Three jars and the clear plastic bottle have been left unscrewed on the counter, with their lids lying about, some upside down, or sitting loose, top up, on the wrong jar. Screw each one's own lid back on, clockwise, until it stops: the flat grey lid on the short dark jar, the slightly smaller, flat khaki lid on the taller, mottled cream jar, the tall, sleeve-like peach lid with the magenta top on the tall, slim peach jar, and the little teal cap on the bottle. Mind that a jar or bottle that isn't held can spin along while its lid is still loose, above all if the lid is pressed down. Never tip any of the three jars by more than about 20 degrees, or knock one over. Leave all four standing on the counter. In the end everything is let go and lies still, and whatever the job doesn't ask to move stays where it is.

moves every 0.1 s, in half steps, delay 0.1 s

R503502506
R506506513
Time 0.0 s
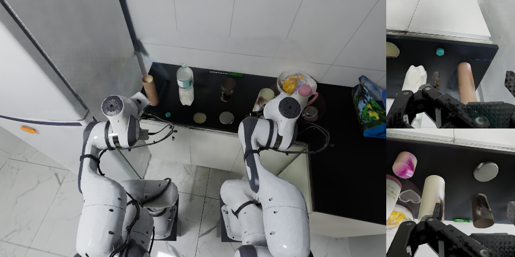C559 R576708389503587548400501506087e551662242 L438709392501589546400499505088e443664243

R515512528500504500500
R521514539498506500500
R528518550498508498500
R531522556498510498500
R535528555500512498500
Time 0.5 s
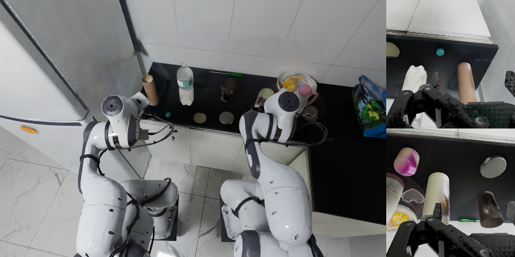C559 R581713399506588547401501511087e552653251 L438709392501589546400499505088e443664243

R536530549500512498500
R539534540498512498500
R540540536498514498500
R544544531497516496500
R543546527497516496500
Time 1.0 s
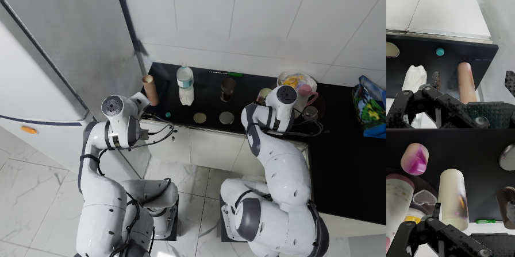C559 R591723409512589545403502523087e552643268 L438709392501589546400499505088e443664243

R544548519498516498500
R543550517500516498500
R544552511500516498500
R542554507498516498500
R543552503498514500500
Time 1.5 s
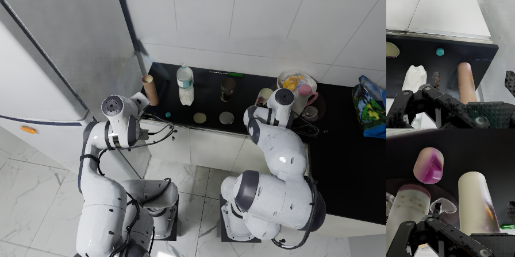C559 R602736412519589541407503537087e553638283 L438709392501589546400499505088e443664243

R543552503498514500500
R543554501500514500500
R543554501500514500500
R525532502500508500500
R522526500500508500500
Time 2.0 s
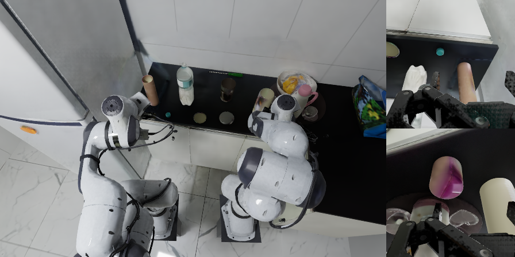C559 R612749412523590538412502547087e556636296 L438709392501589546400499505088e443664243

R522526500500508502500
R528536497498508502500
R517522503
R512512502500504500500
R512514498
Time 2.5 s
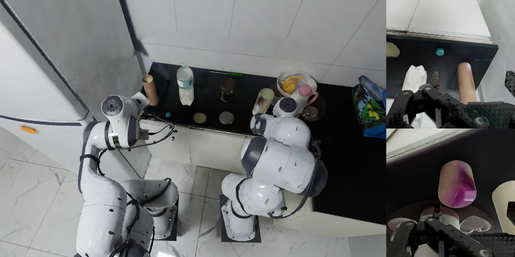C559 R616754412523590536415501552087e559636303 L438709392501589546400499505088e443664243

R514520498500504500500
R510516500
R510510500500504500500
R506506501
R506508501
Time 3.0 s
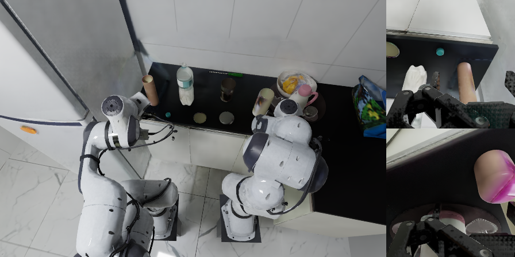C559 R619758412524590535416501555087e561636306 L438709392501589546400499505088e443664243

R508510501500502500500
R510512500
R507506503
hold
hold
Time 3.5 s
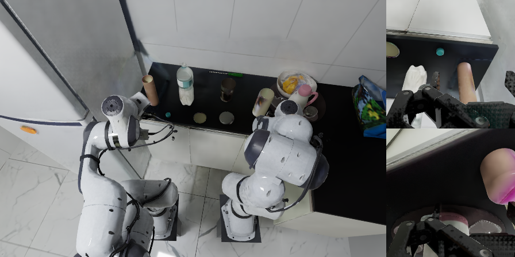C559 R620759412524590535417501556087e562636307 L438709392501589546400499505088e443664243

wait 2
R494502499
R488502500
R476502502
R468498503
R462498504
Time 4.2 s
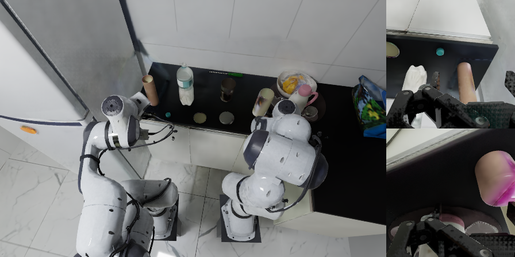C559 R616759413524590535417501556087e561636307 L438709392501589546400499505088e443664243

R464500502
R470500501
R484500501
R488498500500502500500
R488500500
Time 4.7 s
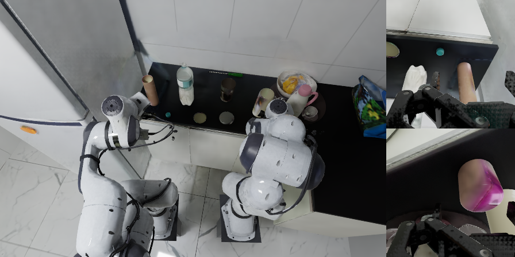C559 R609760413524590535417500556087e558636306 L438709392501589546400499505088e443664243

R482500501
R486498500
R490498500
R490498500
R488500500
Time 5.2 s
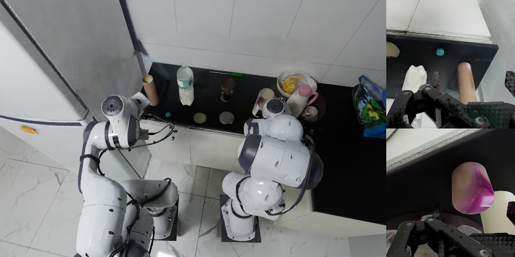C559 R605760414524590535417500556087e557636306 L438709392501589546400499505088e443664243

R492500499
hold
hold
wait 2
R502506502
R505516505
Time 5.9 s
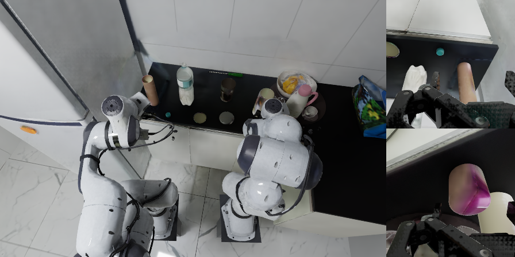C559 R605760414525590535417501556087e558636307 L438709392501589546400499505088e443664243

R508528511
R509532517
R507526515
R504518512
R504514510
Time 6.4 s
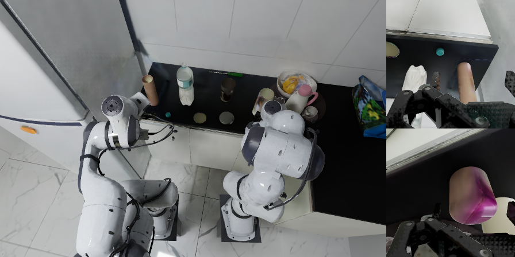C559 R606766416525591535417501556087e562637313 L438709392501589546400499505088e443664243

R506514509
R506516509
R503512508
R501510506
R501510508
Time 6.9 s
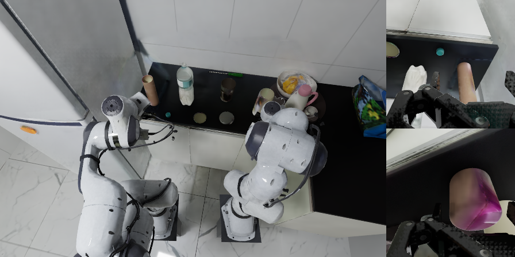C559 R607769417525591535417501556087e565638316 L438709392501589546400499505088e443664243

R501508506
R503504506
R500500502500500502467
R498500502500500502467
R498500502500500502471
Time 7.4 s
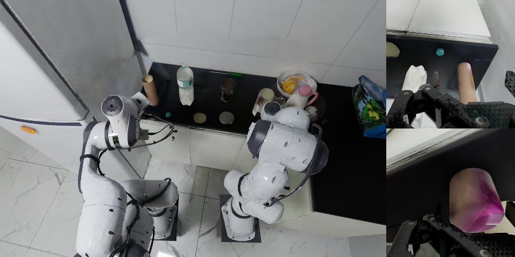C559 R607770418524591535417500556073e566638317 L438709392501589546400499505088e443664243

R498500502500498500481
R500502500500500500487
R500502500500500500487
R498492500500500500487
R496484499
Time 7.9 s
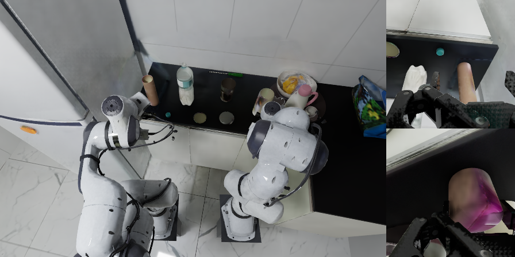C559 R607770418524591535417500556067e564638316 L438709392501589546400499505088e443664243

R485466494500494500490
R476456492500492500490
R462444490500488500490
R454440491498486500490
R444436493498484502490
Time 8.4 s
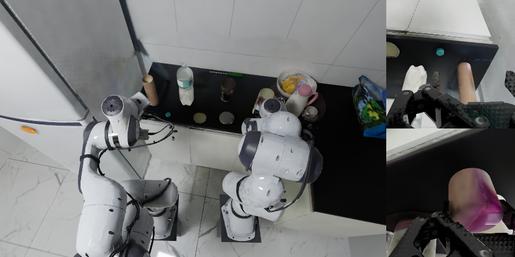C559 R600758417521590537413500549067e557636306 L438709392501589546400499505088e443664243

R436438494498482502490
R433448499500480500490
R431456501500480500490
R434466507500482500490
R435470511500484502490
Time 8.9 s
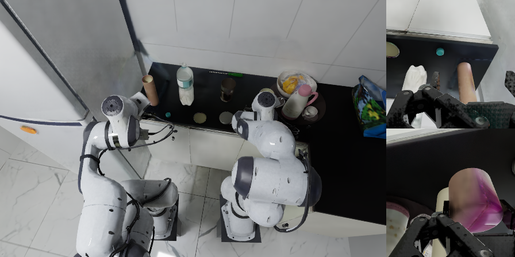C559 R582745418514590540405501533067e552637291 L438709392501589546400499505088e443664243

R437474512500484500490
R435474513500484500490
R435474513498484500490
R435472513498484502490
R435474513500484502490
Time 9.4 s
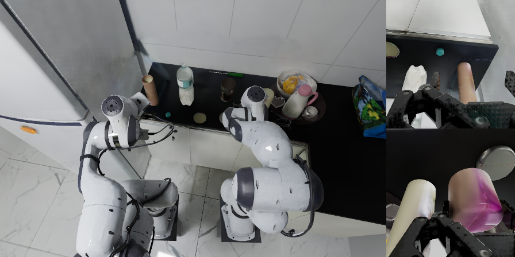C559 R565739421508591541402500518067e552637287 L438709392501589546400499505088e443664243

R435474511500484500490
R435474511500484500490
R437472512500484500490
R437474512500484500490
R435476513498484500490
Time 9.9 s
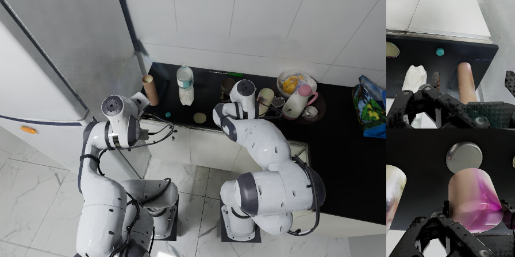C559 R549732424502590543400500503067e553637286 L438709392501589546400499505088e443664243

R434474515498484500490
R436474517498484500490
R436476515500484500490
R435474513500484502490
R435474513500484500490
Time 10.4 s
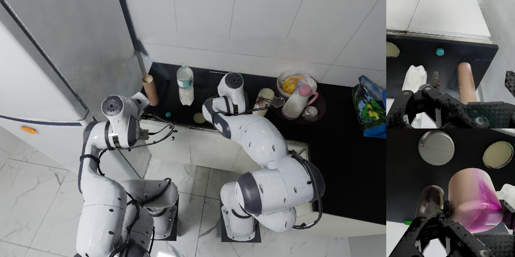C559 R531726428495590543401500488067e554637289 L438709392501589546400499505088e443664243

R435474513498484500490
R436476515498484500490
R438476516498484500490
R436474515500484500490
R433474513500484500490
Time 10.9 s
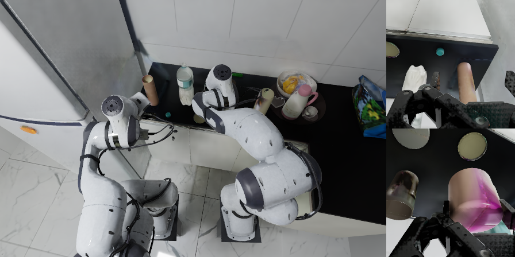C559 R515720432489590541404501473067e554636294 L438709392501589546400499505088e443664243

R435474513500484500490
R436474515498484500490
R436474517498484500490
R436474515498482500490
R436474515500482500490
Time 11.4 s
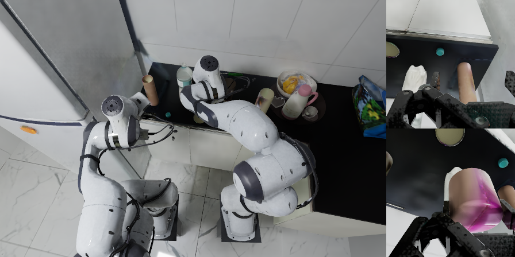C559 R498713435483591539409501459067e552636301 L438709392501589546400499505088e443664243

R433474513500484502490
R436474515500486500490
R436476515498484500490
R436476519498486500490
R437480523500488500490
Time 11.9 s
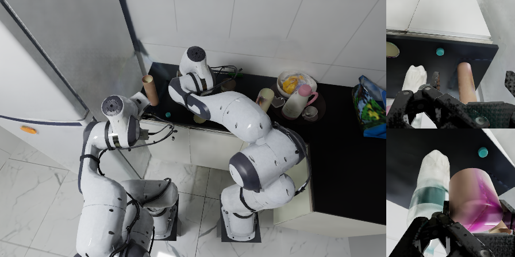C559 R481707439477590536416500446067e550637310 L438709392501589546400499505088e443664243

R437484525500490500490
R439486526500494498490
R440488532
R439492536500498498490
R439496538
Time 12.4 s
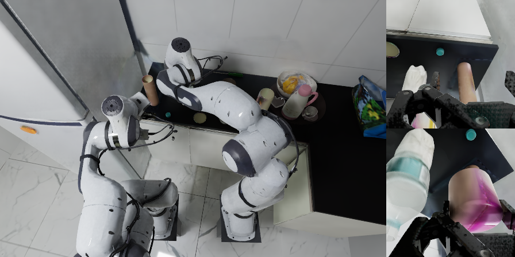C559 R464704446475590535419500442067e545640323 L438709392501589546400499505088e443664243

R442494540
R442494540
R442496540
R444500542
R444500544
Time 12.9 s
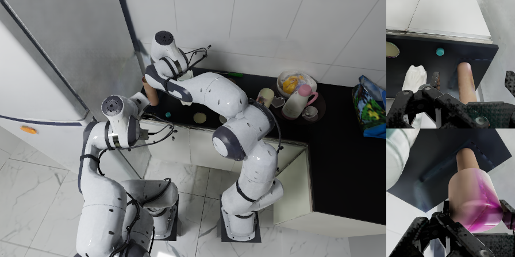C559 R449705456475590534419500441067e538648338 L438709392501589546400499505088e443664243

R444500544
R450500543
R470500529
R478498524
R479498522
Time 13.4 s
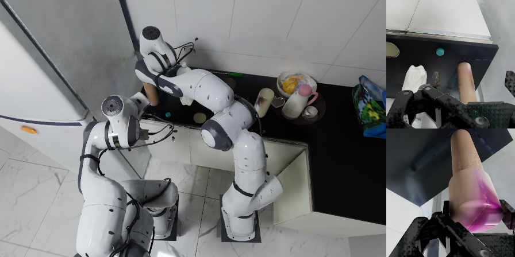C559 R438706464475591534419500441067e530658349 L438709392501589546400499505088e443664243

R473500523
R485500517
R492496511
R491496510
R488500512
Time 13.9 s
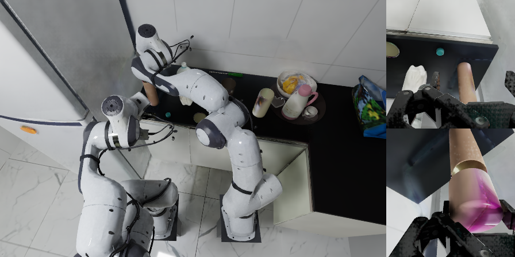C559 R433706467475591534419500441067e526664354 L438709392501589546400499505088e443664243

R488500512
R495496509
R495496509
R493498509
R493500507
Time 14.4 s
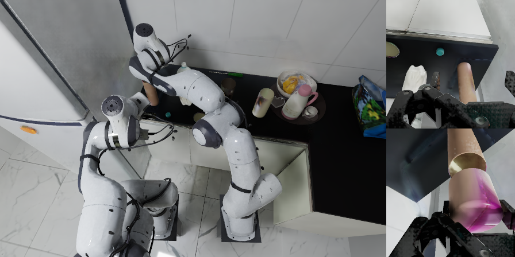C559 R431707470475591534419500441067e523668356 L438709392501589546400499505088e443664243

R499498504
R504496501
R504496501
R502496500
R502496500
hold
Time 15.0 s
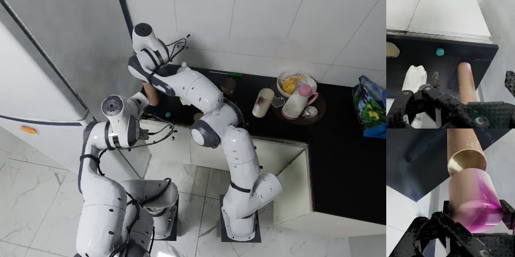C559 R430707470475591534419500441067e522670356 L438709392501589546400499505088e443664243

hold
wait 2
R505504495
R509508492
R512516488
R512520486
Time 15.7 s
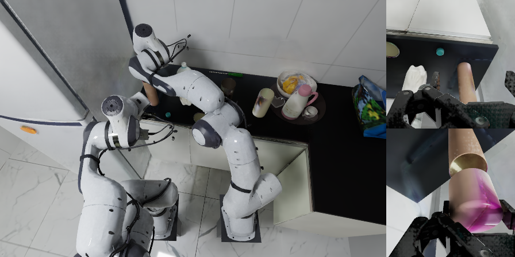C559 R432708469476591535419501442067e523667355 L438709392501589546400499505088e443664243

R508516489
R505514493
R503514495
R501518496
R501510496
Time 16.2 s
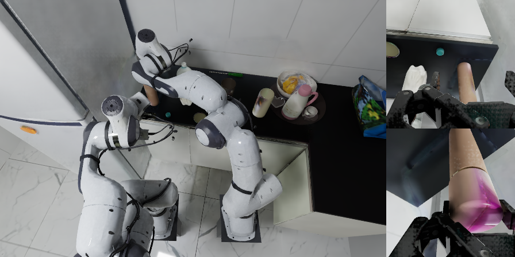C559 R434712467476591535419501441067e526663353 L438709392501589546400499505088e443664243

R502508498
R500512498
R500510500
R498508500
R500504500
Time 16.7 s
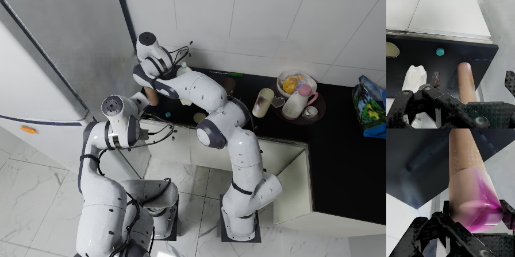C559 R434715467476591535419501441067e527663353 L438709392501589546400499505088e443664243

hold
hold
hold
hold
R500508500
R500516500
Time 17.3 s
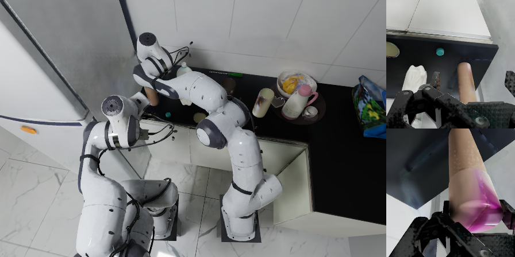C559 R434715467476591534419500442067e527663353 L438709392501589546400499505088e443664243

R500530500
R500536500
R500530502
R500522502
R500518502
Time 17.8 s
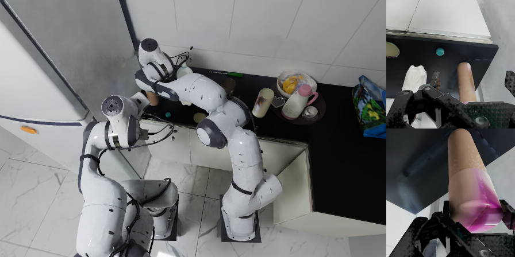C559 R434722466475591534419500441067e527663353 L438709392501589546400499505088e443664243

R498520502
R498518502
R500510502
R500508502
R500510502
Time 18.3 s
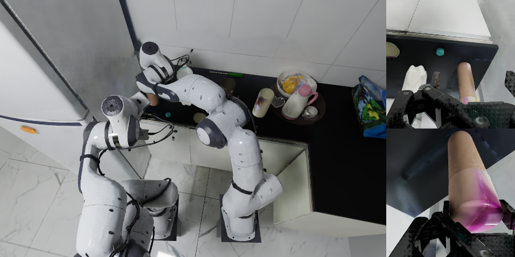C559 R434726466475591534419500441067e527663353 L438709392501589546400499505088e443664243

R500512502
R498510502
R500508502
R500506500
R500506500
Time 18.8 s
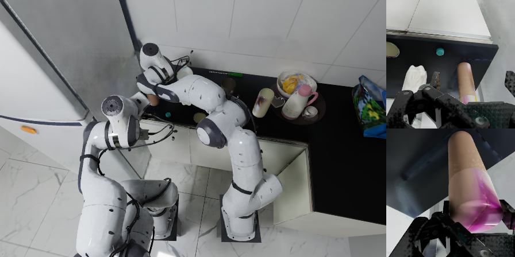C559 R434727467475590535419500441067e527663353 L438709392501589546400499505088e443664243

R500506500
R500506500
R500506500
R500506500
R500506500
R500506500
R500506500
R500506500
R500506500
R500506500
R500506500
R500506500500500500520
R500506500500500500520
R500506500500500500520
R499494504500500502511
R502494502
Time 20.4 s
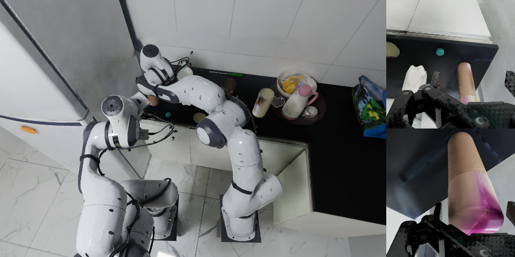C559 R433728467475590535419500442087e527663354 L438709392501589546400499505088e443664243

R502498500
hold
hold
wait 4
R503498495504498501500
R507496491507496503500
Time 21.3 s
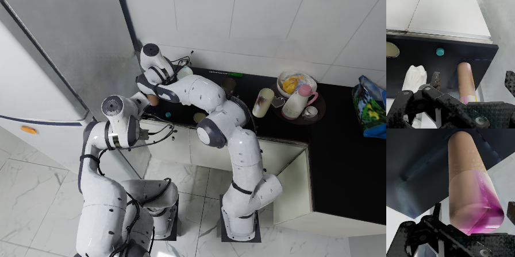C559 R434728467474590535419500441087e529662353 L438709392501589546400499505088e443664243

R515500483509492507500
R521502480512488510500
R525516480517486515500
R525528478517486517500
R521546480517486519500
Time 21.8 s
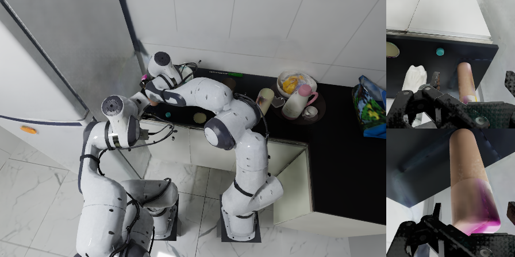C559 R438730463462582542426500433087e536656349 L438709392501589546400499505088e444664243

R518554485517488519500
R514560488517488519500 L499500506498496498500
R510562488517488519500 L498502512498492498500
R513558492517488519500 L494504525493484497500
R515558491517488517500 L493504534493478495500
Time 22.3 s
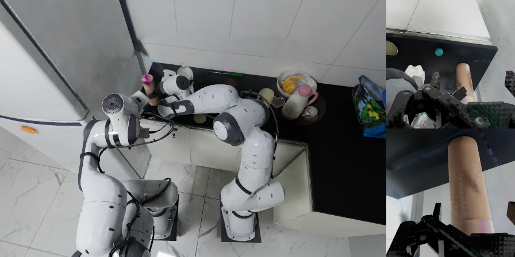C559 R442745460444567549434499425087e544658354 L437710394500590544400501498088e445660247

R509550490513488516500 L491504546489472494500
R507542493510490514500 L490504550489468494500
R504526497508494511500 L489504555487466494500
R501518496507496507500 L489504555489466492500
R495506495 L491504554489466492500
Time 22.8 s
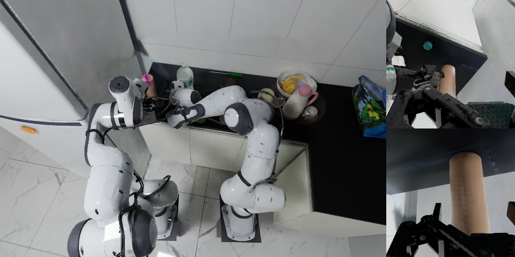C559 R445754459434556551439500421087e553667365 L434712406495594533405506469088e449647265

L491504554487466492500
L491504556487466492500
L492504560487466492500
L492506562487466492500
L494504564487468492500
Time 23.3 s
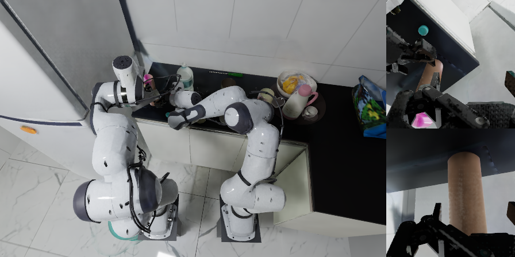C559 R444755458434555551439500420087e554668365 L432714421493598520420507440088e451638289

L495502566489470492500
L495502566489470494500
L499502565489472494500
L499502567489474494500
L499502569491476493500
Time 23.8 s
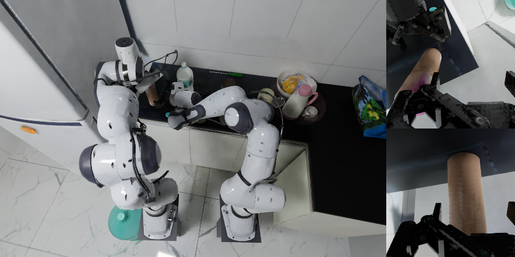C559 R444755458434555550439500420087e554668365 L431716438496600509440505420088e449637313

L501502569493478495500
L505500568493482495500
L505500566493484497500
L503498540496492499500
L504498536498494498500
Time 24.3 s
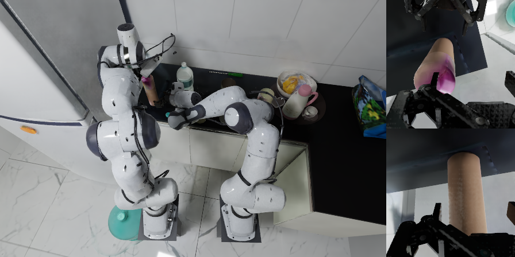C559 R444755458434555550439500420087e554668365 L431717454498600503452502412088e447641332

L504496534498492498500
L505498542496492499500
L505504528
L503498518500498498500
L501496516500496498500
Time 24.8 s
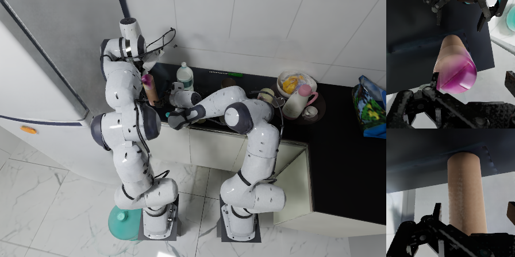C559 R444755458434555550439500420087e554668365 L432717461499600502457501410088e446645341

L503498520
L503502520498496500500
L505498515
L501498508
L500500510498498500500
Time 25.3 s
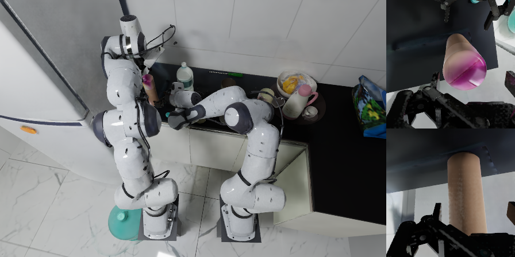C559 R444755458434555550440500420087e554668365 L433717465500600501459501409088e445647345

L500500512
L500498514
L501498506
hold
hold
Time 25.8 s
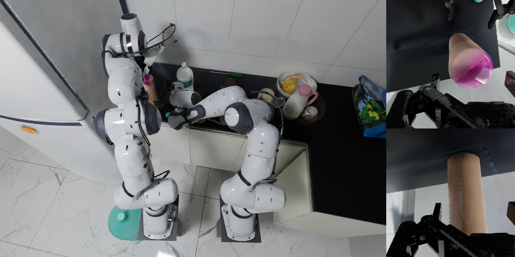C559 R444755458434555550439500420087e553668366 L433717467500600500460500409088e445649347

hold
R495502507
R490506512
R474514525 L500506500
R461518533 L500514498500498498500
R456518538 L500524498
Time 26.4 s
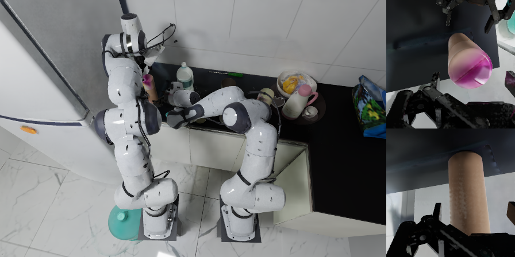C559 R440757462433555550440500420087e551671368 L433718466500600500460500408088e445648347

R463516532500500498500 L500528500
R474512525 L500522500
R477508520 L500520500
R481506517 L500518500
R482506513 L502518500
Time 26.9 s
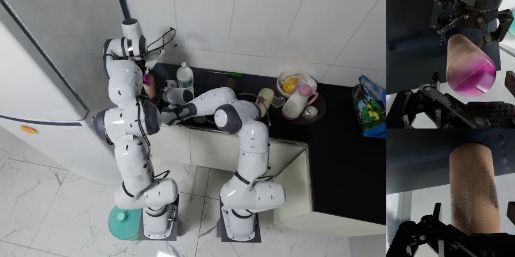C559 R433760468434556550440500420087e544678371 L433724466500600499461500408088e445648347

R487504510 L502512502
R489504508 L502508502
R491504508 L502510502
R493502505 L502508502
R496500503 L500504502
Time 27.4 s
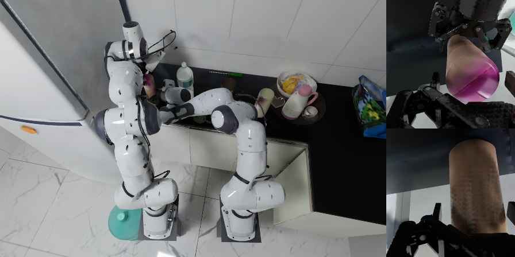C559 R431761470434556550440500420087e542680372 L433726466500600500461500408088e445648347

R498498500500500500462 L500500502500500500467
R500500500500500500462 L500502502500500500467
R500500500500500500466 L502502502500500500470
R498498500500500500476 L500502502500500500480
R498498500500500500486 L500508500500500500487
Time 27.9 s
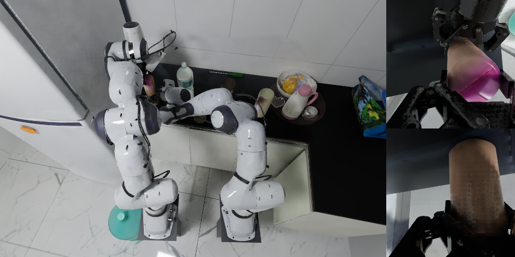C559 R431761470434556550440500420060e542680372 L433726466500600500461500408067e445648347

R500500502500500500490 L500514500500500500488
R500500502500500500490 L500518500500500500488
R500500500500500500490 L500518500
L500518500
L500518500
L500518500
L500518500
L500516500
L500518500
L500518498
L500518498
L500516498
L502518500
L502518500
L502516500
L502516500500544500490
L502516500500588500490
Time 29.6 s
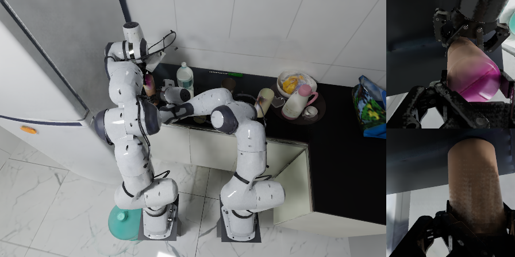C559 R431761470434556550440500420060e542680372 L433726467500600500449500414067e445648347

L500516498498604498490
L500516498498604498490
L500516500498602498490
L502514500500602498490
L502514500500602500490
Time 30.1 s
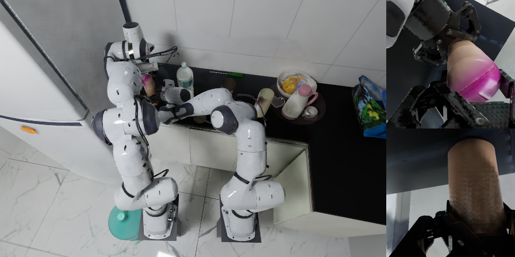C559 R431761470434556550440500420060e542680372 L432727467500600500400500494067e444649347

L502514500500602500490
L502512500500602498490
L502502500500602498490
L502502500498602500490
L504502499498602500490
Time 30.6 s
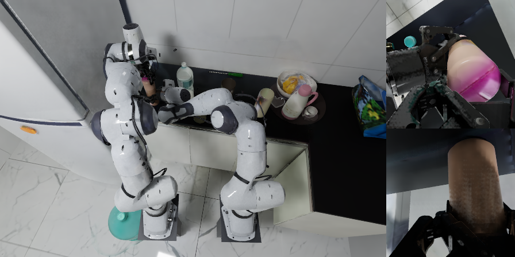C559 R431761470434556550440500420060e542680372 L432728467500600500439500579067e442649347

L504502497498602498490
L502502498500602498490
L504502497500600498490
L503502495500602500490
L501502496498602500490
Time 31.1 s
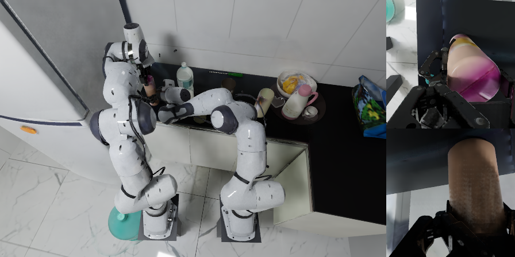C559 R431761470434556550440500420060e542680372 L433728467500600500530500595067e441649348

L501502496498602500490
L501502496498560498490
R502500502500502500491 L498502498500518500490
R502500502500502500491
R502500502500502500491
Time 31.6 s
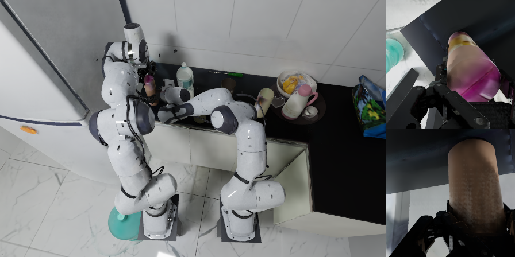C559 R430761470434556550440500420059e542680371 L434728467500600500568500574068e440649347

hold
hold
hold
hold
hold
hold
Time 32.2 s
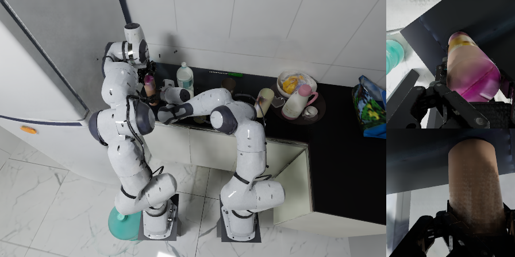C559 R430761470434556550439500421059e541680371 L434728467500600500568500573068e440649347

hold
hold
hold
R500500502500500500529 L498502498500500500520
R500500502500500500529 L498502498500500500520
R500500500500500500528 L498502498500498500520
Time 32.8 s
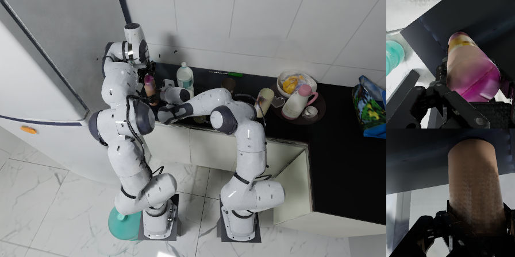C559 R431761470434556551439500421069e541680371 L433729466499600499569501572076e440649347

R493500495498498500518 L505494505502496498511
R493500495498498500509 L507494503
hold
hold
R495500497
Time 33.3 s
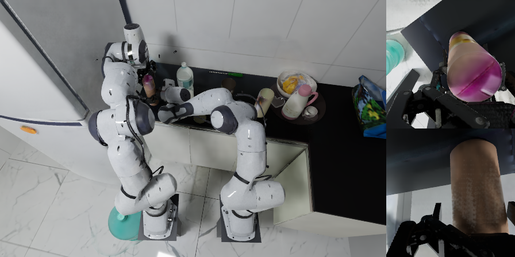C559 R431761470434556550439500421087e542680371 L433729467500600500568500573088e440649347

hold
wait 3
R506498497
R511496494
R523490482
R530486473
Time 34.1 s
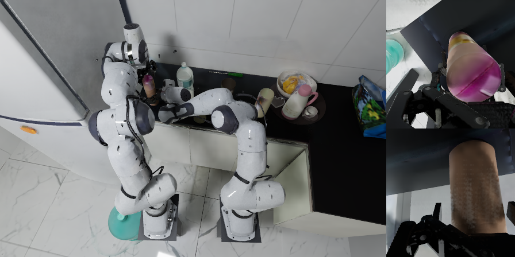C559 R432761469434556550440500420087e544678370 L433729467500600500568500573088e440649347

R538480459
R543476452
R544466448
R542460447
R528468461498500502500
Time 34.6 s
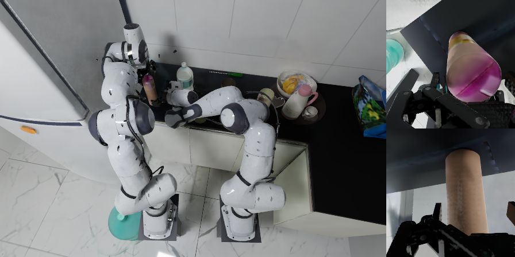C559 R442753458434556550440500420087e552668365 L433729467500600500568500573088e440649347

R524466462 L500494500
R526458461496500503500 L500488500
R531450454496500503500 L500486500
R535452454494498503500 L504478497
R535456456495498505500 L507470495500498500500
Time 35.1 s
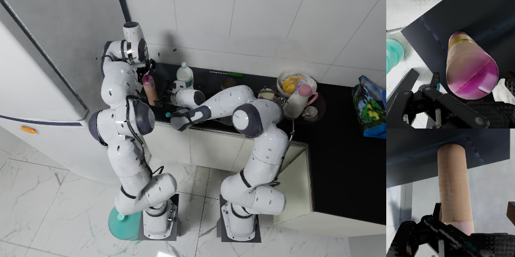C559 R449742448432555548440496420087e562658356 L433726467500600500568500573088e440649347

R534458460 L507464493
R540454459497500507500 L515462481500490500462
R544450460495498509500 L524460472500482500462
R558452472498498511500 L534474458500476502465
R562456484500498512500 L535492452500472502475
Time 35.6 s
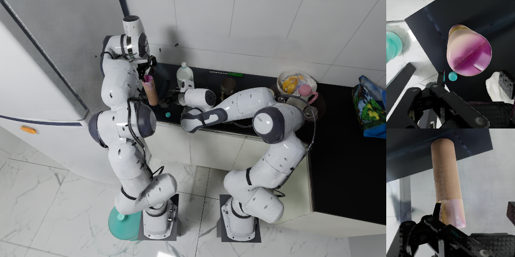C559 R460729440428552546441490420087e577654348 L438716462500600500558500581066e442646342

R537470488500498510500 L525508466500480500484
R535470492501498508500 L518512473500480500493
R542462499503500506500 L517518471500476500500
R550458498503500508500 L523522466500476500500
R553462499503500508500 L521526468502476502500
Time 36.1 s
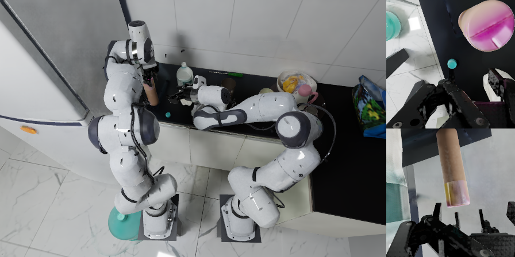C559 R472719440424545548442487420087e595658342 L445720453500600499539501592050e446642335

R547458502506498509500 L516532473502474502500
R546460507507500507500 L516538475502476500500
R551462512507500507500 L516542475500474500500
R550466518509502507500 L516546475500470500500
R535476515507500505500 L514540484502478502500
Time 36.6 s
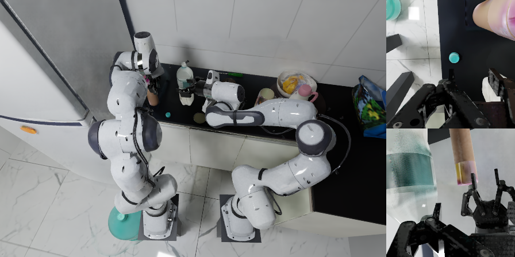C559 R485708443422535551442489419087e609666337 L449729447500600499515501599050e448640329

R534484523509500505500 L514544486502474502500
R538482532511500506500 L515550483500466500500
R550484545513504506500 L524566484500464500500
R548494543513504504500 L523568490502464502500
R534494537513502504500 L519566493502464502500
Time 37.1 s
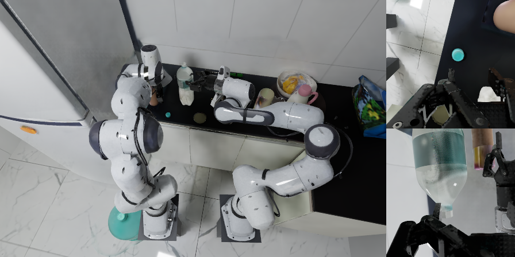C559 R496703452422526556440495420087e617675337 L454743443501600499485501599050e449640329

R530494534513502504500 L515568493500464502500
R513502518507500503500 L508542497500480502500
R506500509 L504534499500484502500
R501498506502500500500 L502532498502478502500
R506500509 L504546497502478502500
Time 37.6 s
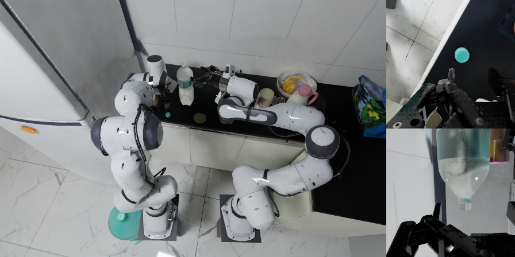C559 R501702457422521559440499420087e620681338 L457755442500600499461501592050e449641333

R502504502 L504530499502488502500
R498504500 L500518500500490502500
R498504498 L500516498500488500500
R498504500 L500524498500490500500
R498504500 L502520500500492500500
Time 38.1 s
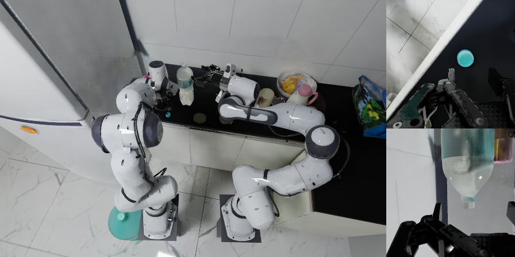C559 R502702458422521559440500420087e620682339 L457762442501600499451501587050e448642335

R498504498 L502514498500492502500
L500508498
L498512500502496502500
L498514500500494500500
L500516498500494500500
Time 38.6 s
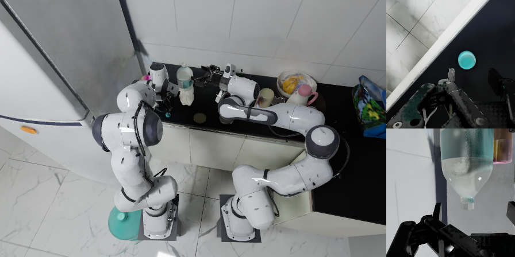C559 R502703458422521559440499420087e620682339 L457765441501600499445501584050e448643337

L502508500
hold
hold
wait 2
L496510499
L496520499
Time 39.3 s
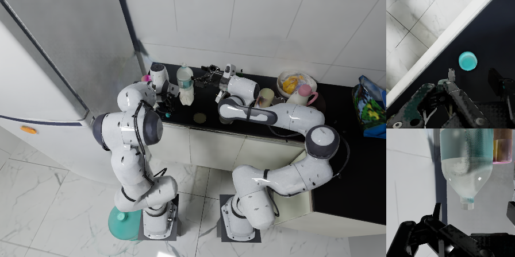C559 R502703458422521559440499420087e620682339 L458766441500600499444501583050e448643338

L496532501
L498536502
L498532502502500502500
L498520502
L498514500
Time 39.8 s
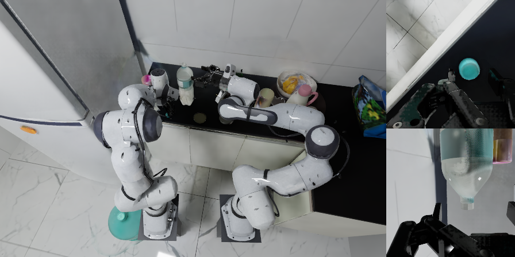C559 R502703458422521559440499420087e620682339 L457774441500600500444500583050e447645341

L498514500
L500518502
L500518502
L500510502
L498508500
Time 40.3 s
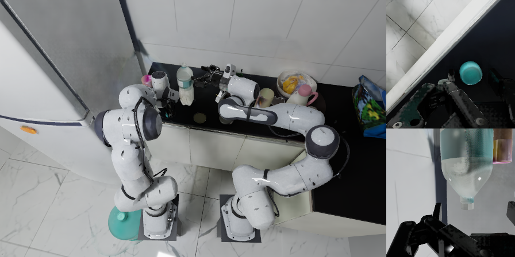C559 R502703458422521559440499420087e620682339 L457777441500600500444500583050e447646343

L500508500
L500508500
L500504502
L500502502500502500470
L500502502500502500470
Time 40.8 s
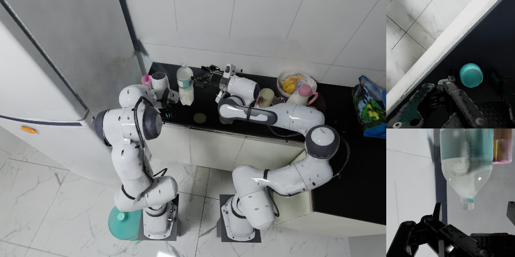C559 R502703458422521559440499420087e620682339 L457778441500600500445500583046e447646343

L500502500500500500474
L500502500500500500483
L500500500500500500489
L500500500500500500490
L500492500500500500490
L500484500
L499458496498494500490
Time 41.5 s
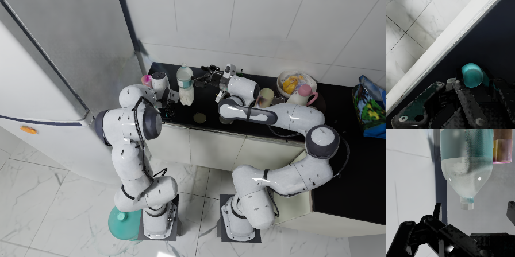C559 R502703458422521559440499420087e620682339 L457777442500600501445499583030e447645342

L499438492498488500490
L498424490500482500490
L500428490500478500490
L500436490500480498490
L501434492498480498490
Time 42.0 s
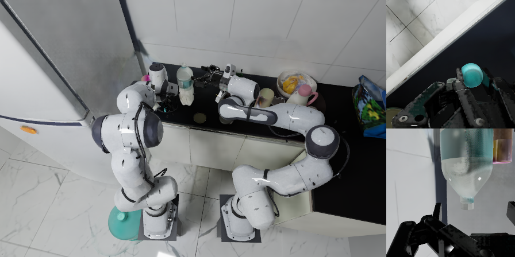C559 R502703458422521559440499420087e620682339 L456760441499600501432499574030e449641333

L503430493498476498490
L505426495500476500490
L505456495500486500490
L505458495498486500490
L509448503498478498490
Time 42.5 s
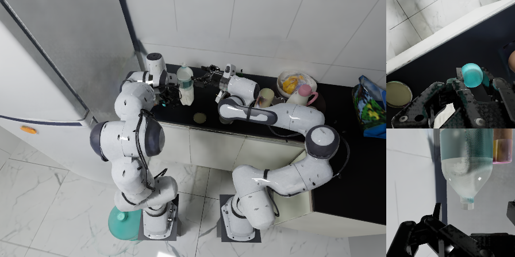C559 R502703458422521559440499420087e620682339 L456746440499600500420499560030e451639326

L513424506500474498490
L508452499500486500490
R497500505 L510462500500486500490
R493502507 L513450508500478500490
R489504510 L518424513498474498490
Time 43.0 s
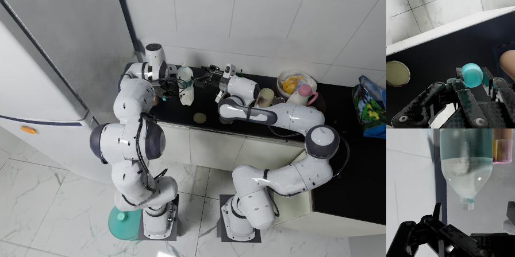C559 R501703458422521559440499420087e620682339 L459731442499600501410499544030e452638324

R493502505 L511452504498486498490
R487504510 L511464508498486498490
R482506515 L516456514500478500490
R475508520 L521432519500476500490
R468508526 L519432519498474500490
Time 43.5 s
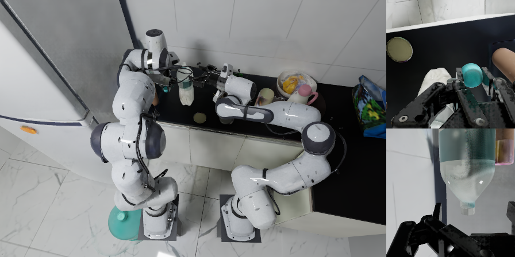C559 R497704461422521559440499420087e616681344 L463716445499600501404499527030e452639326

R466512530 L518440523498472500490
R468510528502502502500 L516448522498476500490
R466510530 L520446521498474500490
R466514530 L518444525498468500490
R476508524 L514458522498478500490
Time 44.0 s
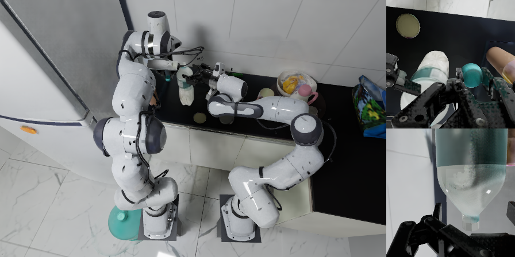C559 R488708467422520559440500420087e609681352 L467702451500600501400500500030e452641332

R477504520 L517462519498476500490
R481508517 L520462523500466500490
R483508517 L529456528500462500490
R484504515 L529464528498462500490
R495500507 L529476526498464500490
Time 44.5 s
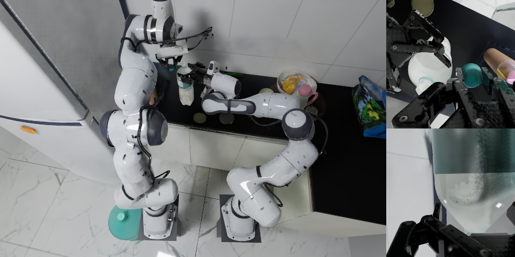C559 R483709471422520559439500420087e604681357 L472693458500600500405500470030e452645341

R501500504 L532482525500464500490
L520490513500478500490
R500500502498500498462 L518494509500482500490
R500500500498500498462 L516496510500476500490
R500500500500500500466 L526496512498478500490
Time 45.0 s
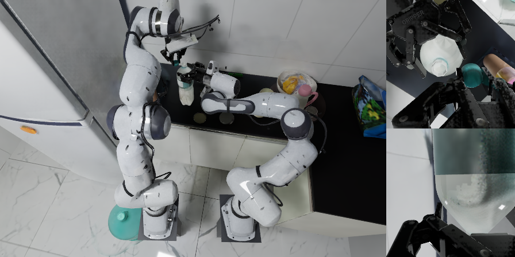C559 R483709471422521559439500421074e603681358 L478690462500600501415500447030e454649348

R500498500500500500475 L515498506498488500490
R502504500500500500480 L509496505500490500490
R500504500500500500481 L509498503500488500490
R500504500500500500481 L515500504500488500490
R500504500500500500481 L513500506500488500490
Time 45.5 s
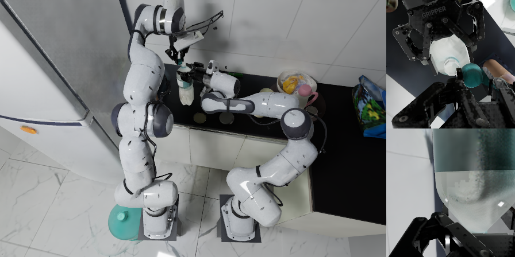C559 R483708472422520560439500421069e603681358 L482690464500600500422500438030e456651351

R500504500 L507498503500492500490
R500504498 L506498501500494500490
R500504498 L509500503498492500490
R500504500 L507500503498494500490
R500504500
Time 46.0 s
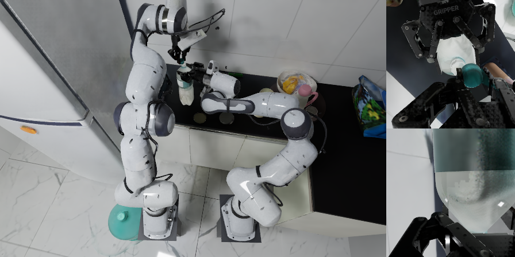C559 R483709471422520560439500421069e603681358 L484691465499600500426499433030e457653353

R500504500 L498496498
R500504500 L499496496
R500504500 L499498496
R500504500
R500504500
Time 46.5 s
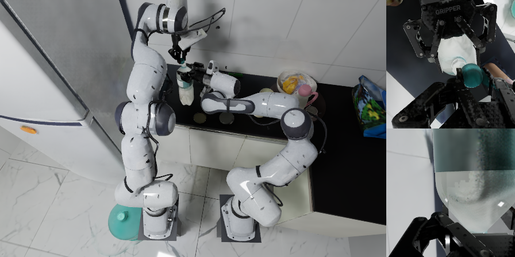C559 R483708471422519560439500421069e603681358 L484690465499600500426499432030e457654354

R500504500
R500504500
R500504500
R500504500
R500504500
R500504500
R500504500 L505504503
R500504500 L510508509
R500504500 L512518514502500498490
R500504500 L513522516
R500504500 L508516509
R500504500 L503512504
R500504500 L503512504
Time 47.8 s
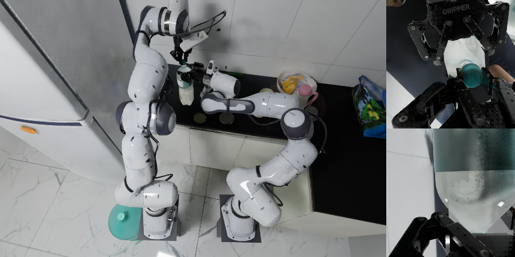C559 R483708471422519560439500421069e603681358 L486694467500600500426500433030e458654355

R500504500 L503516504
R500504500 L500514500
R500504500 L500512500
L500510500
L500512500
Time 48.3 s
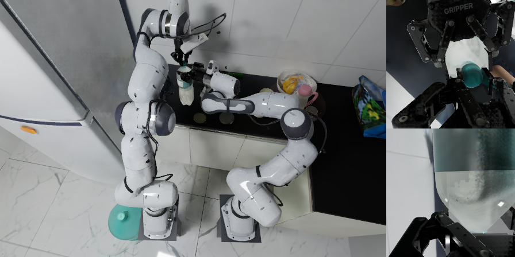C559 R483709471422520560439500421068e603681358 L486697468500600501426501433030e457653354

L500514500
L500514500
L500514500
L500514500
L500514500
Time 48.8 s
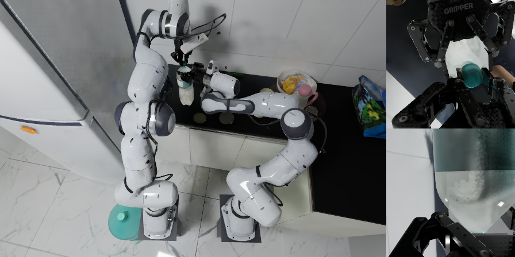C559 R483709471422520560439500421068e603681358 L486697468501600501426501433030e457653354

L500514500
L500514500
L500514500
L500514500
L500514500
L500514500
L500514500
L500514500
L500514500
L500514500498544500490
L500514500498588500490
L498516500498602500490
L498516500498602502490
L498516500498602502490
L500514500498600502490
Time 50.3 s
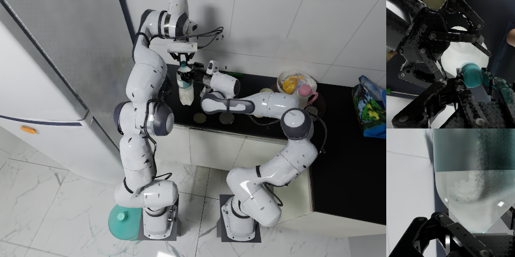C559 R483709471422519560439500421068e603681358 L486698468501600501402500518030e456653354

L500510500498600500490
L500506500498600502490
R500504500 L500506500498602500490
R500504500 L500506500500602502490
R500504500 L500506500500602500490
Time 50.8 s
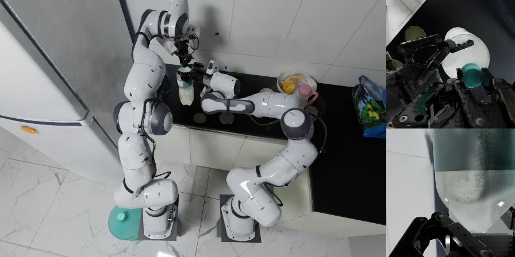C559 R483708471422519560439500421068e603681358 L486698468501600501459500591030e455654355

R500504500 L500506500500600502490
R500504500 L500506500498600500490
R500504500 L500506500498602502490
R500504500 L500506500498604500490
R500504500 L500504500498604502490
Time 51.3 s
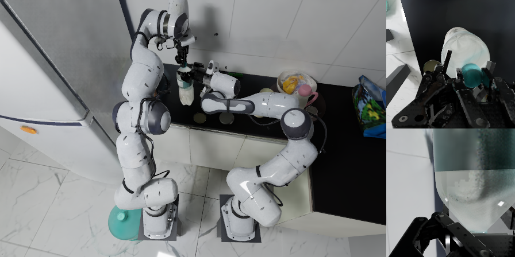C559 R483708471422519560439500421068e603681358 L487698468500600501551499586031e453655356

R500504500 L500504500498604502490
R500504500 L498504500500602502490
R500504500 L498504500500558500490
R500504500 L496504503500514500490
R500504500 L498504502
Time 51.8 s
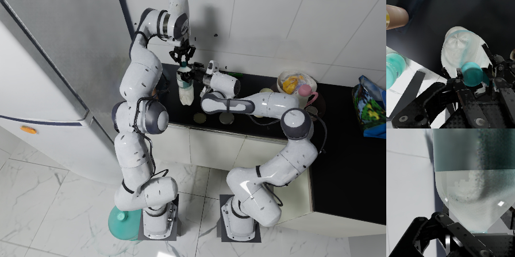C559 R483708471422519560439500421068e603681358 L487698468501600501592499538030e452655356

R500504500 L498504502
R500504500 L498504502
R500504500 L498504502
R500504500 L498504502
R500504500 L498504502
R500504500 L498504502
R500504500 L498504502
R500504500 L498504502
R500504500 L498504502
R500504500
R500504500 L498498502
R500504500 L498492502
R500504500 L500492500
R500506498 L500494500
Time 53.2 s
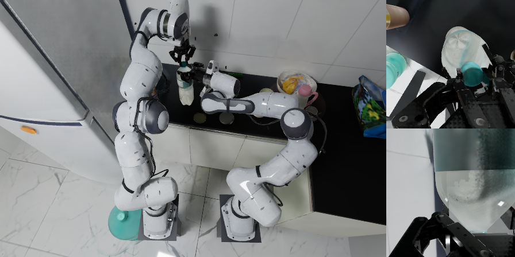C559 R483708472422519560439500421068e603681358 L487698468500600500592500538030e452655357

R502506498 L500494500
R502506498 L500494500
R502506498 L500494500
R502506498 L500494500
R500506498 L500494500
R500506498 L500494500
R502506498 L500494500
R502506498 L500494500
R502506498 L500494500
R502506498 L500494500
R502508498 L500496500
R502508498
R502510498
R502510498498498498520 L500502500500500500520
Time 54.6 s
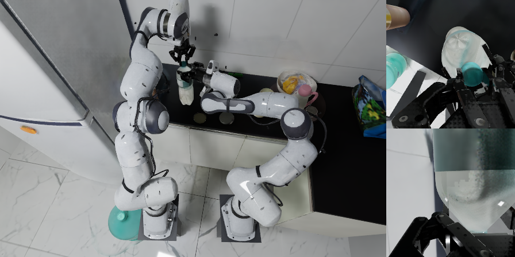C559 R482708472422519560439500421068e603681358 L487698468500600500592500539030e452655357

R502510498498498498520 L500508500500500500520
R502510498498500498520 L500508500500500500519
R502496500500500500511 L499516496496500501510
R506484497 L500508498
R511488494 L501494496
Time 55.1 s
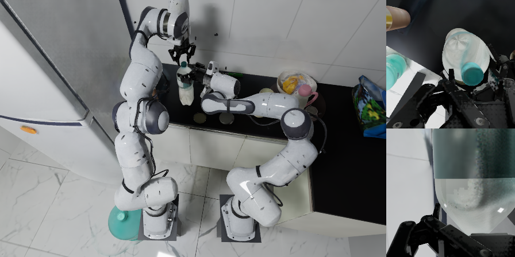C559 R483709471422520559440500420087e605681357 L486696468500600502592500539050e452654356

R528490483 L502484488498498500500
R532486472 L499486482500494502500
R545482464 L497490472503486506538
R550482459 L499496468503480508538
R547492456501496494500 L501510469508472509535
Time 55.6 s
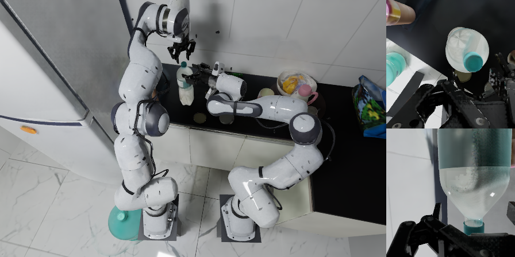C559 R492707465422521559439500420087e611681349 L486689463496600505588501547061e453651351

R541504455500494488500 L502520475510468509526
R534520458499490480500 L502524477511466508517
R530532459498488474500 L502522477513466508509
R528544463497486468500 L499522482516466510500
R529548465498484466500 L499522482516466510500
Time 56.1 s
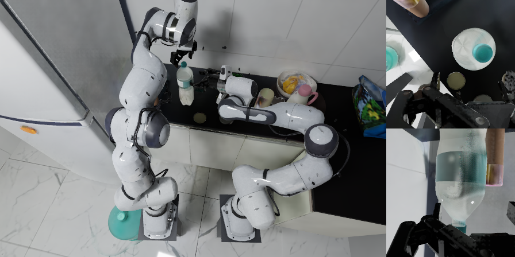C559 R501714454423538552448510415087e620680338 L487689458486598516569498572087e455644338

R529552469498484466500 L500522486515466508500
R532552472497484468500 L496522488515466508500
R537552476496484466500 L494522491517468505500
R537550478496484466500 L498522490519468505500
R540550481496484466500 L496522488521468505500
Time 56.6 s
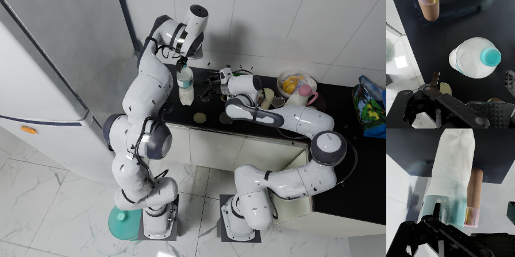C559 R510729447432562539467521408087e622678331 L487690456475593526544487589087e457640328

R538552482494484466500 L496524488521468503500
R540550481494484466500 L494524487520470501500
R540548481494484466500 L492524487520470501500
R539548479494484466500 L493528485522470500500
R540550481493484467500 L495530481524470500500
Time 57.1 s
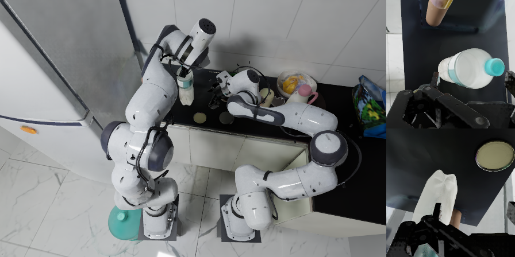C559 R520744441450583525489523403087e619672329 L486691453466587537517467593087e459638318

R540552483493486469500 L490532477524472498500
R538552486493486469500 L490532475526472496500
R538554486491486469500 L488536474525472494500
R536552486491486467500 L485540470525474494500
R537552490489484467500 L482544466525474494500
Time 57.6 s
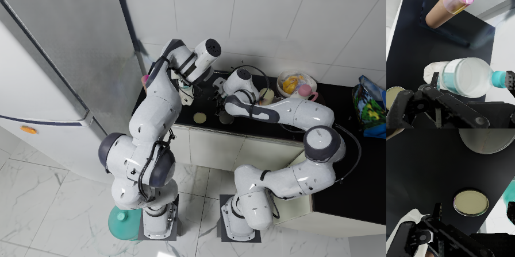C559 R531758435474596512509515401087e612665332 L484696447459578548492445583087e461637306

R537552488489486467500 L482544464525476494500
R533546491489488471500 L482548464525476490500
R527540492492490475500 L480550465526476488500
R517528495493492483500 L478554465526476488500
R512518498496496488500 L480556463526478488500
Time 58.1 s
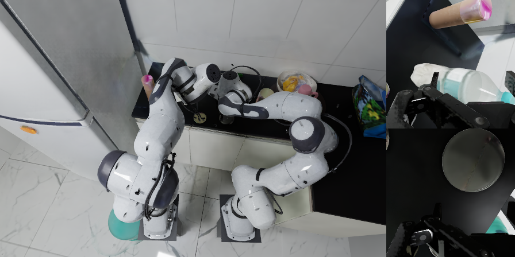C559 R539770431498600501521502402087e603661337 L480704438455569557468429562087e464638293

R505506503 L482554466522480486500
R501500504 L483548470518484489500
R497496505 L486542478515486491500
R498498502 L491530485507492495500
R498498502 L492528487505494495500
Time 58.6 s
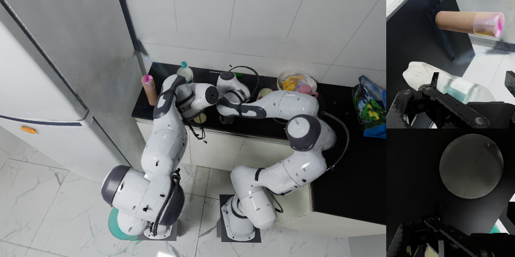C559 R540771431500600500522500402087e601660339 L477711432454564562453423544087e467640284

L490528487505494493500
L489532484505494495500
L491528485506494497500
L494524489506494497500
L492528489503494495500
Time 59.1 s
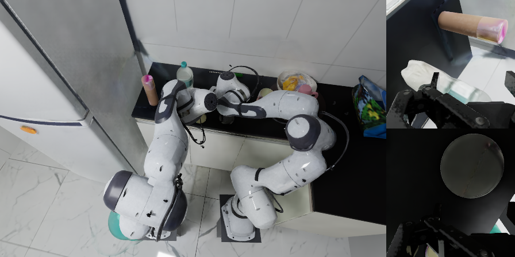C559 R540771431500600501522501402087e601660339 L476714430454562564447423536087e469642281

L490528489503494495500
L492524491
L495518493
L493516495
L493516495
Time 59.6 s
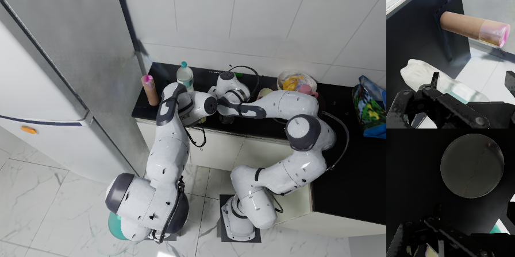C559 R540771431500600501522501402087e601660339 L476715429454561564445424533087e470642280

L493518495
L495516495
L498512498
L498506500
L498504500
hold
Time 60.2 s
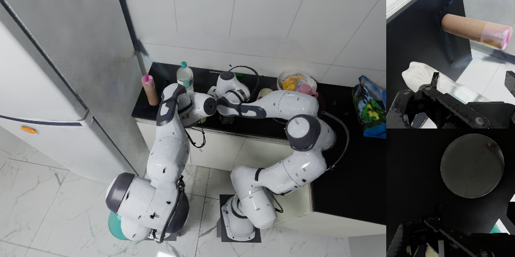C559 R540771431500600501522501402087e601660339 L475717429454562563445424534087e470642280

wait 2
R500508500
R502516500
R504534499
R506540501500498502500
R504532501
R505524503
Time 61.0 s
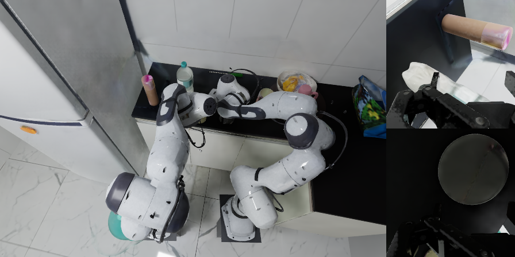C559 R541777431499600500522500403087e601661341 L475717429454562563445424534087e470642280

R507520503
R505522503
R505518503
R507512503
R511508504
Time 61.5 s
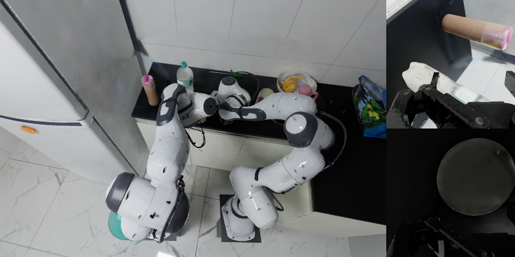C559 R543781431499600500522500403087e602663342 L475717429454562563445424534087e470642280

R511506504
R511504502
R509504503
R504502501
hold
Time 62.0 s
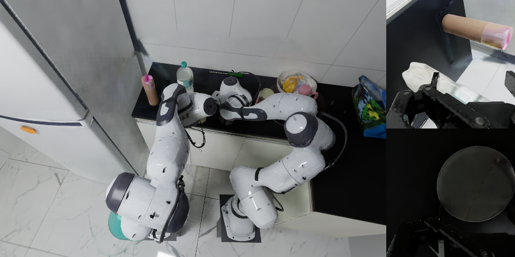C559 R545781432499600500522501403087e603663342 L475717429454562563445424534087e470642280

R500504500500498500491
R500504500500498500491
R500504500500500500492
R500504500500500500493
R500504500500500500493
R500504500
R500504500
R500504500
R500504500
R500504500
R500504500
R500504500
R500504500
R500504500
R500504500
R500496500
R500488502
R501460508
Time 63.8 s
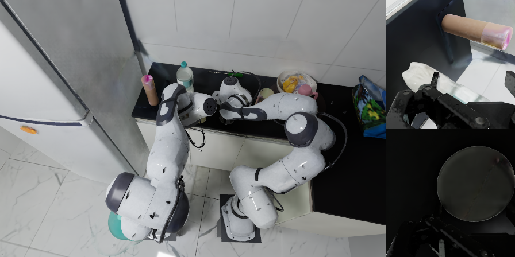C559 R545781432499600501523501403086e602662341 L475717429454562563445424534087e470642280

R504438510
R504426513500500498490
R502430514
R503434516500500498490
R503434520 L505504503
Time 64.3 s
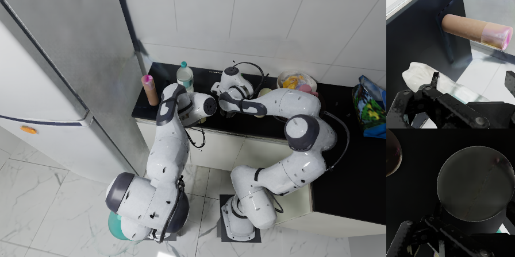C559 R545764437500600501522501403086e599658337 L475717429454562563445424534087e470642281

R502432522502500498490 L507506507502500500500
R502432522 L508508509
R502458512 L503504508
R501460518 L508508513504500497500
R499454529 L515514520
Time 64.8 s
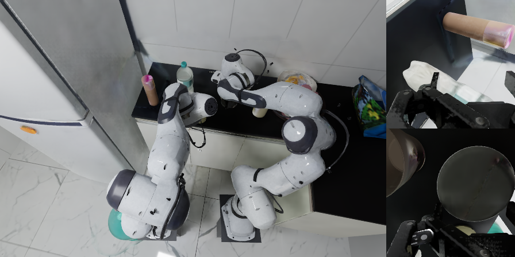C559 R545750442501600503522503402086e595655337 L477718430454561564444424533087e471641284

R498436539500500498490 L518520523504500497500
R500446547 L525524530506498497500
R497460555498502500490 L530528534508500497500
R498474547 L527526528506500497500
R499484543496500503490 L530526532507500495500
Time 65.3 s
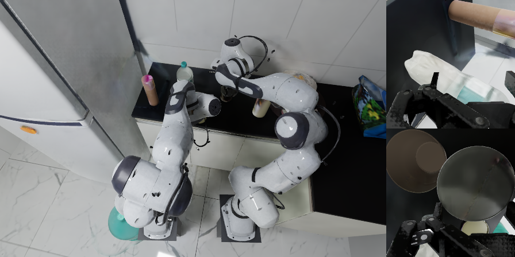C559 R545737454501600503521502402086e591656343 L483725437456560566442424530087e472640294

R499492545496500503490 L538530536509500492500
R499498541 L551540536511502492500
R496502527 L548536535511500490500
R502500510 L555532525513502490500
L558532521512502488500
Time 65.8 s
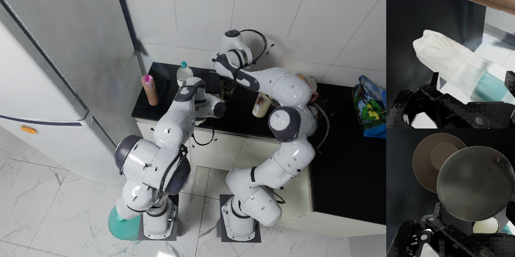C559 R544736462499600501521502402086e589660350 L495733444461558572436427524087e469639310

L559532515514502484500
L559528513515504481500
L560530510515506479500
L560532510515506477500
L559532517514506473500
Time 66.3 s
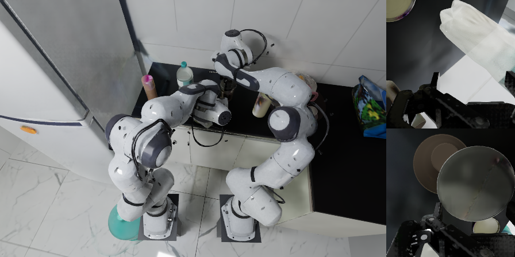C559 R544736462499600501521501402086e589660350 L511741447474554580425437518087e456641329

L558532519514506471500
L556532519513508469500
L556534521511510468500
L556534521509510466500
L558534521506510465500
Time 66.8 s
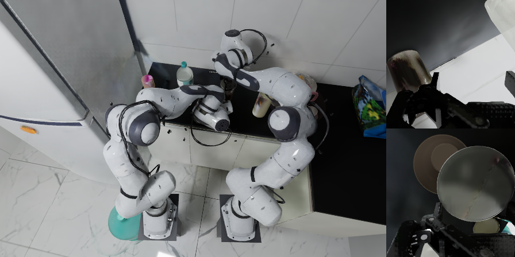C559 R544736462500600501521501402086e589660350 L525750452494550586411459518087e447649347

L560534519504510465500
L559534515502510465500
L534518511501506480500
L530514509501504484500
L534512509501504482500
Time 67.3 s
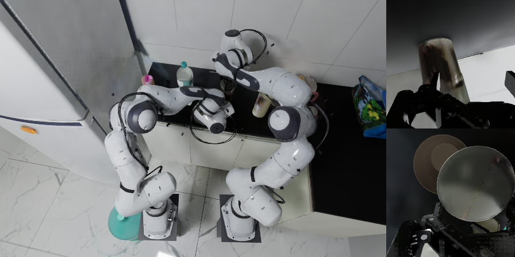C559 R544736462500600501521501402086e589660350 L537757455511548587405481523087e443658360

L542522507499506480500
L520516509498504488500
L515504508500504490500
L517502503500502490500
L519510503498502490500
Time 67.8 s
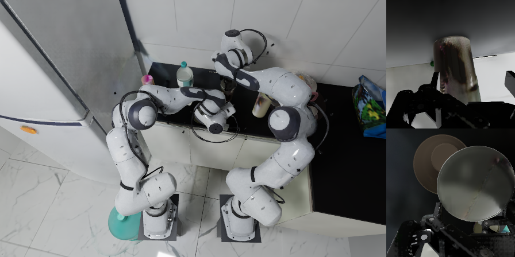C559 R544736462500600501521501402086e589660350 L543761457520546586404493526087e442664365

L515510506499502492500
L513504506501502492500
L509502503
L509502503499502496500
L511504504499502494500
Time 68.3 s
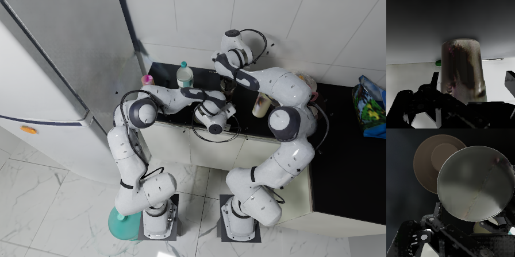C559 R544736462500600501521501402086e589660350 L546763457524545586404498527087e442667368

L511504504499502494500
L507502503
L504496499
L502494500
L500496500
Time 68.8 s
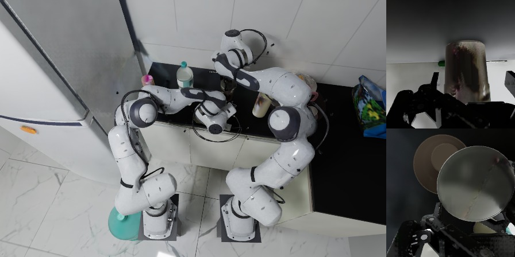C559 R544736462500600501521501402086e589660350 L548764458525545586404500528087e442668369

L500496500
L500496500
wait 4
R501504508 L501502506
R502508514 L502504514
R505520532 L507510531
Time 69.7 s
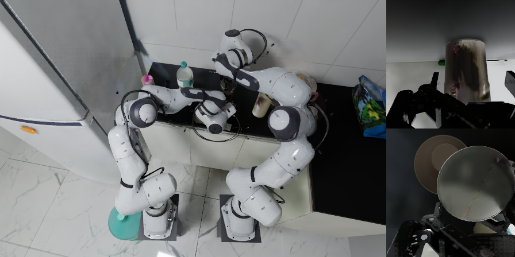C559 R545737463500600501521501402086e588662352 L548764459525545586404501528087e443670370

R507526541 L513518542
R507530545498500500490 L519522554
R508526537 L519520552
R506514521 L514512536
R504510510 L510510527
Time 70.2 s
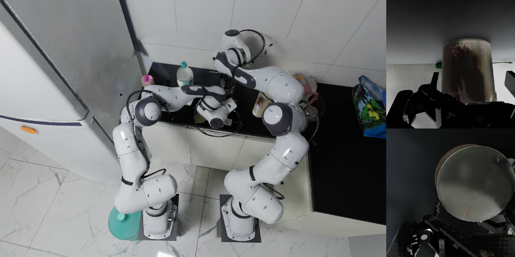C559 R546744472499600500520500402086e586668359 L551768470525545585404501528087e445676374

R501510504 L510508525
R501514506 L511510529
R499512506 L509510521
R501508504 L507508515
R500506502 L507506515
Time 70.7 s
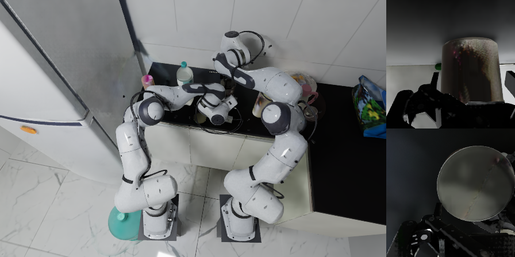C559 R546746473500600500521500402086e586669360 L552769475525545585404501528087e447680377

R500508500 L507508517
R500512500 L507508515
R500510500 L506508513
R500510500 L506506511
R500510500 L505506507498502500479
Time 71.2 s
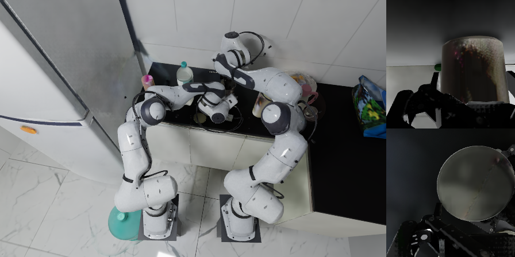C559 R546747473500600500521500402086e586670360 L553770478525545585404501528087e448682378

R500508500 L503504504498502500479
R500508500500500502514 L500504502500500500482e510494498
R500508498 L500504500500500500489e512494498
R500508498 L502504500500500500489
R500506500 L502504500500500500489
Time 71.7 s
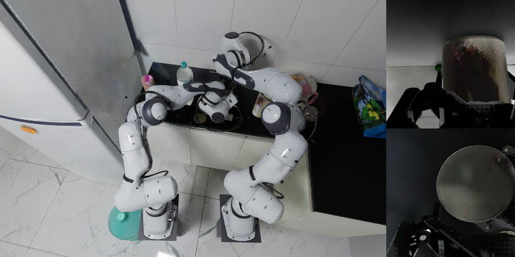C559 R546749473499600500521500402087e586670360 L553770479526546585404501529077e449682378

R500496500500500500491
R500496498500500500491
R500498498500500500493
R500502498500500500493
R500502498500500500493
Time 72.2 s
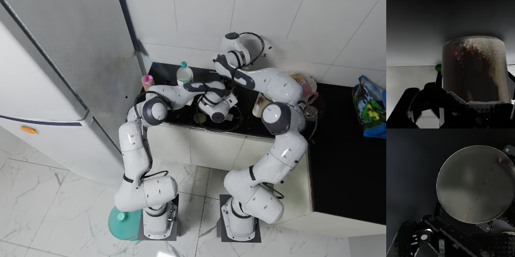C559 R547748473499600501521501402086e587670360 L553770479526545585404501529077e449682378

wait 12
R500504500
R500510500
R499510504498516500490
R497508509498534500490
R498508511498540498490
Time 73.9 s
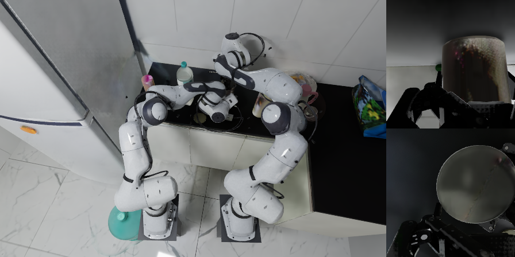C559 R546749473499600501508501400086e586670360 L553770479526545585404501529077e449682378

R500508510500538498490
R500506510500538500490
R500502510500540500490
R502502510498540500490
R502502510498538500490
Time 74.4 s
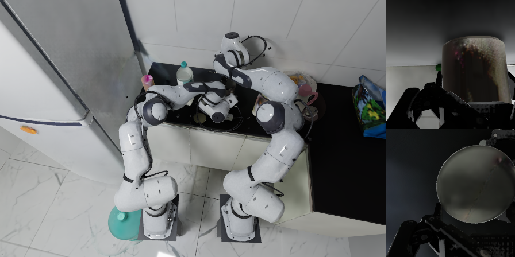C559 R547749476499600501471501404086e582669362 L554770479526545585404501529077e449682378

R502502510498538500490
R504502510500538498490
R501502506500522498490
hold
hold
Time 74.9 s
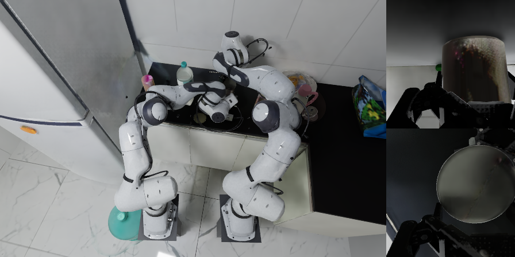C559 R547749478500600501449500414086e580670363 L554770479526545585404501529077e449682378

hold
hold
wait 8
R500502500500500500514
R500500498
R500500498
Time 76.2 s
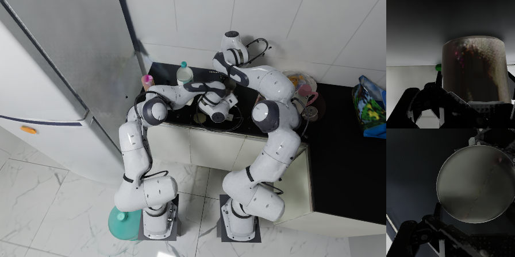C559 R547750478499600500449500414088e580670363 L554770479526545585404501529077e449682378

R502500500
R506500499500500500491
R506500499500500500491
R504502497500500500493
R501504496 L498504502
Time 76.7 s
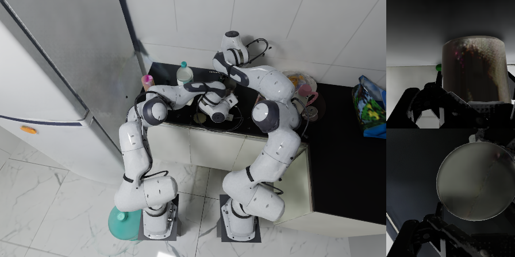C559 R547749478499600501449500414082e580670363 L554770479526545585404501529077e449682378

R504504499498514498500 L498504502
R507504503498530498500 L498504502
R507504503498536498490 L496504503
R507504503498534500490 L496504503
R507504503498534500490 L496504503
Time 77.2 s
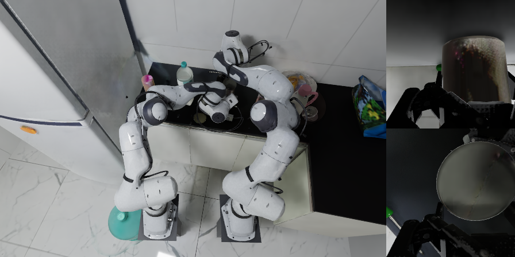C559 R548749480500600501430501428082e578670364 L554770478526545585404501529077e449682378

R506504501498536500490 L496504503
R506504501498536500490 L496502503
R506504499498536500490 L494502503
R506506501498536500500 L493502505
R506506501498536500500 L493502505500498500490
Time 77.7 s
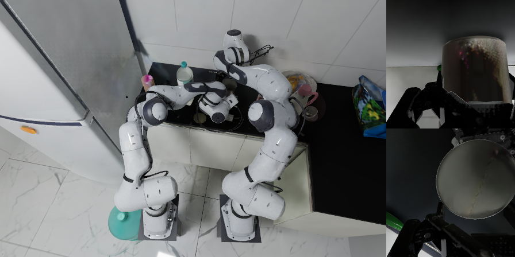C559 R550749481500600501411500454080e577670364 L554770478527546585405501530076e449682378

R508506501498538500500 L493500505500498500490
R509508494496534501504 L493500505500498500490
R511510490496536499506 L493500507
R513510490496536499500 L493500507
R517504491496536499500 L491500510
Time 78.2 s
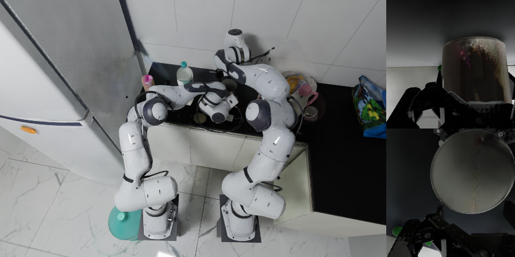C559 R552750481500600500401500486079e575670365 L554770478526546585404502528076e449682378

R510500500500534500500
R504498501500518498500
hold
hold
hold
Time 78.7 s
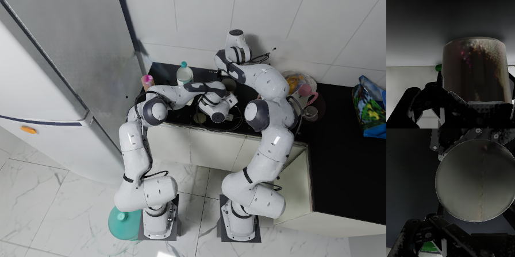C559 R553750481500600500400500501079e574669364 L554770479526546585404502528076e449682378

hold
R500496500500500500508
R500496502500500500508
R499494504500500500506 L500500500500502502514
R502492512 L503500495500502502507
R501496508 L501500496500502500507
R501500508 L504496499
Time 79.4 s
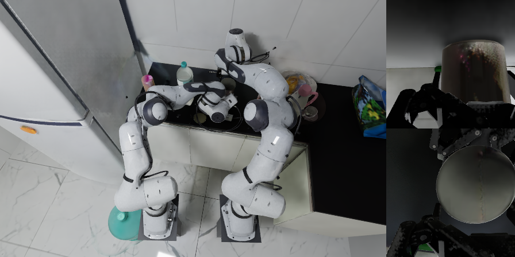C559 R553749482500600499400500501087e574669365 L553771479526546585404501529082e449682378

R501500506 L504494499
R501500506 L502496500
R501500506 L500498500500500500483
R501500506 L500498500500500500483
R501500504 L500500500500500500486
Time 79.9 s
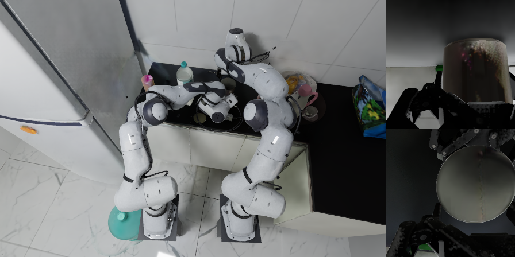C559 R553749482500600499400500501087e574670365 L553770479526546585404501529076e449682378

L500500500500500500491
L500500500500500500491
L500500500500500500491
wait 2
R502500498
R501500494
R500502490
R500500488
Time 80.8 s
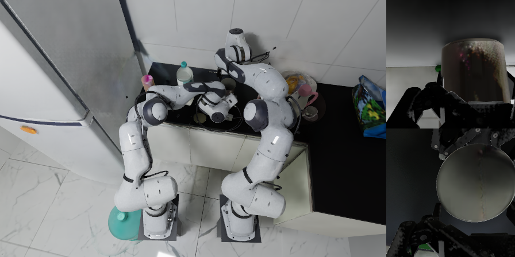C559 R553749482501600500400501501087e574670365 L553770479526546585404501529075e449682378

R501500492
R499500492
R499500494500500502492
R499500494500500502492
R499500494500500500493
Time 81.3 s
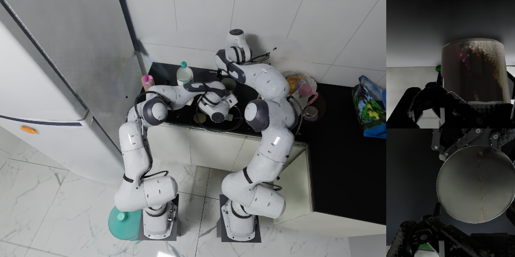C559 R553749482500600501400500501086e574668364 L554770479526546585404501529075e449682378

R499502492498500500493
R495502493498482500493
R491502493498466500490
R495504495498478500490
R499504496
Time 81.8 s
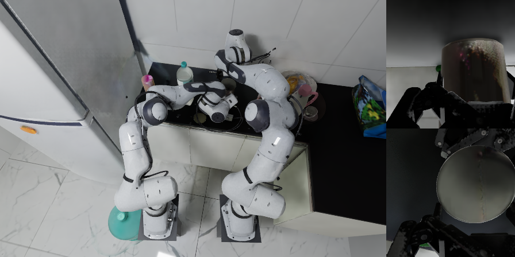C559 R552749481500600501401500486086e574668363 L554770479526546585404501529075e449682378

R499504496
R500504498
R500504498
R500504498
R500504498
R500504498
R500504498
R500504498
R500504498
R500504498
R500504498
R506504497500518500490
R510504498500534500490
R510504496498538500490
R511506494498540500494
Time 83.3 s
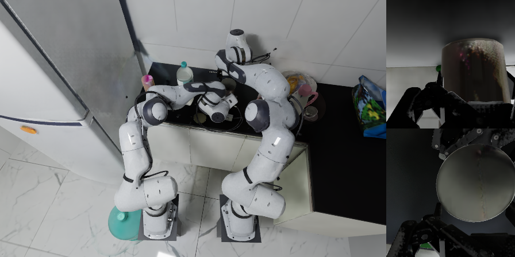C559 R554749482500600502400500505083e574668363 L554770479527546585405501530076e449682378

R509508490496542501500
R509508490498544500500 L497500505
R504510487496540501500 L495500505
R505506491498540500500
R509502492500540500500
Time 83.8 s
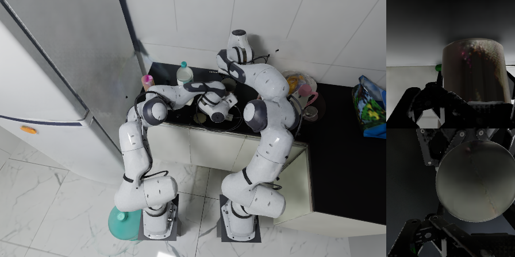C559 R556750480500600500409500542079e573666362 L553770479526545585404501529076e449682378

R507502493500540500500
R503500495500522500500
hold
hold
hold
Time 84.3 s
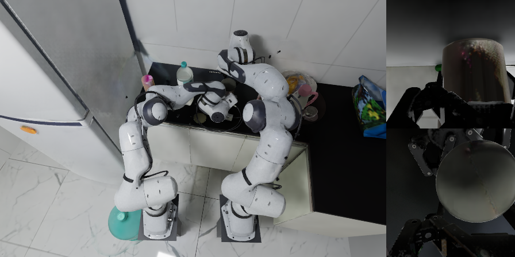C559 R558750480500600500418500557079e573665361 L553770479526545585404501529076e449682378

hold
R498504500500500500495
R500508500500500500495
R504508497500516500500
R507508493500534500490
R509506490500540500490
R509506490500540500490
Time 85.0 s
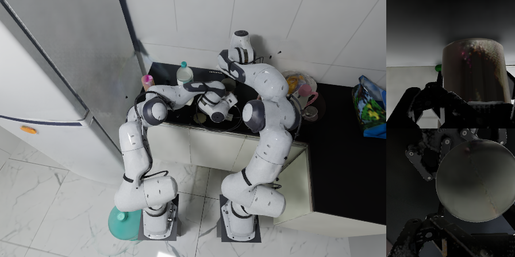C559 R559750479500600500431500572078e572664361 L553770479526546585404501529076e449682378

R506506489500540500490
R504506489500540500490
R504506487500538500490
R502504488500538500490
R500504486500540500490
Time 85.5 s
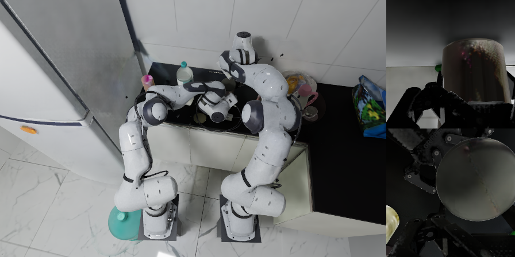C559 R561750476500600500461500592076e571661358 L553770479526546585404501529076e449682378

R500504486500540500490
R496504490500522500490
R495504497500506500514
R494504499
R494504499
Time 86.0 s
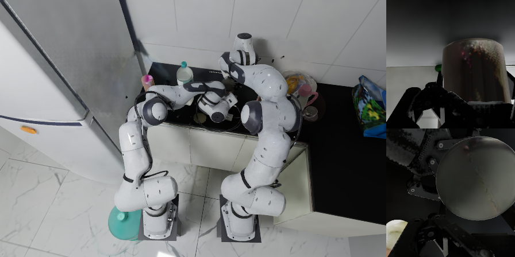C559 R562751474500600499478501598084e570660357 L553770479526546585404501529076e449682378

R495498505500500500490
R503496506502500500487
R503500504500500500490
R502502502500500500493
R502502502500500500493
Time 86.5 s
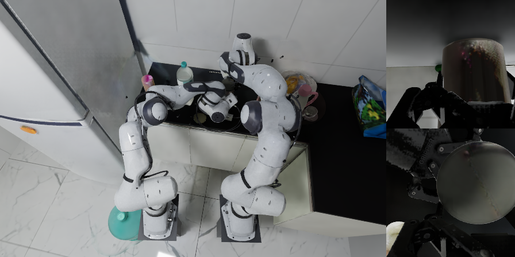C559 R561750475500600499478501598081e570659357 L553770479526546585404501529076e449682378

R502504502500500500493
R502506502
R502506498500516500490
R503506491500534500490
R500506488500540500490
R496506487500540500500
R492506487500540500500
R490506487500540500500
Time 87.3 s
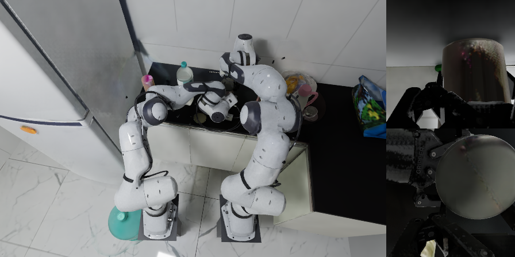C559 R563750472501600499512501599071e569658355 L553770479526546585404501529076e449682378

R484506488502542502500
R485498492502540502500
R485496496502522502500 L504500497
R488496500 L506500497
R490496502 L506500497
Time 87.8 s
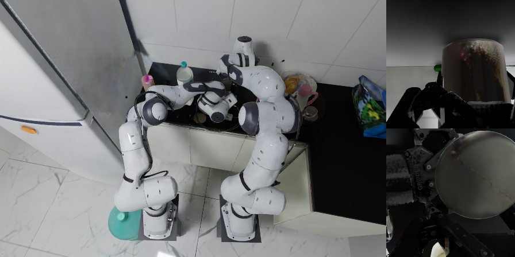C559 R562752470500600499536501593070e567656354 L553770479526546585404501528076e449682378

R490496502 L504500497
R490496502 L504500497
R490496502 L504500497
R490496502 L504500497
R492498501 L506500497
R492498501 L506500497
R492498501 L506500497
R492498501 L506500497
R492498501 L506500497
R492498501 L506500497
R492496501500500502517 L506500497
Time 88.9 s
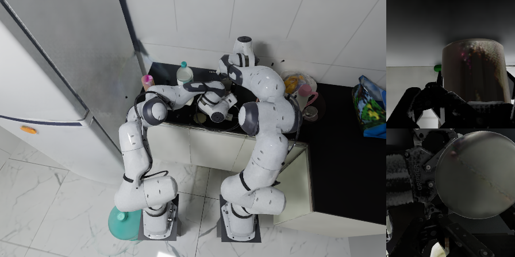C559 R562752470500600499536501593070e567656354 L553770479526546585404502528076e449682378

R492494499500500502517 L506500497
R494490499500500500514 L506500497500500502514
R506488497 L502498500500500502512
R508488497 L500498502500500500512
R510492496 L497492507
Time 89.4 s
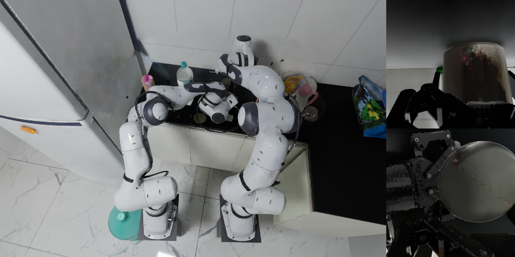C559 R560749471500600500536500593087e566656353 L554771478526546585404501529088e450682378

R510498496 L497494505
R508500497
R508500497
R508500497
R506500499
R504498499
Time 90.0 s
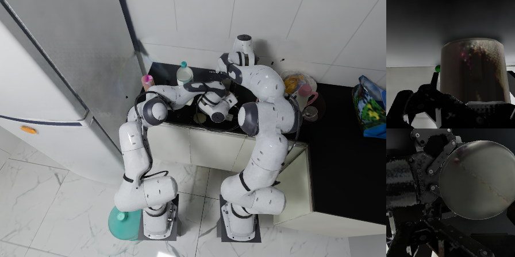C559 R561749470500600499536501593087e566655353 L553770479526546585404501529088e449682378

hold
hold
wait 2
R502492500 L499498492
R502486500 L496496487
R504464499503498504500 L491490471
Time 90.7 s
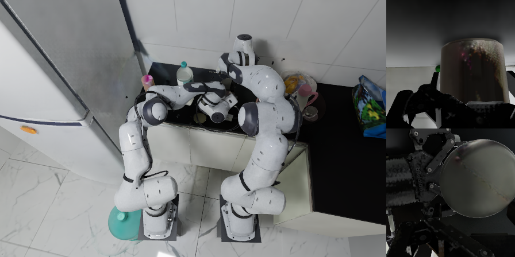C559 R562748470500600499536500593087e567655352 L553770478526546585404501529088e449681377

R504452499503496508500 L488486461
R506436501508490513500 L483484448
R505432503511486516500 L481482444498500502500
R502458502508492513500 L486488464
R500464502509488517500 L487490472492500503500
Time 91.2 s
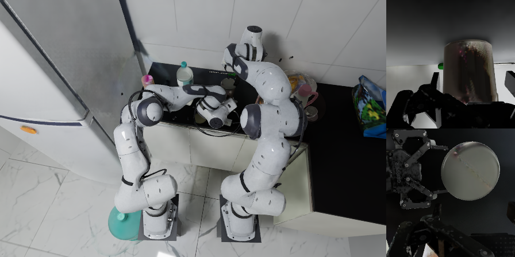C559 R564733471491599506529497596087e568651347 L550766466526546585404500530088e446672372

R497460507514480522500 L487496470487504506500
R505444507521478527500 L480496465478508512500
R505448503519478527500 L477492473474510514500
R495466505519478527500 L476500480468512517500
R499470506519478527500 L474508480466512518500e510472476
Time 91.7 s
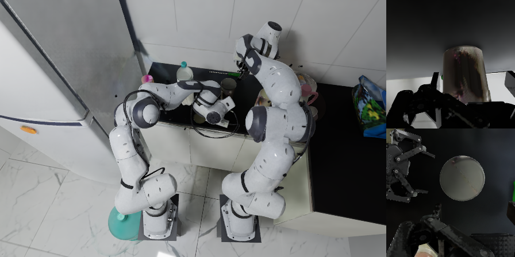C559 R564722473467593516511487599087e572649342 L545766459526564572407496537088e444665366

R502472502519480527500 L465510473466512518500e508470474
R500474498519478527500 L462508468466512518500
R499480496519478527500 L455512459466512518500
R503484495519478527500 L450510457466514518500
R505490493519478527500 L448508456468514517500
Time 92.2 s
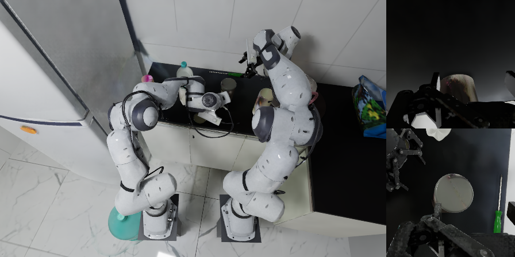C559 R565715472443579522496471596087e577649341 L534769451521585548413494549088e441660361

R505488493518478525500 L448508454466512518500
R505486493518478525500 L446506456466512518500
R505484495519478527500 L445504460466514516500
R504492497511488516500 L468500479481508507500
R502494500506492511500 L473496486485506507500e491498493
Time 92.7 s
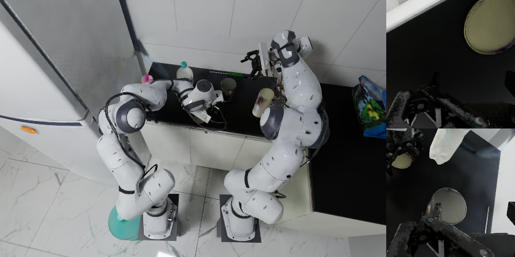C559 R567713470424561520488456589087e584652342 L520771441511597522419496559088e432659357

R494490499508492509500 L469498483483506509500e497496494
R502492500508492513500 L463496482479506509500
R508498501506496509500 L479494495488504504500
R500496500503496506500 L487498494490504504500
R494494501 L487496494490504504500
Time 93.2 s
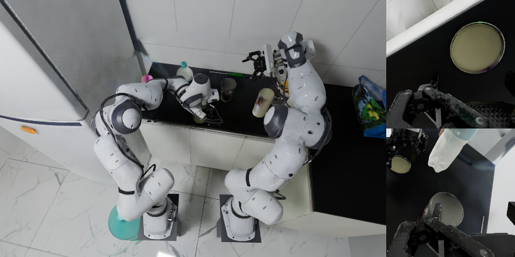C559 R566711469419556518485450585087e587654343 L514771437505599510423498563088e429659357

R500498500503498504500 L483494497488504504500
L486496498492502501500
R502498502501498504500 L489498496492502503500
L495496497
L496494499494502501500
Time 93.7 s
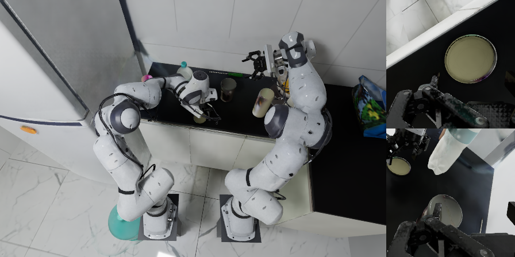C559 R567711469418554518485449585087e588655343 L509770436501600503424499565088e428659357

L492498499494502501500
L489498498494502501500
L496498501
hold
L504498501
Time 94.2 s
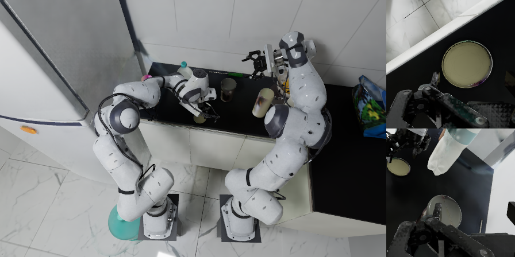C559 R566711469417554518485449585087e588655344 L507770435500600500425500567088e428660357

L504498501
hold
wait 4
L500510500
L498520498
L498530498
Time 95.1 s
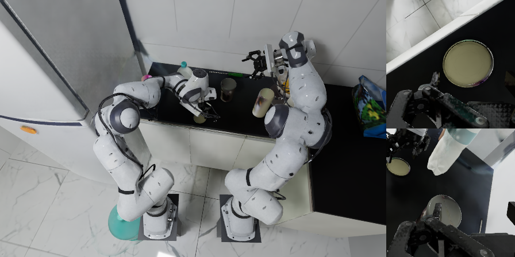C559 R566711469417554518485449585087e588655344 L508771435500600499425501566088e428660358

L498532500
L500528500
L500518502
L498514502
L498514502
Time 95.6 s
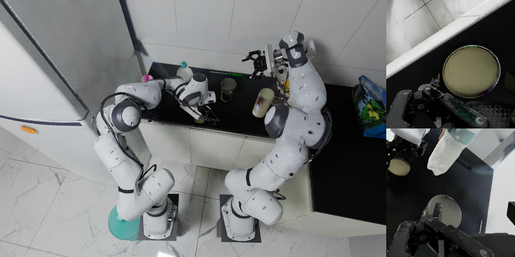C559 R567711469417554518485449585087e588655344 L507777435500600499425501567088e428662360

L500518500
L502516500
L500512502
L500510502
L500508502
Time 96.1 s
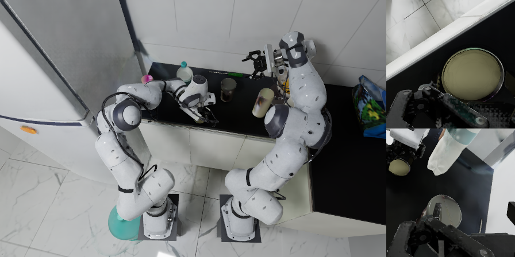C559 R566711469417554518485449585087e588655344 L507781435500600499425501567088e428663361

L500504502
L500500502500498500482
L500500502500498500482
L500502502500500502486
L500502500500500500489
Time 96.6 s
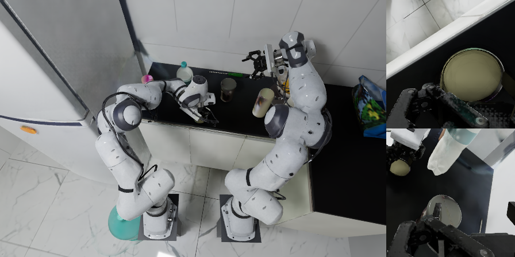C559 R566711469417554518485449585087e588655344 L507781435500600499425501566081e428664361

L500502500500500500489
L498502500500500500489e506494497
hold
hold
hold
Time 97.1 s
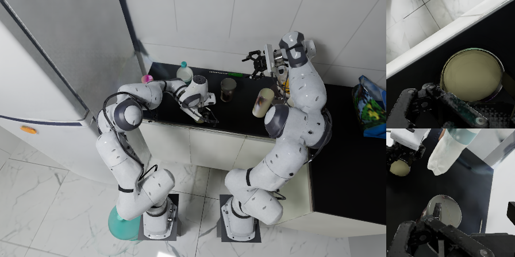C559 R566711469417554518485449585087e588655344 L508781435500600499425501566081e429663361

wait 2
R499496496503498504500 L500494498
R496494490505496505500 L500486498
R497486480508490513500 L504460499503500493490
R494480475511486516500 L511436502506500489490
R493476471513484518500 L512424502507502483490
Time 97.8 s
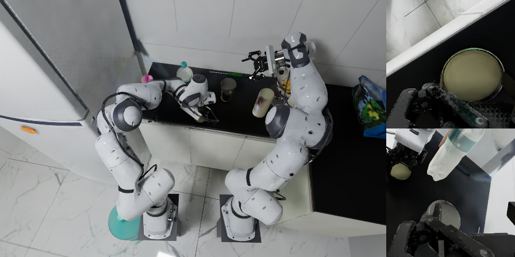C559 R565708466412546514484443581087e590656343 L509775436504600502425502566081e428661358

R493476473513486518500 L518426499507502481490
R492478475511486516500 L516434499507502481490e479476461
R494480477513486516500 L516434499509502480490e481476459
R492480477513486516500 L524430498511502478490
R492478475511486516500 L524428498510502476490
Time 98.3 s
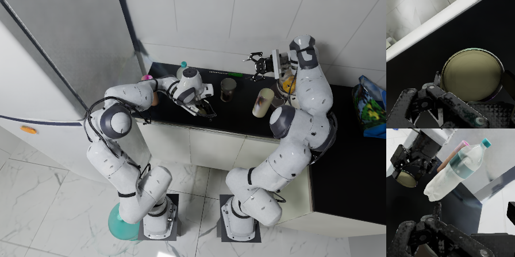C559 R564703459405531507483432571087e593658343 L514757437522597510427510568081e421657349

R493476473511486516500 L522428496508504476490
R493476473513486518500 L526430496510504474490
R494478475513486518500 L526432496510502476490
R493478473513486518500 L525434494510502476490
R493474473513486518500 L527430493510504474490
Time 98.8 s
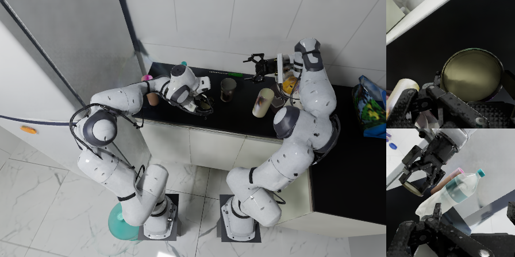C559 R562697452401515496486422561087e597661344 L520740437543589518432519570081e411658343

R496476474511486516500 L523438494508504476490e471508483
R494478475511486516500 L523440494510504476490e473510484
R492476473513484518500 L530434497512502474490
R494478475511486516500 L526442496509502478490
R496476474511486516500 L520446497509502478490
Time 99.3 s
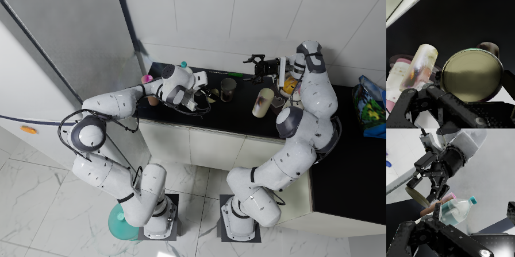C559 R560691445401501484491414551087e600664345 L526725436562575524438527574081e403662341

R495474472513486518500 L528436499512504474490
R494480477511488516500 L526446496511502478490
R497484480510490513500 L522452498511502478490
R497482480510488513500 L528438499512502476490
R497484482508490511500 L528446497511504478490
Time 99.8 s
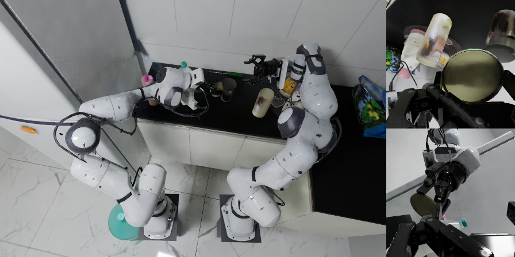C559 R559686439405490472497409541087e602667347 L533710436577556529446533578081e398668342

R498490490505494507500 L526450498511504478490
R497492492505496505500 L532440499512502474490
R497490494503496504500 L530448497510502476490
R498496498 L528454497509502480490
R500498500 L528450497511502480490
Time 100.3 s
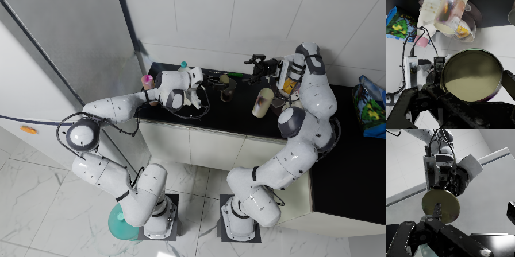C559 R558684437406487467500408538087e603669348 L540697436587537532455536582081e396675347

L530450495511502478490
L518472499506502487490
L512480500505502491490
L512474500505502491490
L516472497506502489490
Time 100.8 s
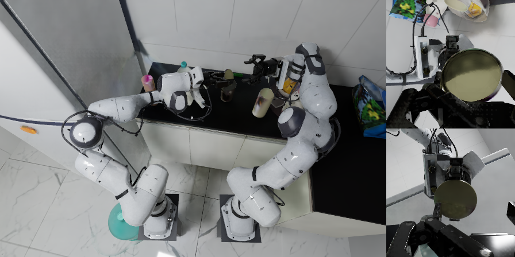C559 R558684437406487467500408538087e603669348 L545689435592523532461537584081e396679352

L514480500505500491490
L508484501503500493490
L506486499503500495490
L508484499503500495490
L508484501503500493490
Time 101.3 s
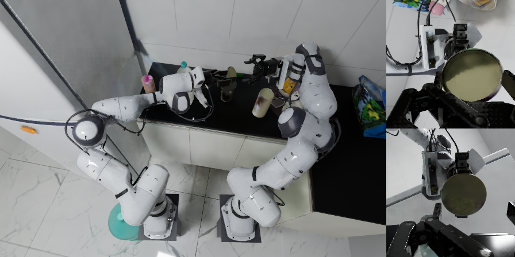C559 R558684437406487467500408538087e603669348 L547685435593517533463537586081e397681354

L510484498503502493490
L506490501
L500494502
L500496502
L500496500
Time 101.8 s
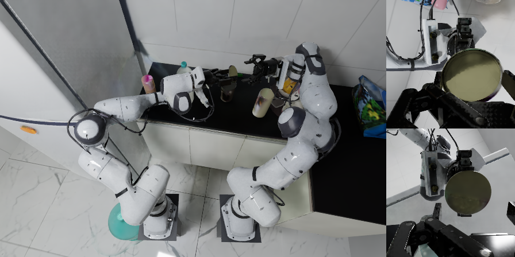C559 R558684437406487467500408538087e603669348 L548684435594513532465537586081e398683356

hold
hold
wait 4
R493500497
R487498494
R470496491500502500500
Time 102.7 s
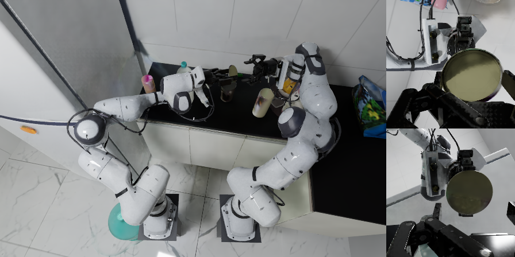C559 R557684436406487467500408538087e603668347 L548683435594514532465536586081e398682356

R462492488
R474496490
R481496493
R483498495500502502500
R474496492
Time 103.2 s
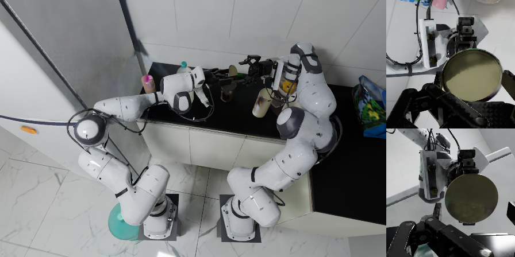C559 R550683434406486468501408538087e600663345 L548683435594514532465536586081e398682356

R479496493
R489496494
R491498495
R487498496
R485498496
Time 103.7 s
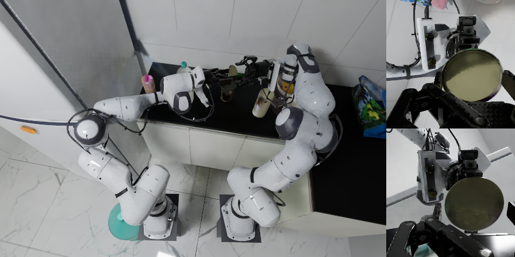C559 R546682433406486469501408538087e598660343 L548683435594514532465536586081e398682356

R489498498
R491498497
R496498499
hold
R500500500500502500482
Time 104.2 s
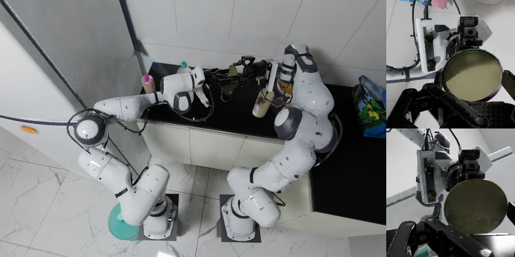C559 R544682432406487469501408538087e596659342 L548683435594514532465536586081e398682356

R500500500500500500482
R500500500500500500486
R498500500500500500488
R500500500500500500488
R500500500500500500488
L502500502502500500514
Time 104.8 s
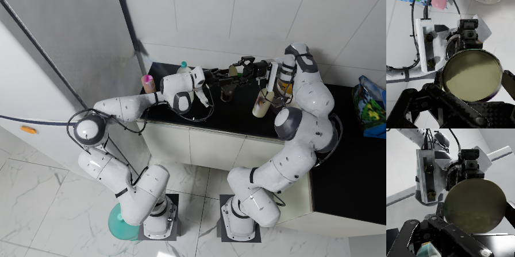C559 R544682432406486470501408538082e596659342 L548683434594514532465536586081e398682356

L502500502502500500506
L502500502500500500506
hold
hold
hold
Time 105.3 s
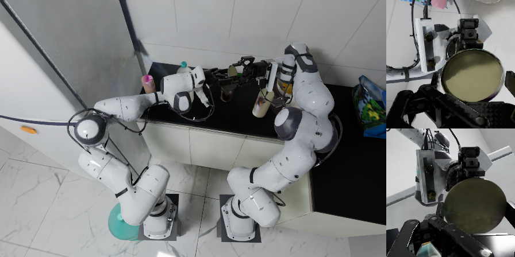C559 R544682432406486469501408538082e596659342 L548683435594514532465536586088e397683355

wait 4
L493498497
L487498496
L472496488
L461494484
R502502500502498498490 L454498479
R504504501503498495490 L454500477
R512512502508496489490 L476510480502502502500
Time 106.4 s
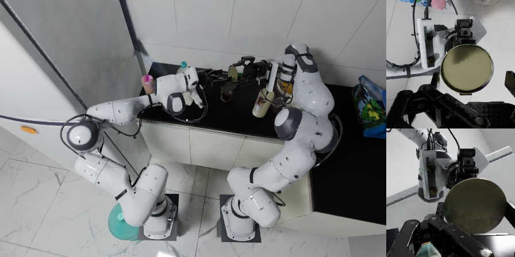C559 R544682432406488469499407537082e596659343 L539683432594514532465537586088e392685351

R519520503514492486490 L495520485
R529528505519488479490 L525534492505502503500
R535534506522488474490 L542542495505502505500
R540538508524488472490 L551548500505502507500
R539538506524486472490 L549546502505502507500
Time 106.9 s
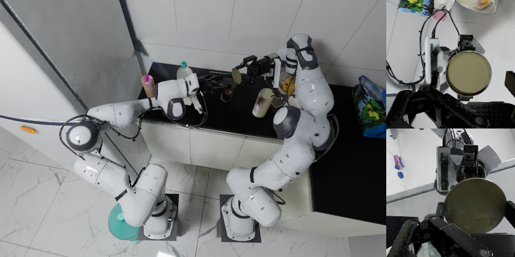C559 R552689433409513461478405520082e597663347 L545692429593518531465532588088e393684351

R538542508524486472490 L544552507505502507500
R538542508526486471490 L541554505505502507500
R537540506526486471490 L538556510506502509500
R537540506523486470490 L536556512506502511500
R535542506524488472490 L537556514506502513500
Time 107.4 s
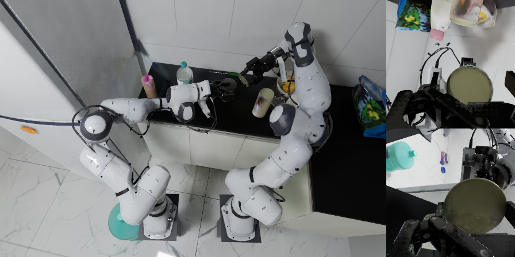C559 R561699434421544457453412496082e594664350 L555706430592525530464526590088e404679359

R537540506526488471490 L537556514508504513500
R539536506526488471490 L538556512508504511500
R537536506523486470490 L538558512506504511500
R538540508523488470490 L540558512506502511500
R539540506526488471490 L542552511506502511500
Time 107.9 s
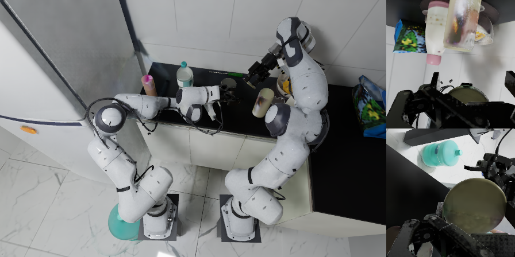C559 R571708436441571462434430472082e589659348 L564722433590535528465516592088e416676366

R541538503526488471490 L540556510506502509500
R541538503524486472490 L540558510506504509500
R541540505524486472490 L538560510506502509500
R543540505526488471490 L538558512506502509500
R543536505526488471490 L538558512505502507500
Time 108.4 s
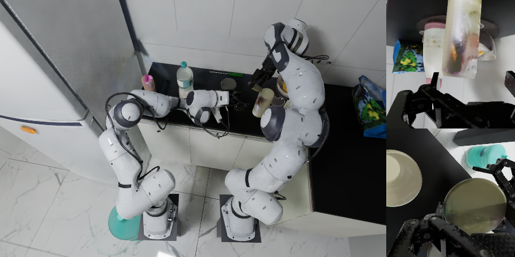C559 R582717438465591476424458451082e582650340 L574736435587542528466509594088e430676371

R539534504525488469490 L538558512505502507500
R521522503513492482490 L524536508
R519518503512494486490 L523528506503502504500
R524514508514492486490 L517532507503502506500
R526518508517492481490 L522540509503502506500
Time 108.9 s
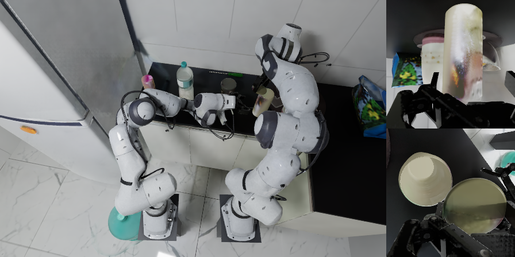C559 R590722440484598489423481440082e574644332 L580747437584546527467504594088e440678375

R508512499508494489490 L523524502
R509508503507496491490 L515516504500500502500
R513508506507496493490 L507518507
R513510504509494490490 L512522502503502504500
R508508501507496491490 L514518502
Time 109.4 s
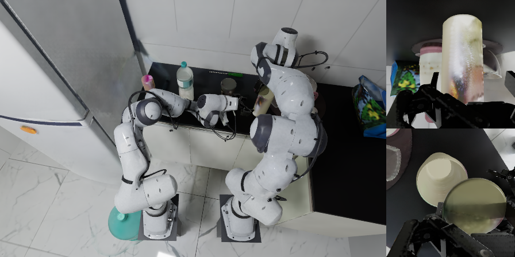C559 R592724440493600496424492436082e570642328 L584752438584548527468502595088e445680376

R509506503507496493490 L512514502
R505504503503498495490 L507510503
R506504501503498495490 L508510501500500502500
R507504503505496493490 L508514501
R507506503505496493490 L510514500
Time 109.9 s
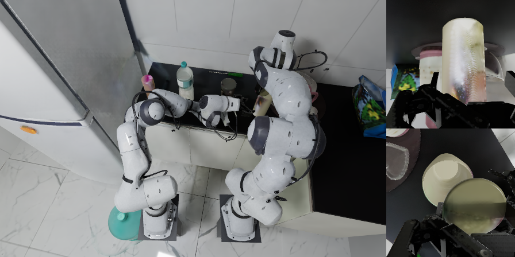C559 R594725441498600500425499434082e568641326 L586754439583549527468502595088e448681377

R504504501 L506508501
L502504502
hold
L502504498
hold
hold
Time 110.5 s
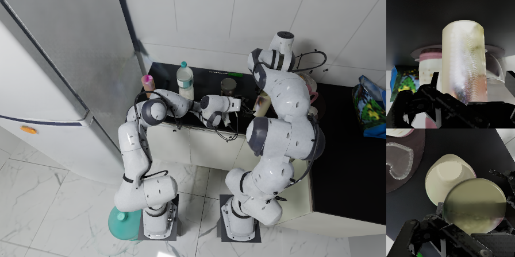C559 R594725441500600500425500433082e567640325 L586755439583549527468501595088e449681377

hold
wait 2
R508506501 L511504502
R514510502 L519506505502500502500
R531520503 L540512512
R539524504 L555516515
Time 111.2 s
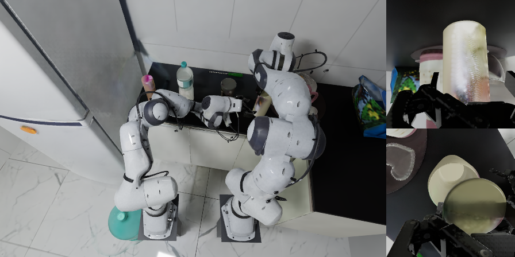C559 R597727441500600501426501433082e569641326 L590757439583549528468500595088e452683378

R527516504 L538512512
R514514502 L531512513
R508512501 L525508514
R514518500 L534512513
R512514500 L530508507
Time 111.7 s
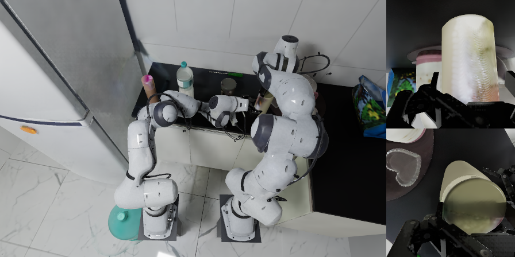C559 R602732442500600500426500433082e572642328 L600760442583549528468500595088e460687379

R504508499 L518506509
R500506498 L512504510
R500508498 L517506507
R502508500 L517506505
R502506500 L513504508
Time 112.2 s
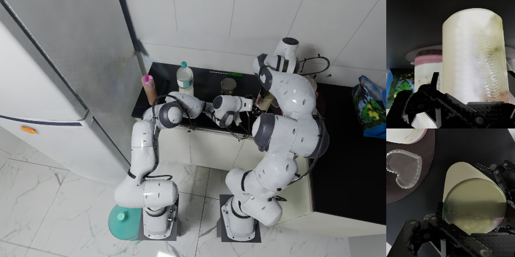C559 R603734442500600501426500433082e573642328 L604761443583549528468500595088e465690380

R500504500 L507502505
R500504498 L509502505
R500506498 L511504504
R500506500 L509502505500502500472
R500504498 L505502503500502500472
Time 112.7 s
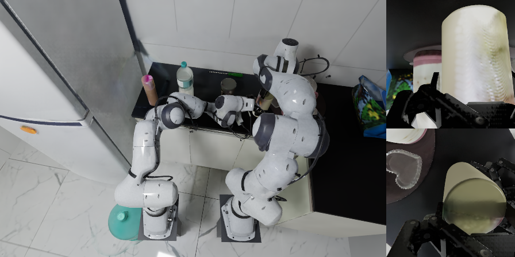C559 R603735442500600501426500433082e573642328 L607762444583549527468500595084e467692380

R500504498 L498498502500500500476
R500504498 L500498498500500500485
R500504498 L500498498500500500486
R500504498 L500498498500500500486
R500504498
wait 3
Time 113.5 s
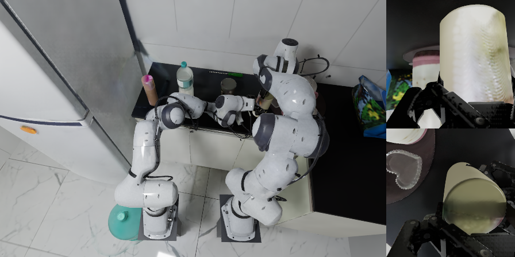C559 R603735442500600501426501433082e573642328 L606762445583549528469500595074e467693380

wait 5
R500506500
R500508500
R500508500500548502490
R500508500500590502490
R500508500500562500490
R500500500500500500490
R500500500500500500490
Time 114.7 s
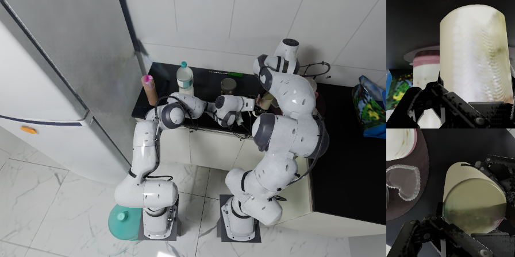C559 R603735441500600500420500440082e572642328 L606762444583549527469500595074e467692380

R500500500500530502490
R500500500500508500490
R500504500
R500506500
R500506500500542500490
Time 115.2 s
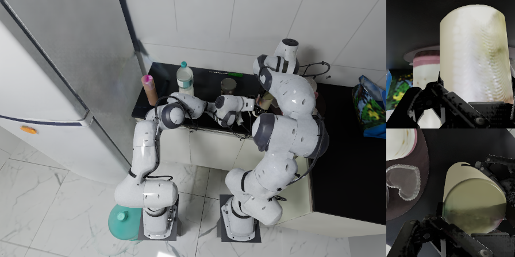C559 R603735442500600501413500451082e572642328 L606762444583549527469500595074e467692380

R500506500500586500490
R500506500498598500490
R500506500498596500490
R500506498498596500490
R500506498498598500490
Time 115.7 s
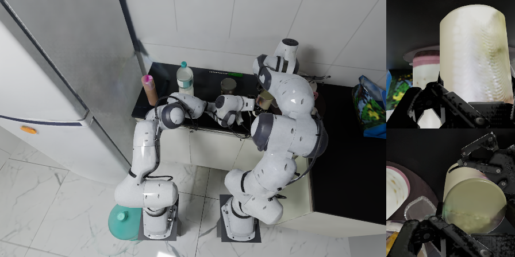C559 R602735442500600500406500535082e572642329 L606762445583549527469500595074e467693380

R500506498498598500490
R500506498498596500490
R500506498498598500490
R498504498498600500490
R496504499498558502489
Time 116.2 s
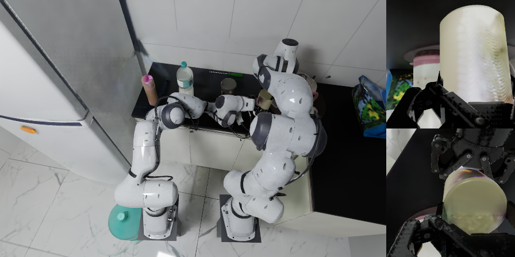C559 R603735442500600500471500596081e571642329 L607761444583548527469500595074e467693380

R495504497498516502489 L498504500498500502486
R497504494498500502489 L498506500498500502488
R497504494 L498506500498500502488
R497504494 L498506500500500500488
R497504494 L498506500
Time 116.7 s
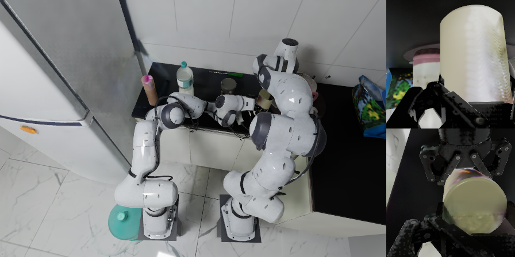C559 R603735443500600500477500597081e571642329 L607761445583548528469500595072e467692380

R497504494 L498506500
R497504494 L498506500
R497504494 L498506500
R497504494 L498506500
R497504494 L498506500
R497504494 L498506500
R497504494 L498506500
R497498496 L498506500
R498492498 L498506500
R498492498 L498506500
R498492498 L500506500
R499492496 L500506498
R499492496 L500506498
R499492496 L500506498
R500492498 L500506500
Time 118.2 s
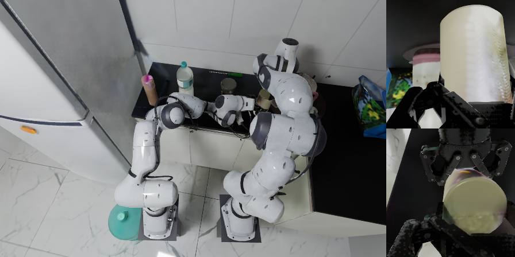C559 R603735443500600500477500597081e571642330 L606761445583548528468500595072e466693380

R500494498 L500506500
R500496498 L498508500
L498510498
L498510498
L498510498
L498510500
L498510500
R500502498 L498510500
R500508498 L498512500
R500508498500500500514 L498510500498500502515
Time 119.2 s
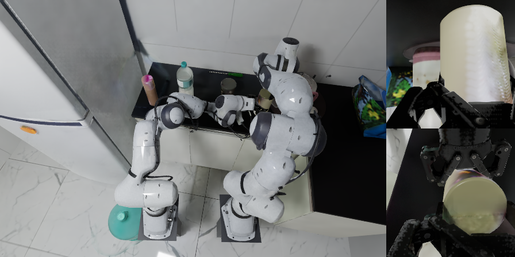C559 R603734443499600499477501597081e571642330 L607761444584548528468500595072e466693380

R500506500500500500506 L496510501500500502515
R500496500500500500506 L492506501500500502515
R501492508 L495494493502502500507
R502480510 L484488486
R502462510 L471486484
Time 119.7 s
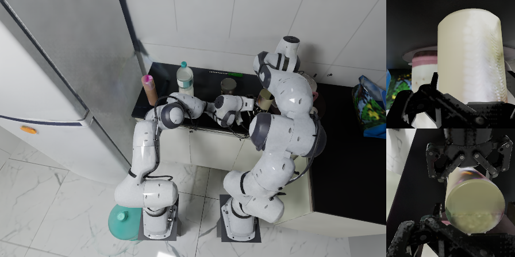C559 R603731442499600498477501597087e570642329 L605762445583548528468500595087e464692380

R501448508 L456484481
R501452508 L455482475
R504478510 L470486481
R504494510 L473488482
R504500510 L475488484
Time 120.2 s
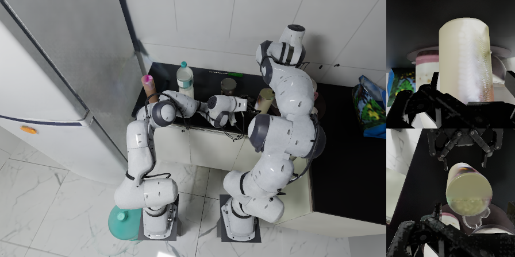C559 R602719442499600498477502597087e569641327 L595759442583548528468500595087e457686379

R504496510 L469486483
R504498510 L477490485
R504508510 L488490486
R502512510 L490492487
R504514510 L484492490
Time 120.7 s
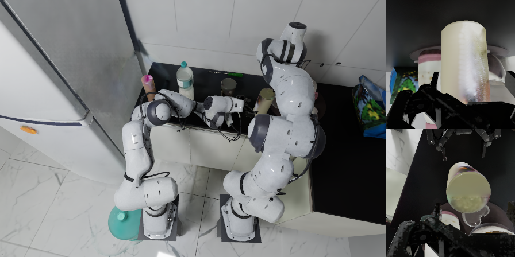C559 R602717442499600498477502597087e569641327 L590757440583548528468500595087e453683378

R504514510 L484492488
R504514510 L490492487
R504512512 L490492487
R503510508 L488494490
R503504504 L490494491
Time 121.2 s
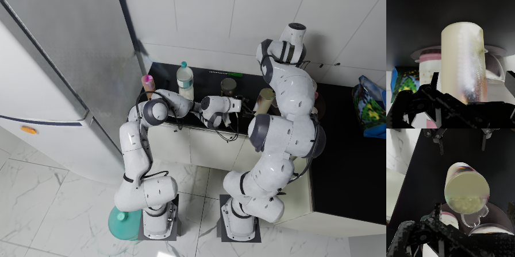C559 R603718443499600499477501597087e569641328 L586756439583548528468500595087e450682377

L497494492
L501496494
L503498493
L501498494
L501498494
L501498496
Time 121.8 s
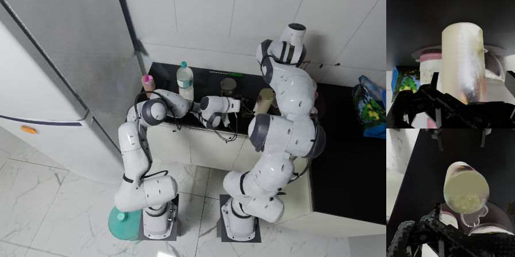C559 R603718443499600499477501597087e569642328 L586756438583548527469500595087e449681377

hold
hold
hold
hold
hold
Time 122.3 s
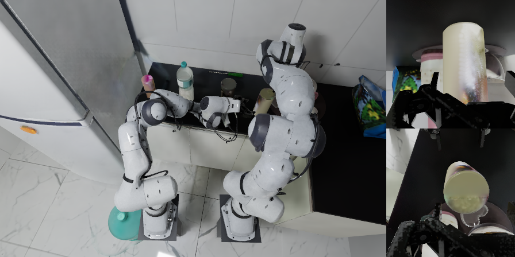C559 R603718443499600499477501597087e569642328 L586756438583548527469500595087e449681377

hold
hold
hold
hold
hold
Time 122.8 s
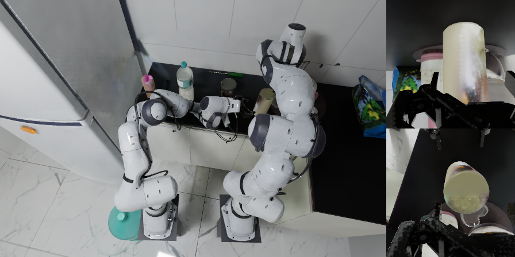C559 R603718443499600499477501597087e569642328 L586756438583548527469500595087e449681377

hold
hold
hold
hold
hold
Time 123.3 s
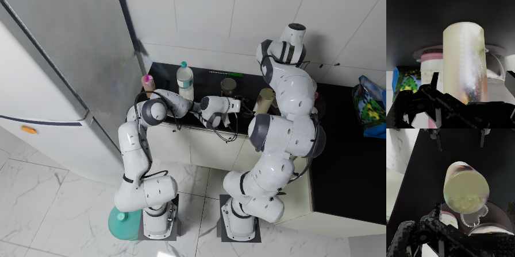C559 R603718443499600499477501597087e569642328 L586756438583548527469500595087e449681377

done
